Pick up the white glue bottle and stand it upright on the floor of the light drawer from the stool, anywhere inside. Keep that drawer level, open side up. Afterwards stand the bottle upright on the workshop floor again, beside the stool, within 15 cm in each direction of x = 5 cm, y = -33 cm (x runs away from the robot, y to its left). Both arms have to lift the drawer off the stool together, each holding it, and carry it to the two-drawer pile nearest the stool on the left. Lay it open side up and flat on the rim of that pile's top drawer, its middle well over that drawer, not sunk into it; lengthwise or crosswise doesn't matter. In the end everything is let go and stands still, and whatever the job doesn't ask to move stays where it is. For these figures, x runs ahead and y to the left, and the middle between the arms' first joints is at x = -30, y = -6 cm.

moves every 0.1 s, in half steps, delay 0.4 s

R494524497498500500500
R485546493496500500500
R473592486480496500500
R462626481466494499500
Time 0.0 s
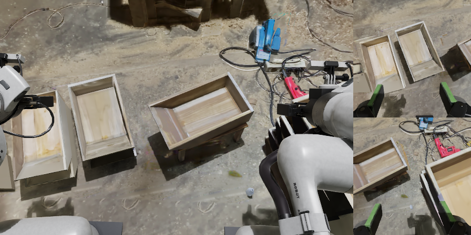C565 R579678341501586550600500499086e560640191 L400680348500587550600501498086e414640197

R456656480452490498500
R454674480438486498500
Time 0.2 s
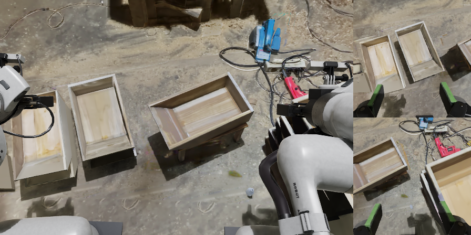C565 R578681341500587549600500499086e560640191 L400680348500587550600501498086e414640197

R460682483432486498500
R465684487427484496500
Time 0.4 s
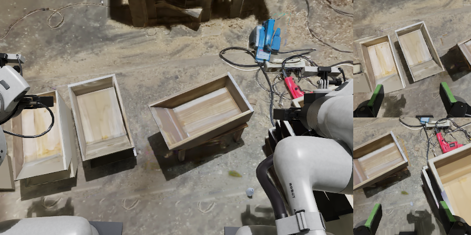C565 R576689339500590544600500500086e560639193 L400680348500587550600501498086e414640197

R475686492429484494494
R482684500433484492494
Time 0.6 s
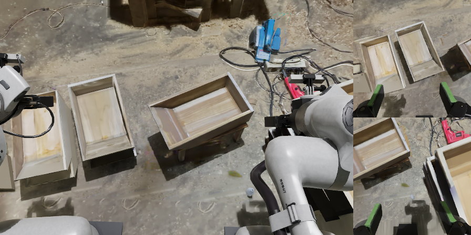C565 R574698338499594535600500503086e561636196 L400680348500587550600501498086e414640197

R493684513453482492491
R500686522471480495500
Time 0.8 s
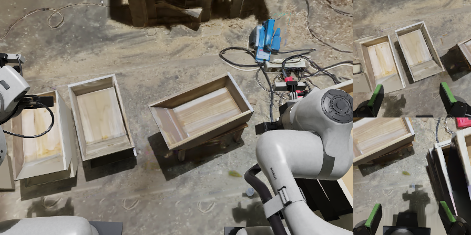C565 R571711335499598520600500507086e562628204 L400680348500587550600501498086e414640197

R507690515486482495491
R512690503494486497500
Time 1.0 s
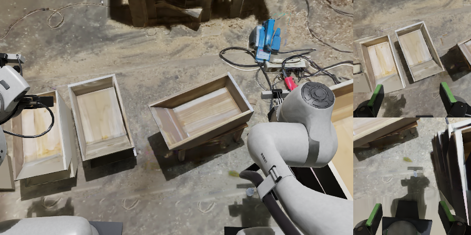C565 R568725332499600502600501510082e564620218 L400680348500587550600501498086e414640197

R517690482496490498492
R521688466498494500500
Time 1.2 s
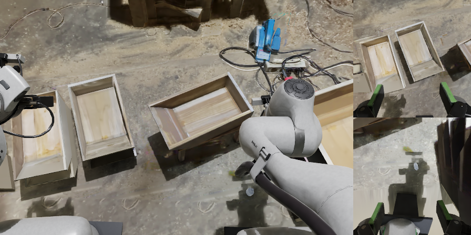C565 R567742332501599489599501514076e564614238 L400680348500587550600501498086e414640197

R530684449498496500492
R535680439
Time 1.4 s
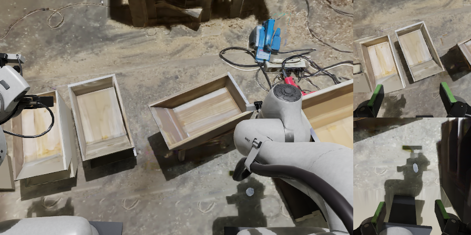C565 R568755333502599487598500518071e564612253 L400680348500587550600501498086e414640197

R538672428500496500494
R539666420
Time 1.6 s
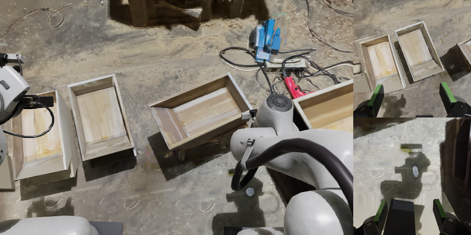C565 R568769330502599486598500519067e564613267 L400680348500587550600501498086e414640197

R534648429
R531636439
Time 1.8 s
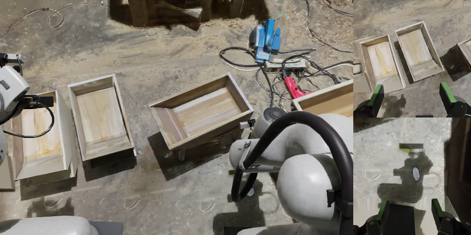C565 R569778327502599486598500519065e564616278 L400680348500587550600501498086e414640197

R521612466
R517596488
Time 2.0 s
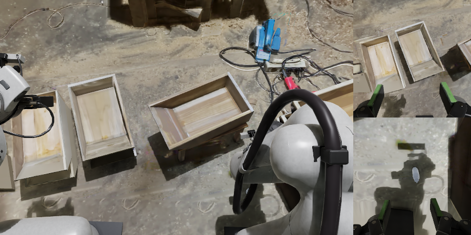C565 R571790321502599486598500519061e565622292 L400680348500587550600501498086e414640197

R512564505
R509538513
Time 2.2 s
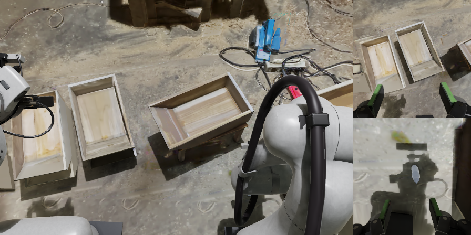C565 R574803313503599486598500519060e566633308 L400680348500587550600501498086e414640197

R507518515
R505504516
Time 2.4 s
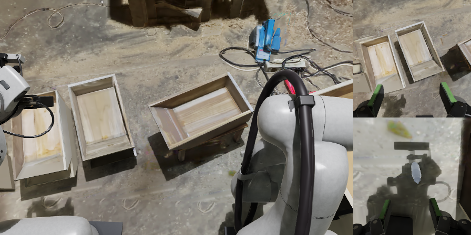C565 R574810310503599485598500520060e567641315 L400680348500587550600501498086e414640197

R503500514
R503498512
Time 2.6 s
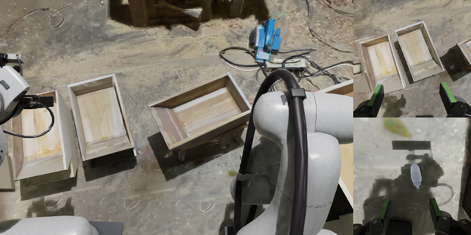C565 R575814310503599484598500520060e567645319 L400680348500587550600501498086e414640197

R503498508
R503498506
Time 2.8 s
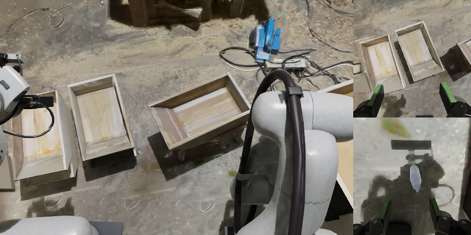C565 R575815310503599484598500520060e567647320 L400680348500587550600501498086e414640197

hold
hold
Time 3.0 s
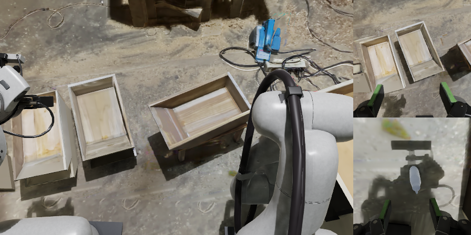C565 R575815311503599485598500520060e567647320 L400680348500587550600501498086e414640197

hold
hold
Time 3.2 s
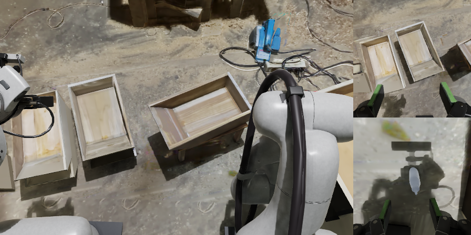C565 R576815312503599486598500521060e568647320 L400680348500587550600501498086e414640197

hold
R502518504
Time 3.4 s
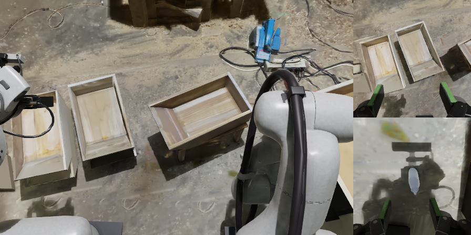C565 R576815312503599486598500521060e568647320 L400680348500587550600501498086e414640197

R507538509
R507576509
R507610507
R504616502
R502610496
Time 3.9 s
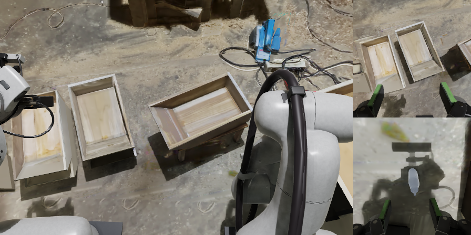C565 R576815313503599487598500521060e568648321 L400680348500587550600501498086e414640197

R502580496
R500550498
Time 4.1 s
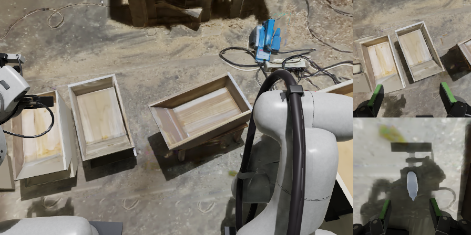C565 R576818314503599487598500521060e569651323 L400680348500587550600501498086e414640197

R500526500
R500512502
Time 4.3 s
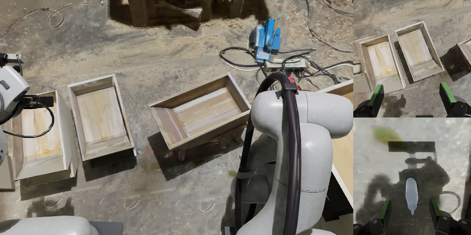C565 R577827314503599487598500522060e569660328 L400680348500587550600501498086e414640197

R500506502500504498460
R500504500500504498460
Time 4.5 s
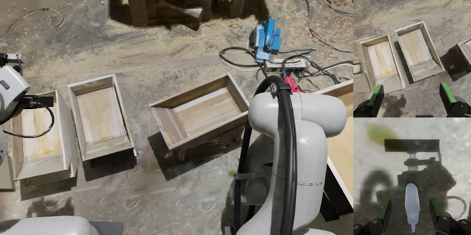C565 R577831313502599486598501522060e569665330 L400680348500587550600501498086e414640197

R500504498500504498460
R500504496500504498460
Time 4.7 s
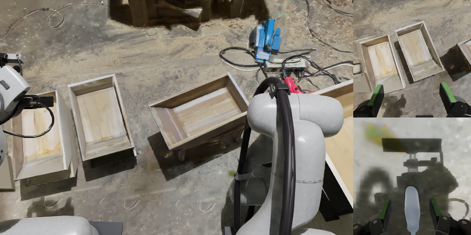C565 R577833313502599486598501522060e569667330 L400680348500587550600501498086e414640197

R500504496500504498463
R500504498500502500473
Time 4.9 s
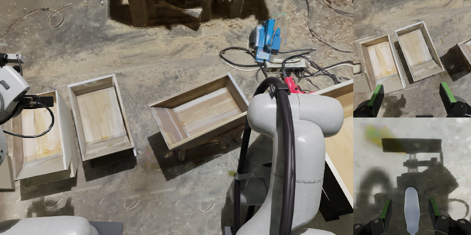C565 R577833314503599486598501522053e569667330 L400680348500587550600501498086e414640197

R498502500500500500477
R500502500500500500477
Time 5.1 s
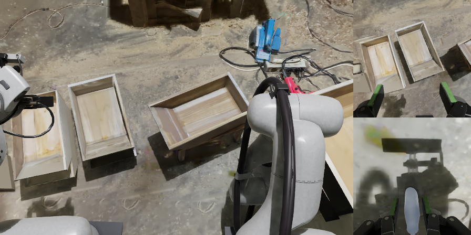C565 R577833314503599486598500522032e569667330 L400680348500587550600501498086e414640197

R500502500500500500477
hold
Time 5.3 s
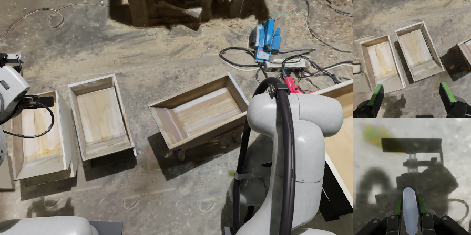C565 R577833313503599486598500521024e569668330 L400680348500587550600501498086e414640197

hold
hold
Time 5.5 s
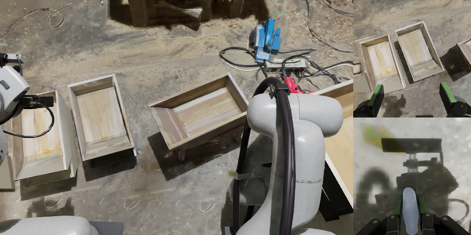C565 R577833313503599486598500521023e569667330 L400680348500587550600501498086e414640197

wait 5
R500478500
R498452500
R491404513
R484358526
R470320545
R455296560
R444286569
R440284568
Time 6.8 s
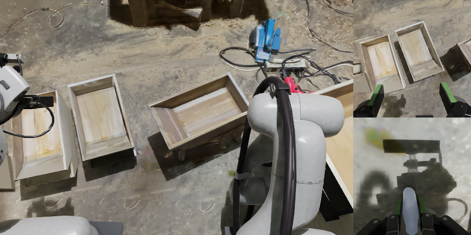C565 R577830315503599488598500520023e569664329 L400680348500587550600501498086e414640197

R442290565
R443296563
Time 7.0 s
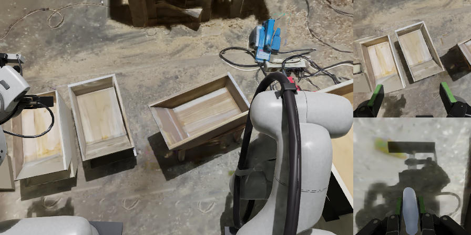C565 R575821320503599488598500520023e568653324 L400680348500587550600501498086e414640197

R446306565496516498490
R446314573496534498490
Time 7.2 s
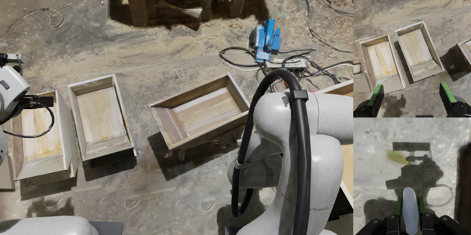C565 R570805329503599488598500521023e565636311 L400680348500587550600501498086e414640197

R449332577496558500490
R451348579496574500490
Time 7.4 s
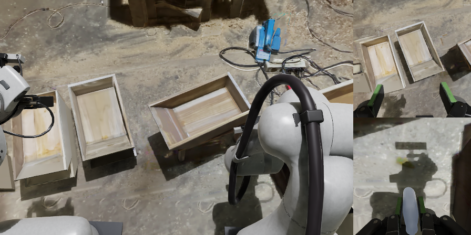C565 R567795335502599488598500521023e564628302 L400680348500587550600501498086e414640197

R451370585496584500490
R452386591496590500490
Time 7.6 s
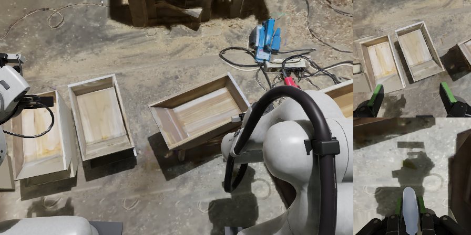C565 R562780343502599487599500514023e562620288 L400680348500587550600501498086e414640197

R447410601494592501490
R442428612494592503490
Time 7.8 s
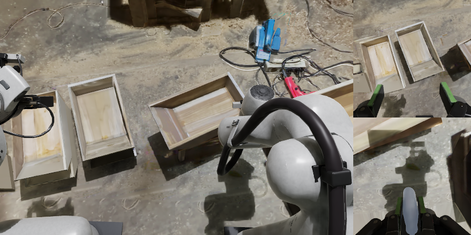C565 R558769350499599488600500497023e561617281 L400680348500587550600501498086e414640197

R438462620492592503490
R437492628492594503490
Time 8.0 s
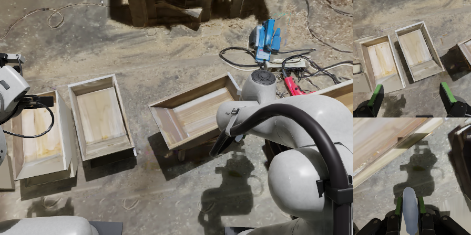C565 R554760358496599489597501474023e561616279 L400680348500587550600501498086e414640197

R442522618490584501490
R447540609490574501490
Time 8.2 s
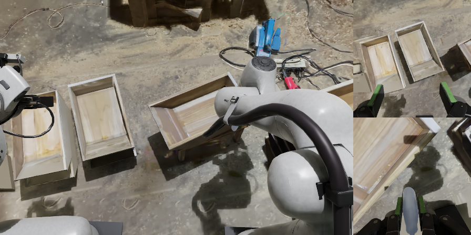C565 R552755364494599491590501457023e561616279 L400680348500587550600501498086e414640197

R460568588490556501490
R470588571494542501490
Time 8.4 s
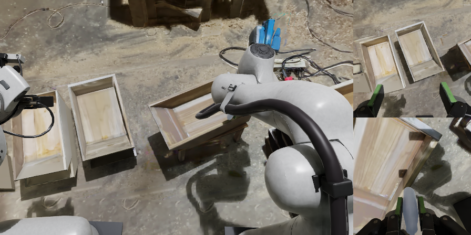C565 R546751376490599494573503432023e560618284 L400680348500587550600501498086e414640197

R482618550496526500490
R493640533498514500490
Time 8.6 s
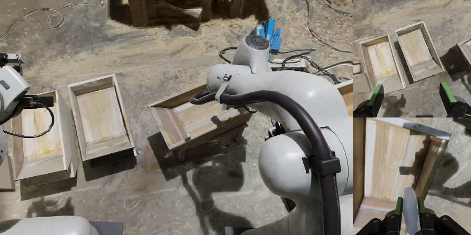C565 R543753382489599495562503421023e559620289 L400680348500587550600501498086e414640197

R498624518498506498490
R499600514
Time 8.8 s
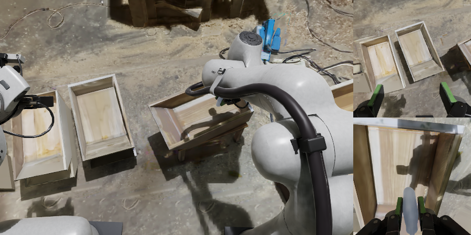C565 R539760390487599494547501412023e557626299 L400680348500587550600501498086e414640197

R497560512
R497530512
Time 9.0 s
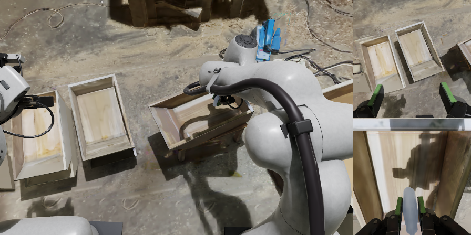C565 R538770392487599494543501410023e556631305 L400680348500587550600501498086e414640197

R497506510
R499502506
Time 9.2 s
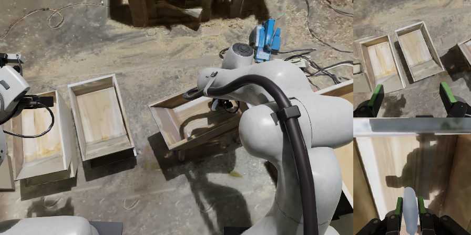C565 R538781392488599494542499409023e555636311 L400680348500587550600501498086e414640197

R499502506
R499502506
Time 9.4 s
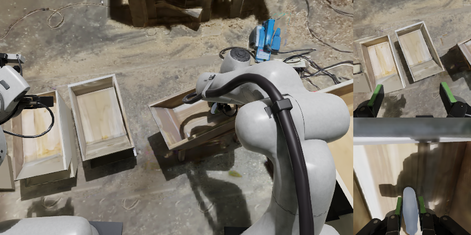C565 R538785393488599494541499409023e555639313 L400680348500587550600501498086e414640197

R499502506
R499502506
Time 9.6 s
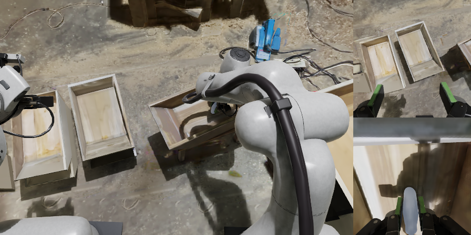C565 R538785393488599494541499409023e555639314 L400680348500587550600501498086e414640197

R499502506
R499502506
R498502504500500500537
R500500502500500500537
R500500502500498500537
R500496500500498500528
R500470502500498500518
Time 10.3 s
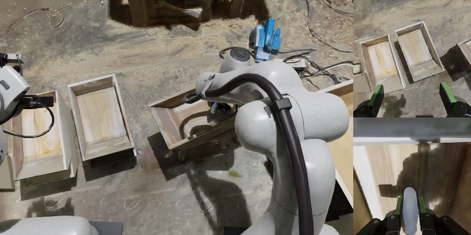C565 R538785393488599494541499409023e555639314 L400680348500587550600501498086e414640197

R500446502502498500509
R500410500
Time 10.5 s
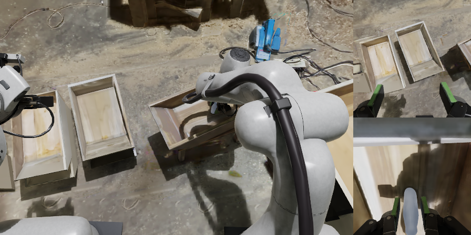C565 R538785393488599494541499409037e555639314 L400680348500587550600501498086e414640197

R501378494
R503376486
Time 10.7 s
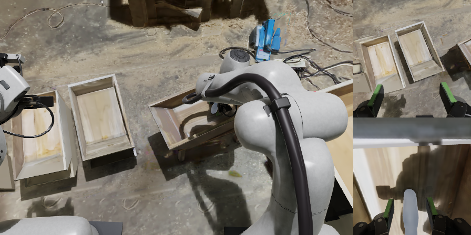C565 R538786393488599494541499409060e555639314 L400680348500587550600501498086e414640197

R504384478
R507418471494498499500
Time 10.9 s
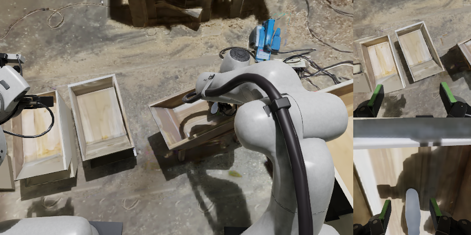C565 R538784395487599495541501409060e555638313 L400680348500587550600501498086e414640197

R509450467494498497500
R511472465494498497500
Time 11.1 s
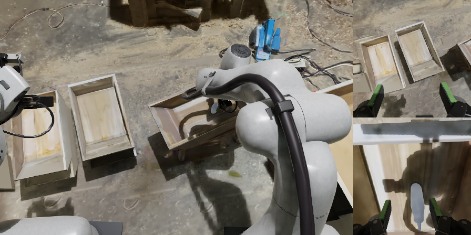C565 R537776397487599497541502409060e555635310 L400680348500587550600501498086e414640197

R511482467494498497500
R511482469494498497500
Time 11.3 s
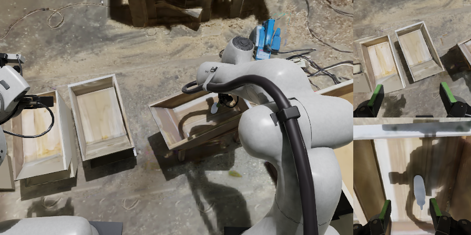C565 R536771397486599497541503409060e555633308 L400680348500587550600501498086e414640197

R512480473494498497500
R510478477
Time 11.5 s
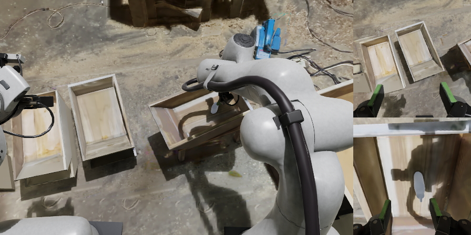C565 R536768397486599497541503409060e556632306 L400680348500587550600501498086e414640197

R507482483
R505488488
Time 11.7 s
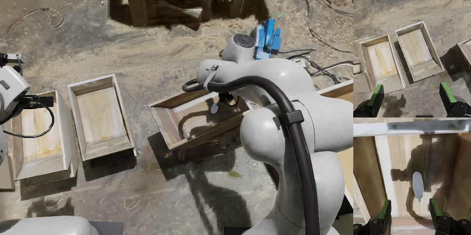C565 R536768396486599496541502409060e556632306 L400680348500587550600501498086e414640197

R501496494
hold
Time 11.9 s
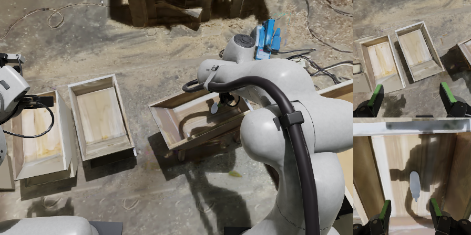C565 R537768395486599495541501409060e555631306 L400680348500587550600501498086e414640197

R500504502
R500506504
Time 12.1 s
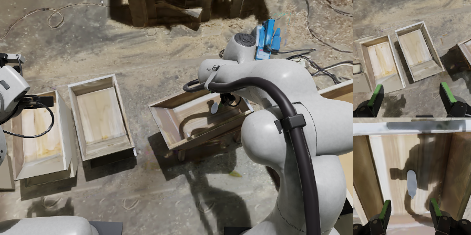C565 R538766393487599494542500409060e556630304 L400680348500587550600501498086e414640197

R501504506
R499504506
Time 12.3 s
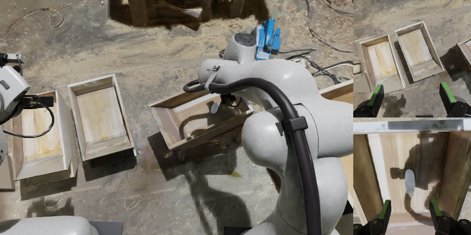C565 R538765393487599494542500409060e556629303 L400680348500587550600501498086e414640197

R499504506
R499504506
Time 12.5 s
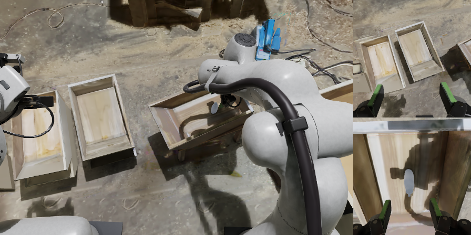C565 R538765392487599494542499409060e556629303 L400680348500587550600501498086e414640197

R499504506
R499504506
R499504506
R499504506
R499502506
R499500506
R498500504
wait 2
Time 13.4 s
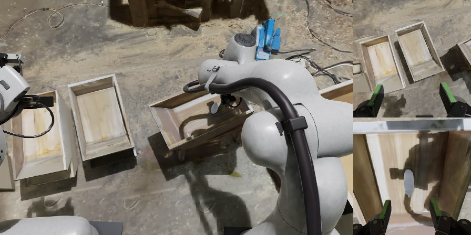C565 R538766393488599493542499409060e555629304 L400680348500587550600501498086e414640197

hold
hold
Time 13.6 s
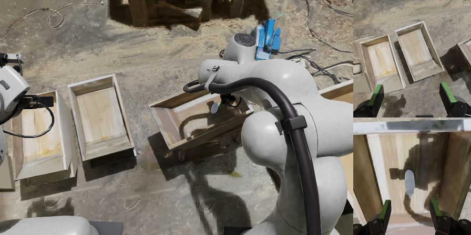C565 R538766393488599494542499409060e555630304 L400680348500587550600501498086e414640197

R500520498
R500542498
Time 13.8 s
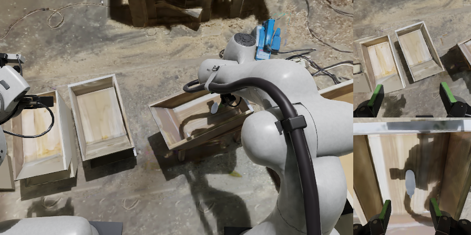C565 R538766393488599494542499409060e555630304 L400680348500587550600501498086e414640197

R500578500
R500606502
R498606504
R497594506
R495558509
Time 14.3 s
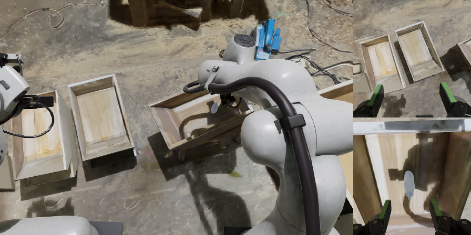C565 R538769392488599493542498409060e555631306 L400680348500587550600501498086e414640197

R495526512505498506500
R495504512505498506500
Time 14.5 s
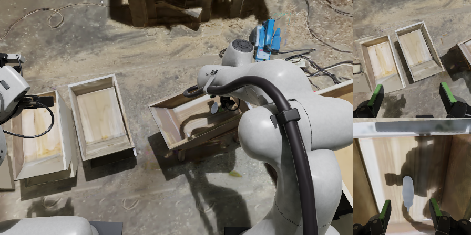C565 R538775392489599493541498409060e555634308 L400680348500587550600501498086e414640197

R495494510505498506500
R495494507505498506460
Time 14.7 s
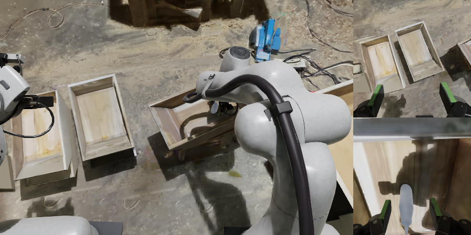C565 R539783391489599492541497409060e554637312 L400680348500587550600501498086e414640197

R496496504505498506460
R498496502502498504460
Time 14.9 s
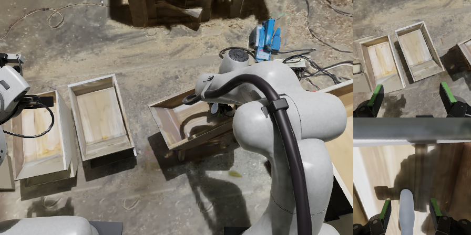C565 R538786392490599492541497409060e554639314 L400680348500587550600501498086e414640197

R500498498502500502460
R502498498500500502463
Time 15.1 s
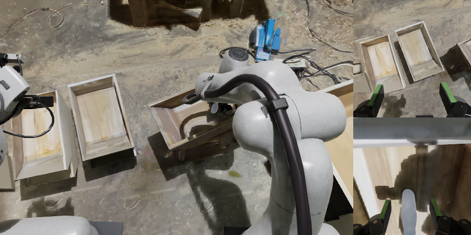C565 R538785392489599492541498409059e554639314 L400680348500587550600501498086e414640197

R500498496500500502474
R500498496500500500477
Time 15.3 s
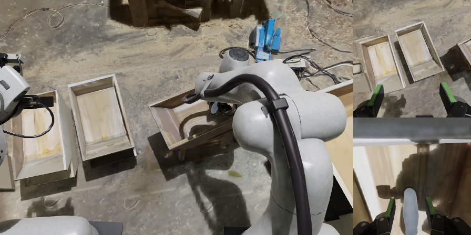C565 R538785393488599493542499409037e554639314 L400680348500587550600501498086e414640197

R500498496500500500477
R500498496500500500477
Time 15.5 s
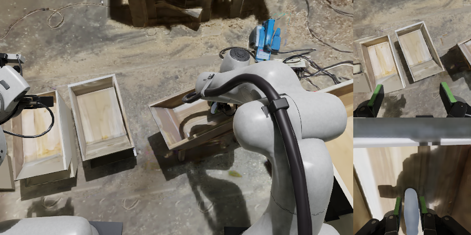C565 R538785393488599494542499409024e554639314 L400680348500587550600501498086e414640197

R500498496
R502498496
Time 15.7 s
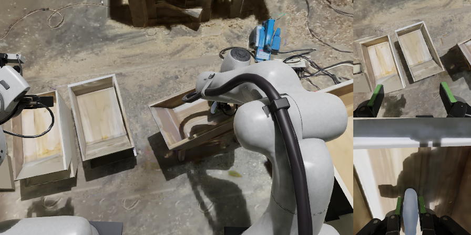C565 R538785393487599494542500409023e554639314 L400680348500587550600501498086e414640197

R502498496
R502498496
R502498496
R500498496
hold
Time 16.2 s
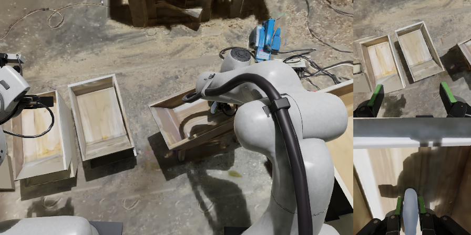C565 R538785393487599494542500409023e554639314 L400680348500587550600501498086e414640197

hold
hold
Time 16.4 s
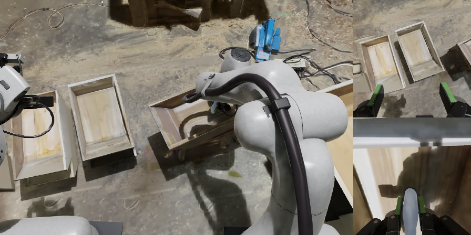C565 R538785393487599494542500409023e555639314 L400680348500587550600501498086e414640197

hold
hold
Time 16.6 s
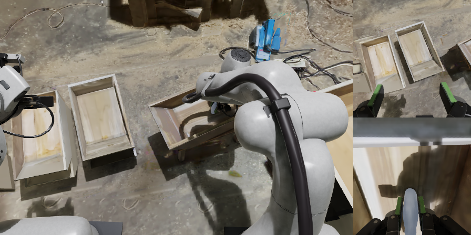C565 R538785393487599494542500409023e555639314 L400680348500587550600501498086e414640197

R500474502
R500450502
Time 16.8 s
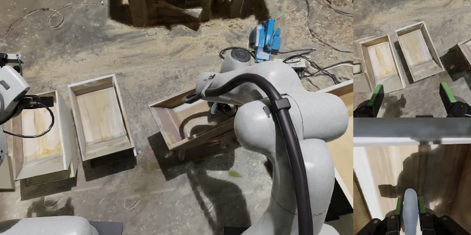C565 R538785393487599494542500409023e555639314 L400680348500587550600501498086e414640197

R501408494
R503374484
R510364457
R518366434
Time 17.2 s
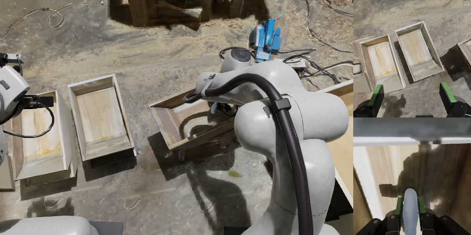C565 R538784393487599494542500409023e555638313 L400680348500587550600501498086e414640197

R529380393496502496490
R536390360495502494490
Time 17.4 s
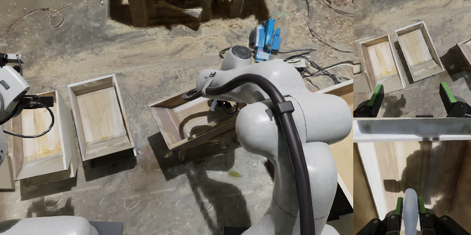C565 R537776394486599495542502409023e555634309 L400680348500587550600501498086e414640197

R543428331495502494490
R546462315495502494490
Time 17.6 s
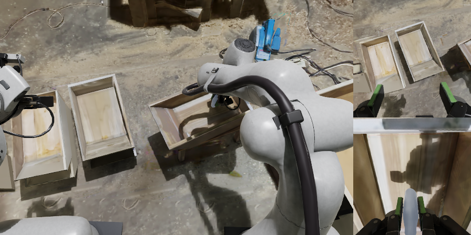C565 R537766392485599496543503410023e556629303 L400680348500587550600501498086e414640197

R546520317497502494490
R543568329
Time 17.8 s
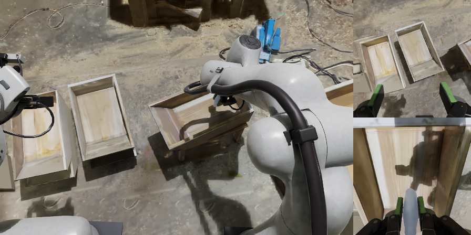C565 R539758385485599495543502410023e557623294 L400680348500587550600501498086e414640197

R538612358
R531638379
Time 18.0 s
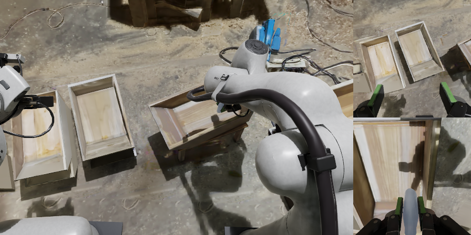C565 R541755376485599495542502409023e558619286 L400680348500587550600501498086e414640197

R522656404
R515670422
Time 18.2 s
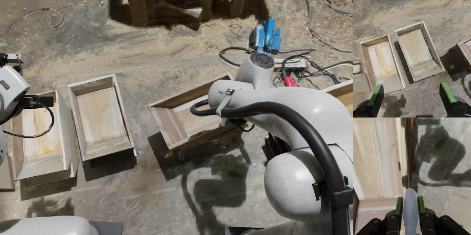C565 R544757359486599493542500409023e560615277 L400680348500587550600501498086e414640197

R511682439
R511694449
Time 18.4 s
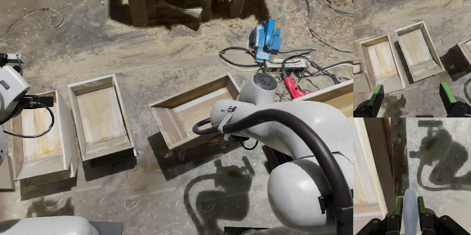C565 R547766348486599494541500409023e560615276 L400680348500587550600501498086e414640197

R508704459
R503712468
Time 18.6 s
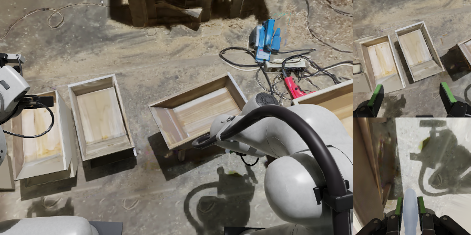C565 R548774342486599495541501409023e559616280 L400680348500587550600501498086e414640197

R493714487496504504490
R486716499497506506490
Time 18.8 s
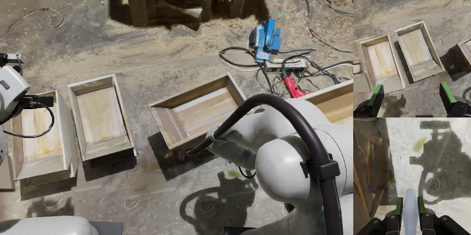C565 R550788334488599496542501409023e559623294 L400680348500587550600501498086e414640197

R479686512499506508490
R478654518501504506490
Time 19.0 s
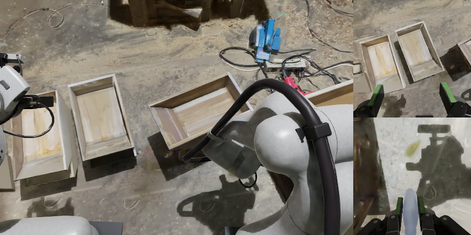C565 R552800330491599495543500410023e564633307 L400680348500587550600501498086e414640197

R482614520
R488582521
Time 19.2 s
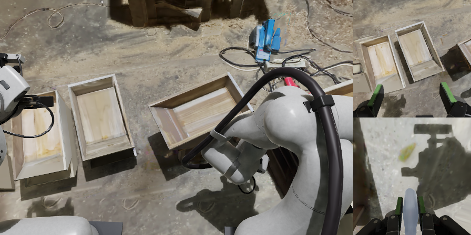C565 R553812327490599494543499410023e573647319 L400680348500587550600501498086e414640197

R494554521
R498538518
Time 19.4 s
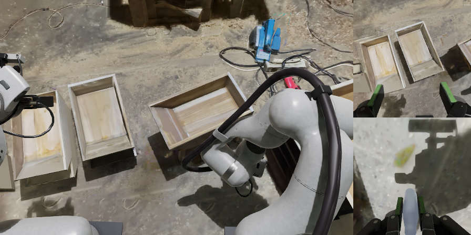C565 R552821327489599493542499409023e578657325 L400680348500587550600501498086e414640197

R501528516
R501524514
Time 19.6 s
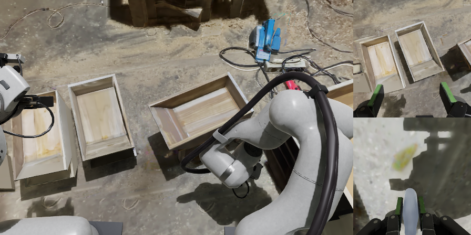C565 R551828327488599493541499409023e580665328 L400680348500587550600501498086e414640197

R503522512
R503522510
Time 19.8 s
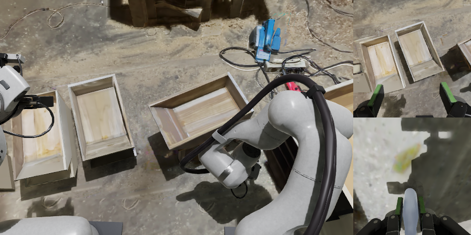C565 R550831328487599494541499409023e581669329 L400680348500587550600501498086e414640197

R501522508
R500518504
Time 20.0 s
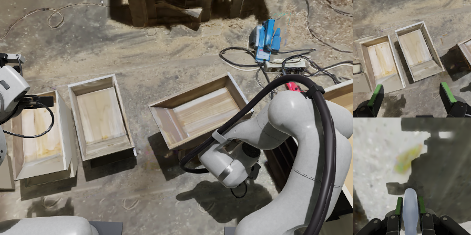C565 R550831328487599494541499409023e581669329 L400680348500587550600501498086e414640197

R498510502
R498504500
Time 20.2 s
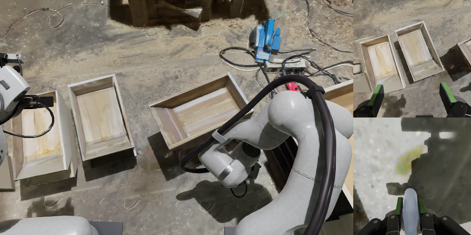C565 R550832329487599494541500409023e581670329 L400680348500587550600501498086e414640197

hold
hold
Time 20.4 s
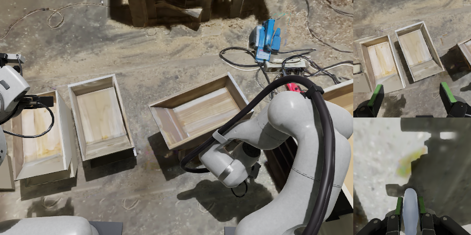C565 R550833329487599494541500409023e581671330 L400680348500587550600501498086e414640197

R498500500500500500537
R500498500500500500537
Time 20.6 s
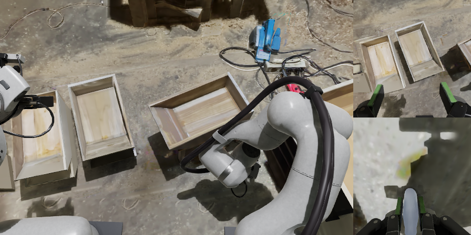C565 R550834329487599494541500409023e581672330 L400680348500587550600501498086e414640197

R500498500500500500537 L519512510
R500496500500500500528 L538524523496502500500
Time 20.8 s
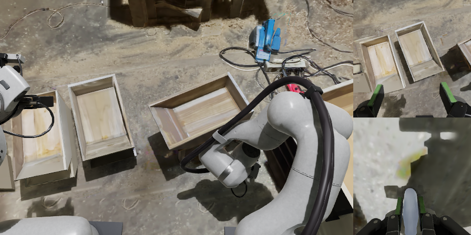C565 R550834329487599494541500409023e581672330 L400680348500587550600501498086e414640197

R500474500500500500518 L578546545484510501500
R500450500500502500509 L612564566472518499500
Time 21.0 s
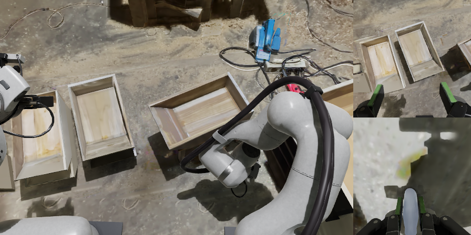C565 R550834329487599494541500409028e581672330 L400680348500587550600501498086e414640197

R500402500 L640580586460532500500
R500356496e450332436 L654586601450542502500
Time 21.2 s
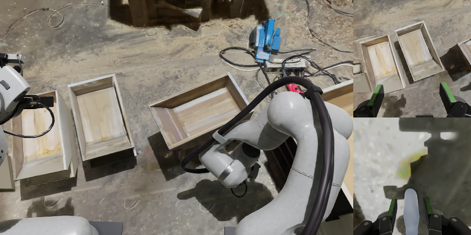C565 R550834329487599494542500409052e581672330 L401680348500587550600502498086e414639198

R497314494e421280399 L656588611446550507500
R497288492 L657592613443558511500
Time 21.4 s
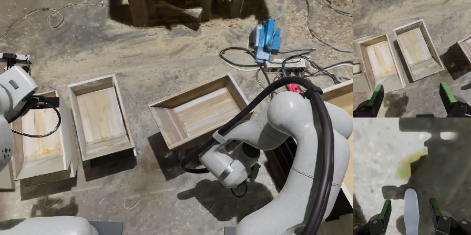C565 R551834330487599495542500409060e581671330 L407684350500589546600503494086e413636201

R500276496494500499500 L654598611443562515493
R502274502494500497500e348262279 L652600609445564517493
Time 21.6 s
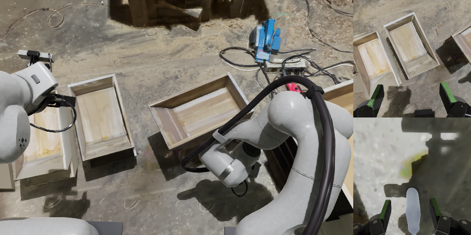C565 R551831331488599496542501409060e581668329 L414689353503592539599502487086e411630207

R501276514495500494500e364296257 L652602607459564514490
R488278525499502494500e411334249 L650602605473564510495
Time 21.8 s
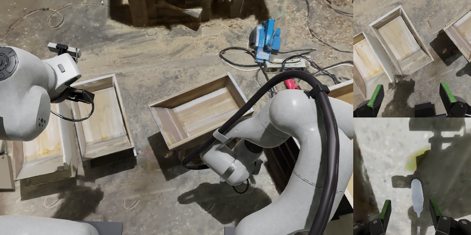C565 R550818334486599497541503409060e576653322 L428697360504597525596503472086e409619226

R471280535503504494500 L646602601482564506491
R469288533503504494500 L644600602490566503495
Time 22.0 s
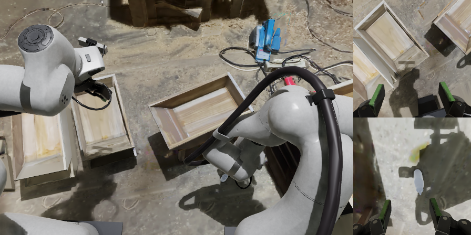C565 R551805335487599495542501409060e568638312 L438704367503599512590503458078e411614244

R479308534503506492500 L642600604496566502491
R488324543503506492500 L642602604498566502495
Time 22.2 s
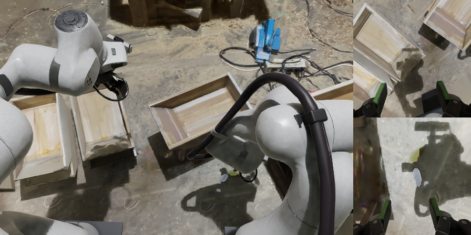C565 R553792340491599495543500410060e560626299 L449712373501600504583502444073e415612260

R490360565501506492496 L642604604500558502492
R488390585501506492500 L642606606500552502495
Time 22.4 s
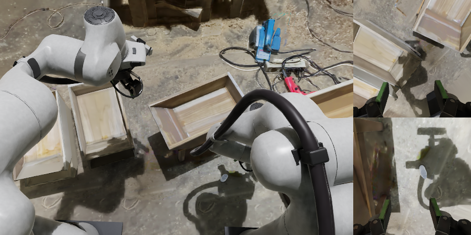C565 R551780345493600497544500410060e557620288 L457718377501600501576500435070e418613270

R487444598497504492500 L642608608500536502493
R487490604495504494500 L644610608500526502500
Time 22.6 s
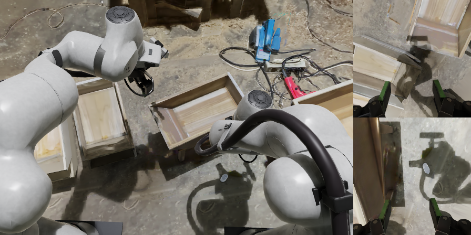C565 R550764350496600499543501410060e560614273 L470727384501600500562499421062e423616284

R487534581492504497500 L627618599500516502500
R487564559490504497500 L610626589502510502500
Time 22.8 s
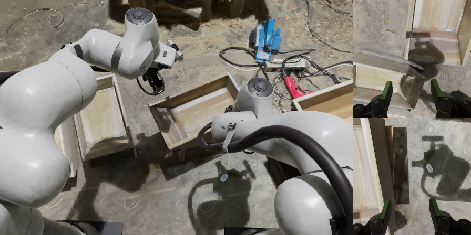C565 R549756355497600501543503410058e561613268 L477732389501600500553499416060e427620291

R489574533490504499500 L574612568
R488570519494504501500 L547594550
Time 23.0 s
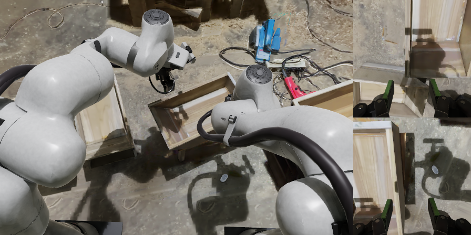C565 R548750365499600504542504410056e561614270 L489742396500600499545499411054e433628303

R487546509 L525556536
R484522503 L513522529
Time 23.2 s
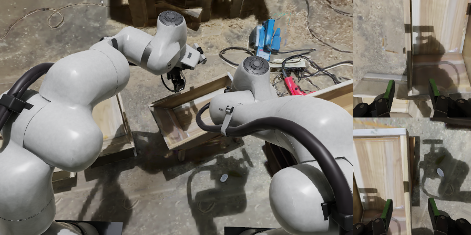C565 R549753370500600503542502409056e559615277 L498750401500600498541498409054e438635310

R484504501 L508502523
R482494502 L508494519
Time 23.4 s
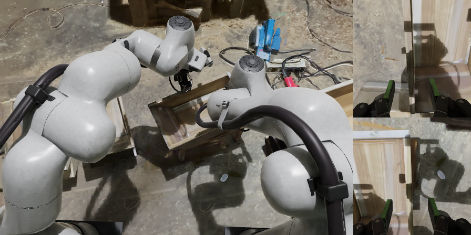C565 R549758371501600501542500409056e558617282 L501757403501600498541498409054e440640315

R482492500 L505494516
R484492497 L503498512
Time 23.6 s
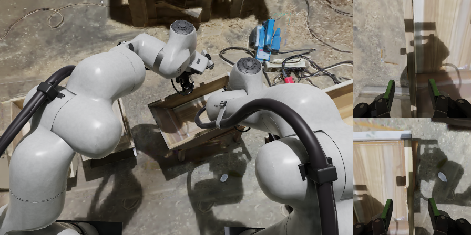C565 R549762372502600500542499409056e557619286 L503763404501600498541497409054e442644317

R486494497 L503500508
R492494497 L502502504
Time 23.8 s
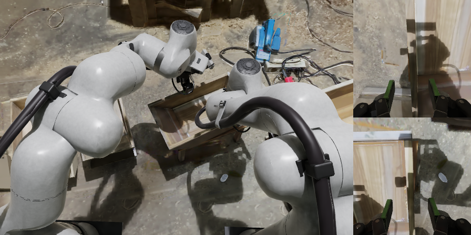C565 R549763372502600500542499409056e557619287 L503762406501600498541498409054e442645318

R496494496 L502504502
R500494496
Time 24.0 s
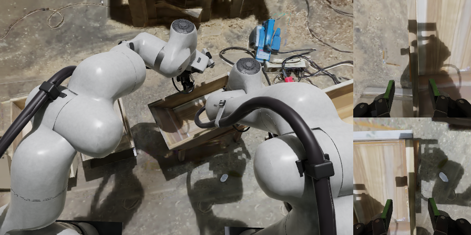C565 R548763372501600500542500409056e557619287 L503762406501600499541499409054e442645318

R502496496
R502496496
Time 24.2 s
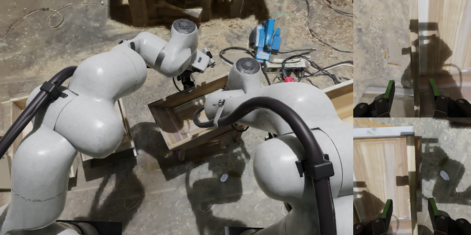C565 R547763373500600500541500409056e557619287 L504762407500600500541500409054e443645318

R501496494
R501498494
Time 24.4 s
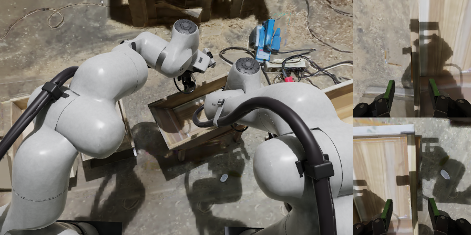C565 R547763373500600500541500409056e557619287 L504762407500600500541500409054e443646318

R501498494
R501500494
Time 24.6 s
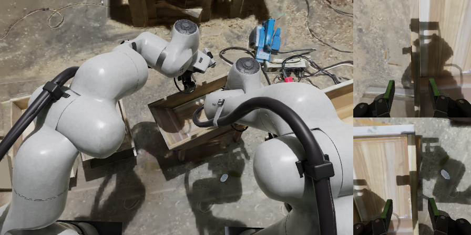C565 R547762373500600501541501409056e557619286 L504763407500600500541500409054e443646318

R501500494
R502500496
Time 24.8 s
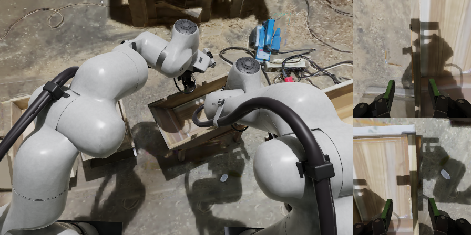C565 R547762373500600501541501409056e557619286 L504762407500600500541501409054e443646318

R502500496
hold
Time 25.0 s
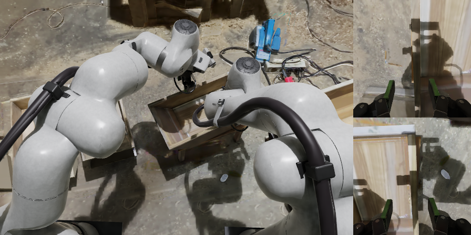C565 R547762373500600500541500409056e557619286 L504762407500600500541501409054e443646318

hold
hold
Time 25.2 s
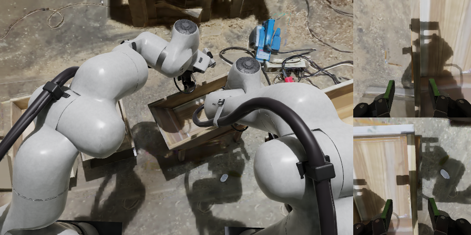C565 R547762372500600500541500409056e557619286 L504762407500600500541500409054e443646318

hold
hold
hold
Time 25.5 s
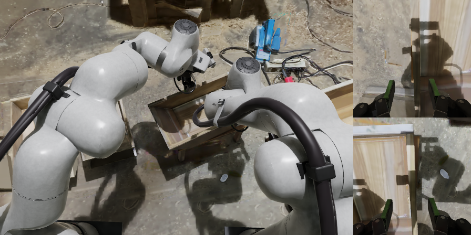C565 R547762372500600500541500409056e557619286 L504763407499600500541500409054e443646318

R502518500 L500514498
R504534498 L502532496
R504562498 L501560494
R504588500 L503586492
R505592506 L508590495
R503588508 L510582497
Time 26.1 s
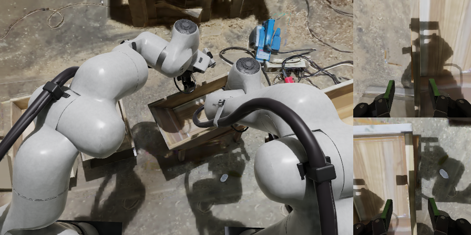C565 R547762371500600499541499409056e557619286 L504763407499600500541500409054e443646318

R501564514 L508554501
R499540516 L507530505
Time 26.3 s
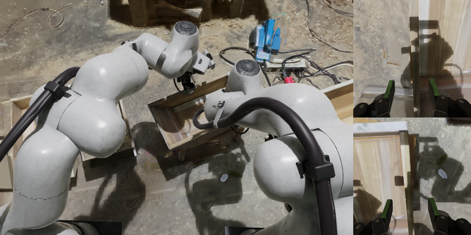C565 R547765370500600499540499408056e557619287 L503766406499600499541499409054e444647319

R498522520 L505512510
R498512522 L505504512506498497500
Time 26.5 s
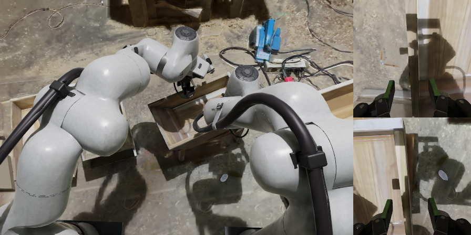C565 R548771369500600498540498408056e556621291 L503772405499600498541499409054e444650320

R498510522504496502460 L505504510506498497460
R498510522504496502460 L505504510506498497460
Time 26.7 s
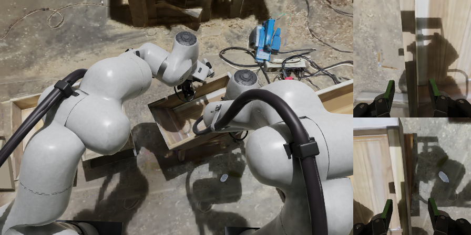C565 R548775368500600498540498408056e555623294 L504777404499600497541498409054e445652321

R498512518504498500460 L503506508504500498460
R499512512502498500460 L500506504502500500460
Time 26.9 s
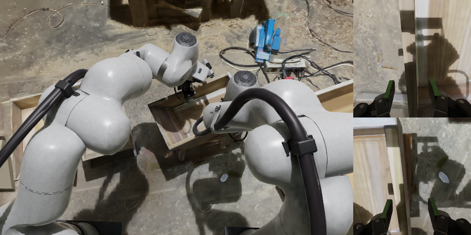C565 R548776368500600498540498408056e555623295 L504777404499600497541498409054e445652322

R499510506500500500467 L500508500500500500466
R498506504500500500477 L500506498500500500475
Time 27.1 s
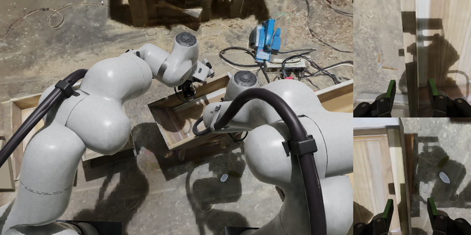C565 R548775369500600499541499409043e555623295 L504776405500600499541499409042e445652322

R502504496498500500486 L494504505500500500484
R502504496498500498486 L495504507500500500485
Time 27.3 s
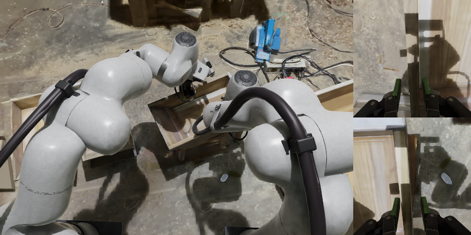C565 R548776370500600500541500409028e555624295 L505776406500600499541499409029e445652321

R502504496498500498486 L495504507500500500485
R502504496 L495504507
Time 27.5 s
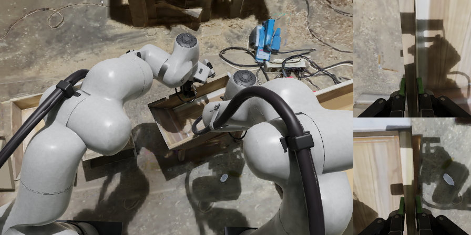C565 R547776371500600500541501409015e555624296 L505777405500600499541499409016e446652321

R502504496 L495504507
R502504496 L495504507
R502504496 L495504507
R502504496 L495504507
R502504496 L495504507
R502504496 L495504507
R502504496 L495504507
R502504496 L495504507
R502504496 L495504507
R502504496 L495504507
R502504496 L495504507
R502486498 L496486502
R500468500500500500490 L500468500
R488438499 L490438501
R478408500 L478408500
R440396499 L442396499
R407392494 L407392496
R368412488500502500490 L371414491498504500490
R344436482500504500490 L348438487496506498490
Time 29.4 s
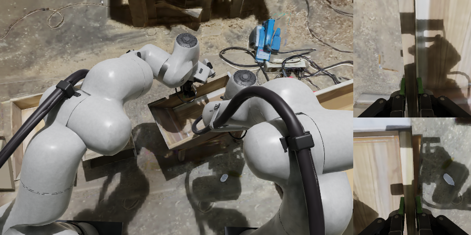C565 R547776372499600500541501409015e555624296 L505776405500600500541500409015e445651321

R333454477498506498490 L338458484496508498490
R335464479498506498490 L340468486498510496490
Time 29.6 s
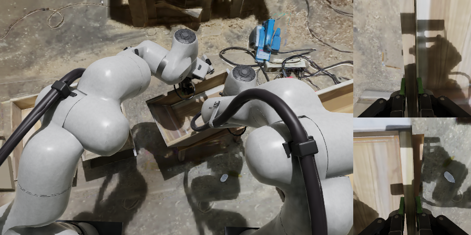C565 R543769373499600501541501409015e554622292 L501769407499600501542501409015e443647319

R340470482498508496490 L346472490500510496490
R346474488498508496490 L349472493499510494490
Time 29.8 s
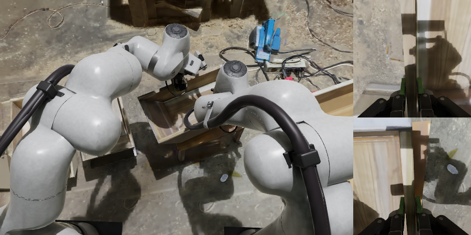C565 R532766373498600501541502409015e552621290 L490766408498600500541501409015e438643318

R349474491498510496490 L351470495501510494490
R349474493498510496490 L351470499501510494490
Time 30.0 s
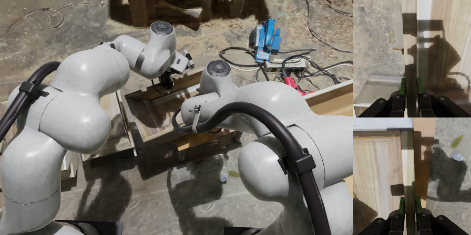C565 R522765372498600501540502408015e550622290 L481765407497600499540500409015e435640317

R347474496500510496490 L351468499501510494490
R347474496500510496490 L352468501501510494490
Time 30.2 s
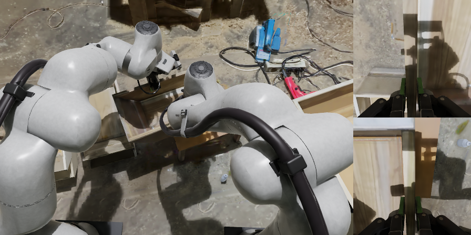C565 R509765371497600501538502408015e546623290 L469765407496600498539500408015e430637316

R347474496500510496490 L352468501501512494490
R347474496500510496490 L352470501501512494490
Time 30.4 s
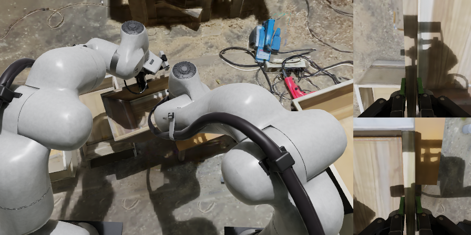C565 R494765370497600500536502407015e541625292 L455765407496600498537500407015e425635315

R347474498499510494490 L352470503501510494490
R347474500499508494490 L350470503503510494490
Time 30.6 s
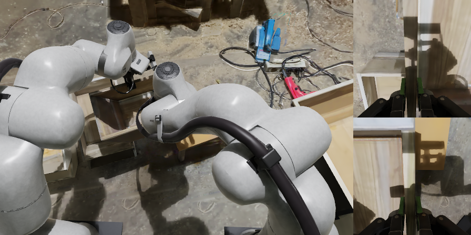C565 R485765370496600500535502406015e537627293 L446765408495600498535500406015e422634314

R352476501499508494490 L352472505503508492490
R356478503499506494490 L354472505503508492490
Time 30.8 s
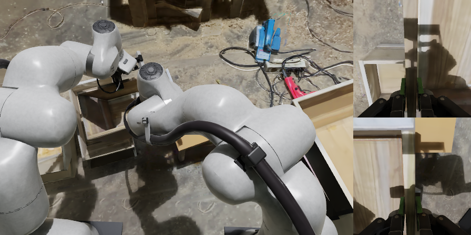C565 R473765370496600500533502406015e533630295 L435765408495600497534499406015e419633314

R382496505499506494490 L380492505503506494490
R408516506499504494490 L404510507505506493490
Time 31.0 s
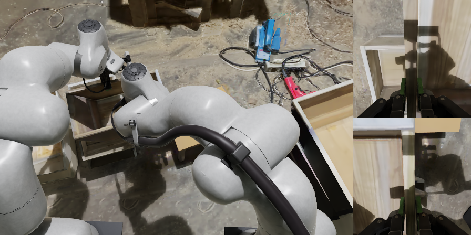C565 R458765369495600500531501405015e527634296 L420765408495600497532499405015e414632313

R450528506499504492490 L444524507505506493490
R481534508499504492490 L477532508503506494490
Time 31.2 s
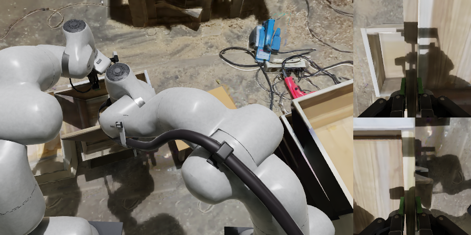C565 R446765369495600500531501405015e521639297 L409765408495600497531498405015e410632313

R499518508501506492490 L495518509503506494490
R505498508501506492490 L503500508501506494490
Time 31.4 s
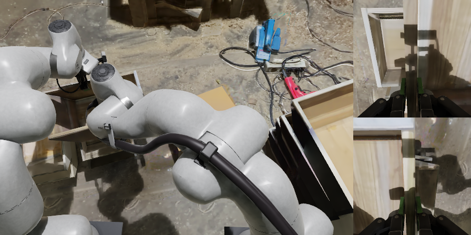C565 R437766369494600500531502405015e517643299 L400766408495600497531499405015e407633313

R505480508503504494490 L503482510501506494490
R505470508503504494490 L503474510501506494490
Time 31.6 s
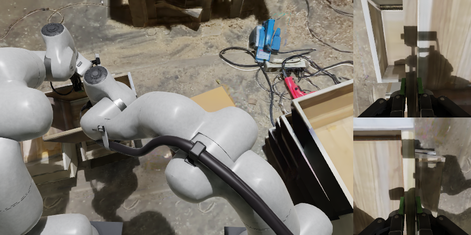C565 R434769369494600499531501405015e515646300 L397769408495600498531499405015e406634314

R505470508503504494490 L503474508501506494490
R507472507503504494490 L503474508501506494490
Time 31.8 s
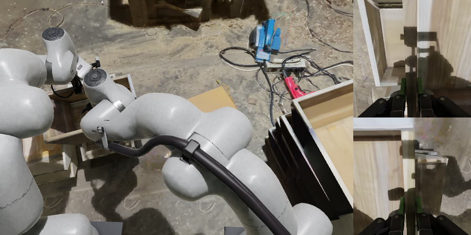C565 R433774369496600498531500405015e513649301 L396773408495600498531500405015e406635316

R507474505504504496490 L502476504500506496490
R506478501 L500480500
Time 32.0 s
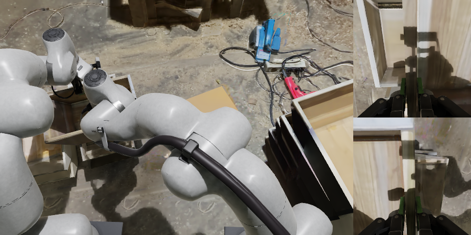C565 R433774369496600498530500405015e513649301 L396773408495600498531500405015e406636316

R508484497 L501486494
R510488495 L501492490
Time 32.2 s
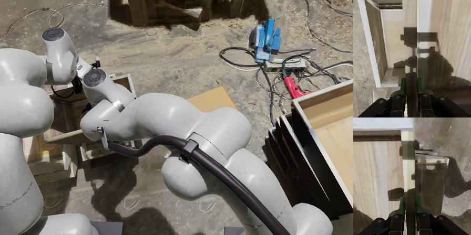C565 R433773369496600499530500405015e513649301 L397773408496600499530500405015e406636316

R510494495 L499496490
R508498497 L499500492
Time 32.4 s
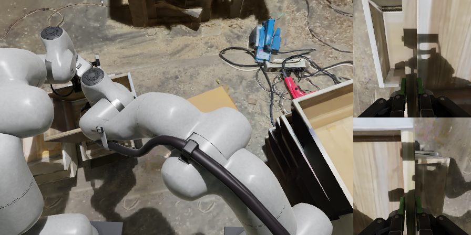C565 R433772370497600500529501404015e513649301 L397771410497600500529501404015e406635316

R508502497 L499502492
R508502499 L499504494
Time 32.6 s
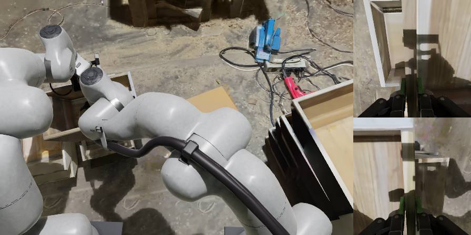C565 R433771370497600500529501404015e513649301 L397770410498600500528501404015e405635316

R506502499 L500504496
R504502500 L498502498
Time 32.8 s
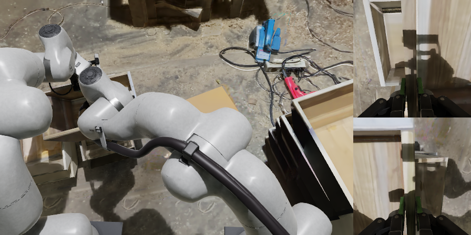C565 R433770370498600500529501404015e513648300 L397769410498600499528500404015e405634315

L496502498
L496502500
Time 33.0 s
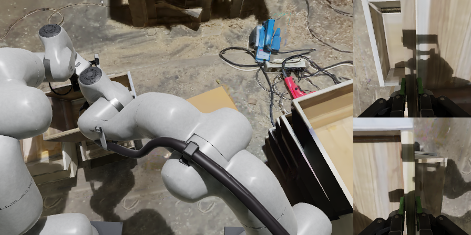C565 R433770370498600500529501404015e513648300 L397769409498600499528499404015e405634315

L496502500
L494502503
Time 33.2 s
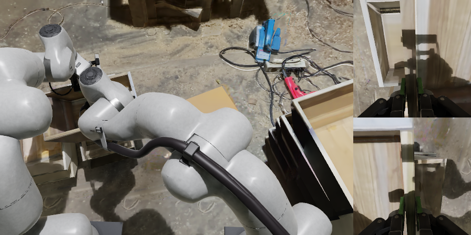C565 R434770369498600500529500404015e513648300 L397770409498600498528499404015e405634315

L494502503
L496500502
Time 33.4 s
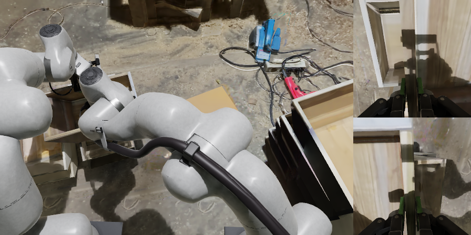C565 R434770369499600500529500404015e513648300 L397770409498600498528499404015e405634315

L496500502
L496500502
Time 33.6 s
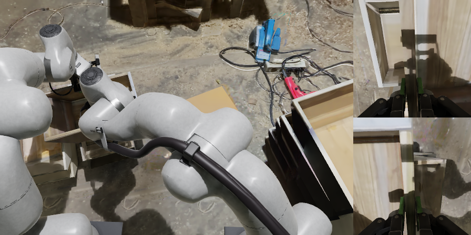C565 R434770369498600500529501404015e513648300 L397770408498600498528498404015e405634315

hold
R497508494 L496510498
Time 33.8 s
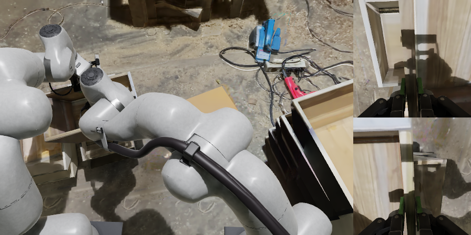C565 R434770369498600500529501404015e513648300 L397770408498600498528498404015e405634315

R495516490 L495518492
R495522490 L495524492
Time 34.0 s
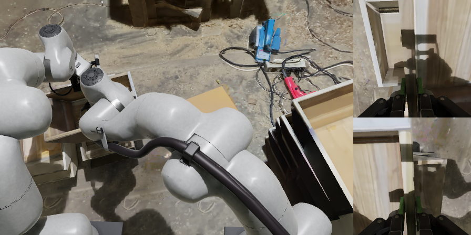C565 R434771370498600500529501404015e513648300 L397770408498600498528498404015e405634315

R495526492 L496528496
R496526496 L496528500
R494528501 L497530506
R494524503 L497526508
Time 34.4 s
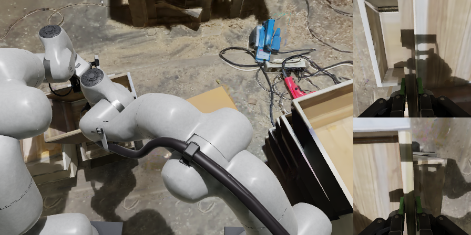C565 R434771369498600501529501404015e513648300 L397771407498600497528498404015e405634315

R494520505 L497520510
R494516505 L497516510
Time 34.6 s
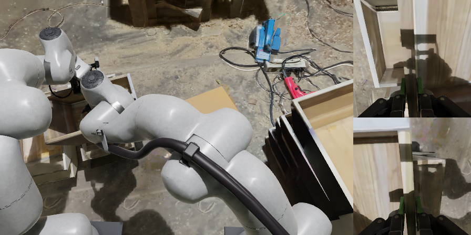C565 R434772368498600500529501404015e513648300 L397772406498600497528498404015e405635315

R494514503 L497514510
R494514503 L497514510
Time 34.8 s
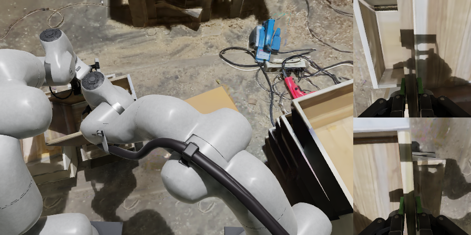C565 R434774368498600500529501404015e513648300 L397773406498600497528498404015e405635316

R494512503 L499514510
R494512503 L499514510
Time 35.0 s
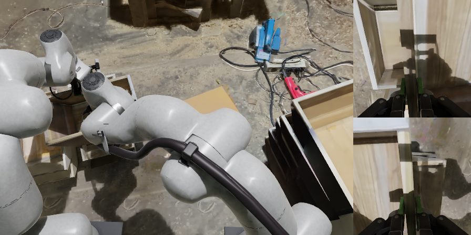C565 R434774368498600501529501404015e513649300 L397773406498600497528498404015e405635316

R494512501 L499512510
R494510501 L499512508
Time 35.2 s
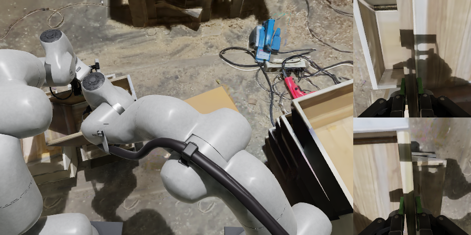C565 R434774368498600501529501404015e513649300 L397773406498600497528498404015e405635316

R494510501 L499510510
R496506500498498498536 L499506506502500500535
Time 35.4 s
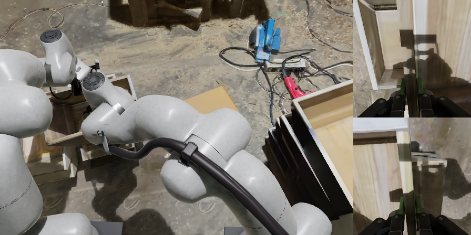C565 R434774368498600501528501404015e513649300 L396774406498600498528498404015e405635316

R498502500498498498536 L500502502502500500535
R498502500498498498535 L500502502502500500534
R498496500498498500525 L508502495500500500526
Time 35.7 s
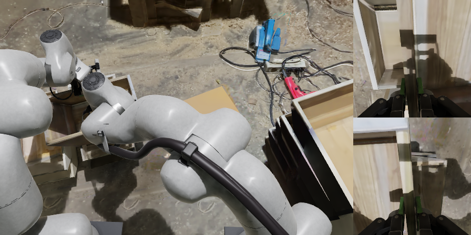C565 R434774368498600501528501404015e513649300 L396774406498600498528498404015e405635316

R496470500498498500516 L515484493498502498518
R494448499498498500507 L517466490496502498509
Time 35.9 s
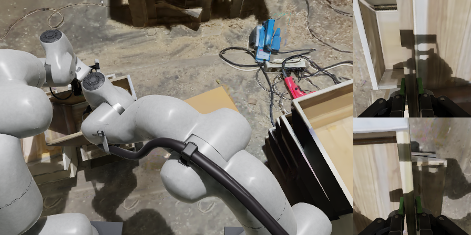C565 R435774368498600501528501404020e513649300 L396774407498600498529499404020e405635316

R496410496498498500510 L519428490496502498511
R497378494498498500510 L519394486496502498510
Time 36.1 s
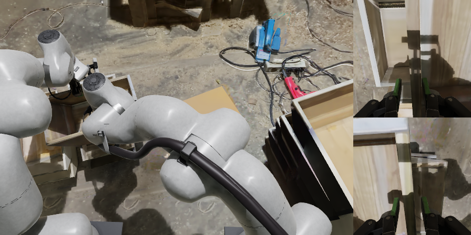C565 R435776368498600500528501404044e512650300 L394773408497600500530501404041e405635316

R501358490498498500520 L520372480494502499523
R505350488498498500513 L522364476492504499515
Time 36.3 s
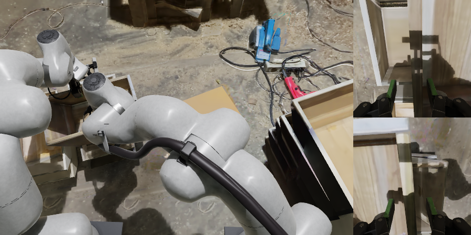C565 R435775369498600501528501404050e512649300 L394773408497600501530501405050e405635316

R507372483498498500524 L526386474492504497525
R509400483496498498514 L528414473492504497519
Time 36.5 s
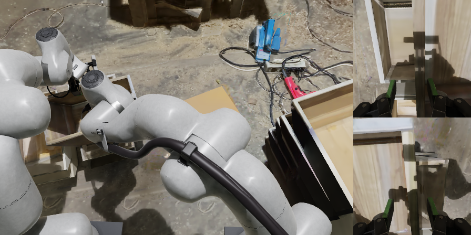C565 R434770370498600501528501404061e513647299 L394767410497600502530503405057e405633313

R506438481496498498512 L528452473491502495511
R507466483 L528482473491502495500
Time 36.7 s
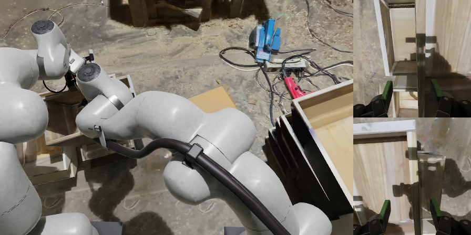C565 R433762370498600501528502404067e515645298 L393760410496600502530503405064e405630310

R503482486 L528498475490502495500
R503486486 L528504475490502495500
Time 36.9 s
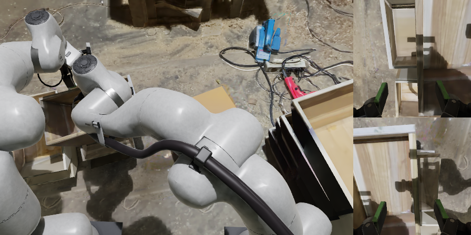C565 R433753370498600502528502404078e517641296 L393751410496600503529504405079e406627306

R503486486 L528502477491502495500
R503486486 L528502477491502495500
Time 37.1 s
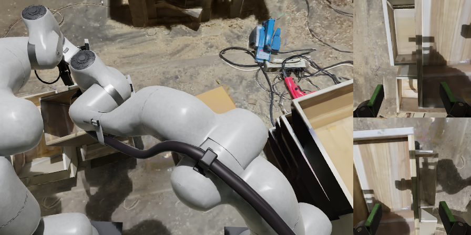C565 R434749370498600502528502404086e518639295 L393746410495600503529504405085e406625304

R501486488 L524500482493502495500
R499486488 L519500486495502494500
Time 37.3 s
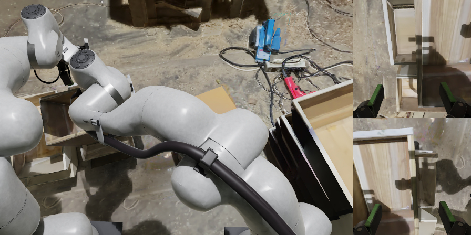C565 R434749370498600501528502404086e518639295 L393746409495600503529504405085e407625303

R497488490 L509498493
R497494492 L502496496
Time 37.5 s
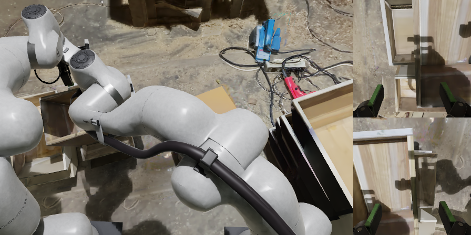C565 R434749370499600501528501404086e518639295 L394747409496600501529502404085e407625303

R499498494 L498496498
R500502496 L498496498
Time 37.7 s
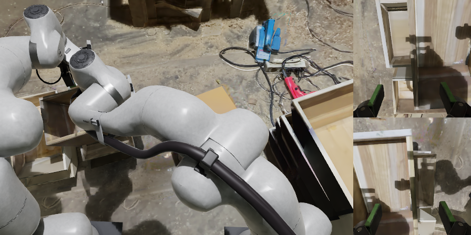C565 R435748369499600501528501404086e518639295 L396747407497600499528500404085e407625303

R502504498
R502504498
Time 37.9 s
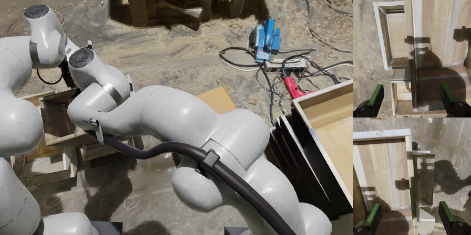C565 R434747369499600501528501404086e519638294 L397747407498600499528499404085e407625303

R502504500
hold
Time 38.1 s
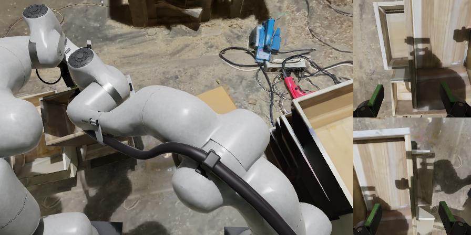C565 R434746369499600500528501404086e519638294 L396747407498600499528499404085e407625303

hold
hold
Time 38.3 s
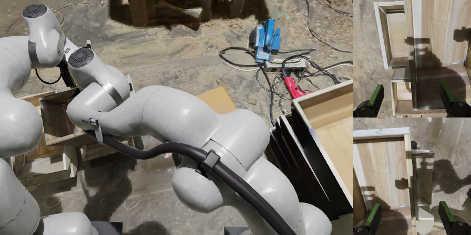C565 R434747368499600500529500404086e519638294 L396746407498600499528499404085e407625303

hold
hold
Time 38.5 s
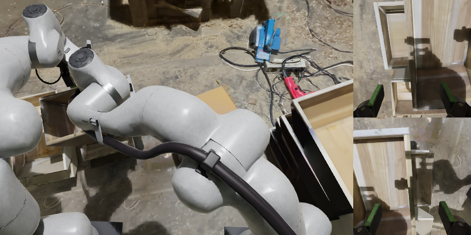C565 R434747368499600500529500404086e519638294 L396746407498600499528499404085e407625303

hold
hold
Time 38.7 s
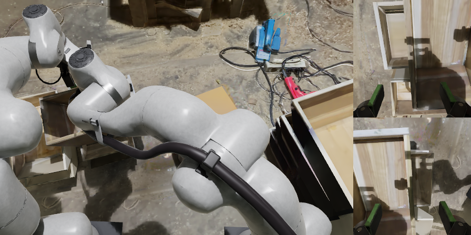C565 R434747368499600500529500404086e519638294 L396747407498600499528499404085e407625303

hold
hold
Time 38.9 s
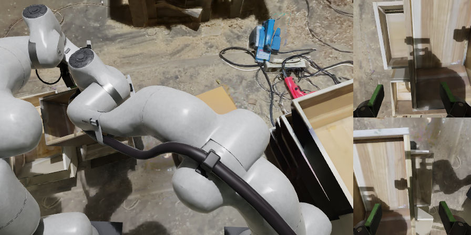C565 R434747368499600500529500404086e519638294 L396747407498600499528499404085e407625303

hold
hold
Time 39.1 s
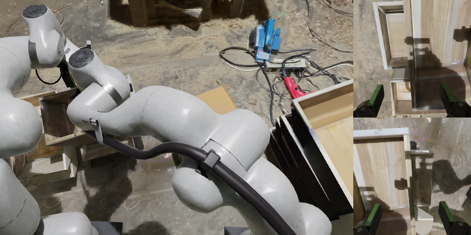C565 R434747368499600500529500404086e519638294 L396746407498600499528499404085e407625303

hold
hold
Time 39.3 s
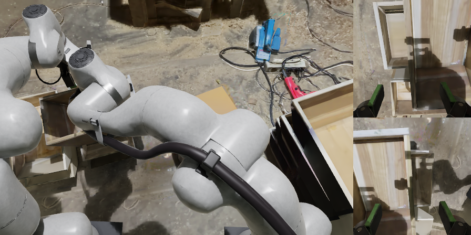C565 R434747368499600500529500404086e519638294 L396746407498600499528499404085e407625303

hold
hold
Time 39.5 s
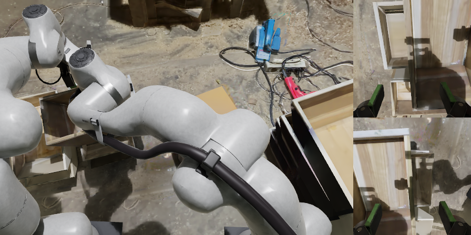C565 R434747368499600500529500404086e519638294 L396746407498600499528499404085e407625303

done
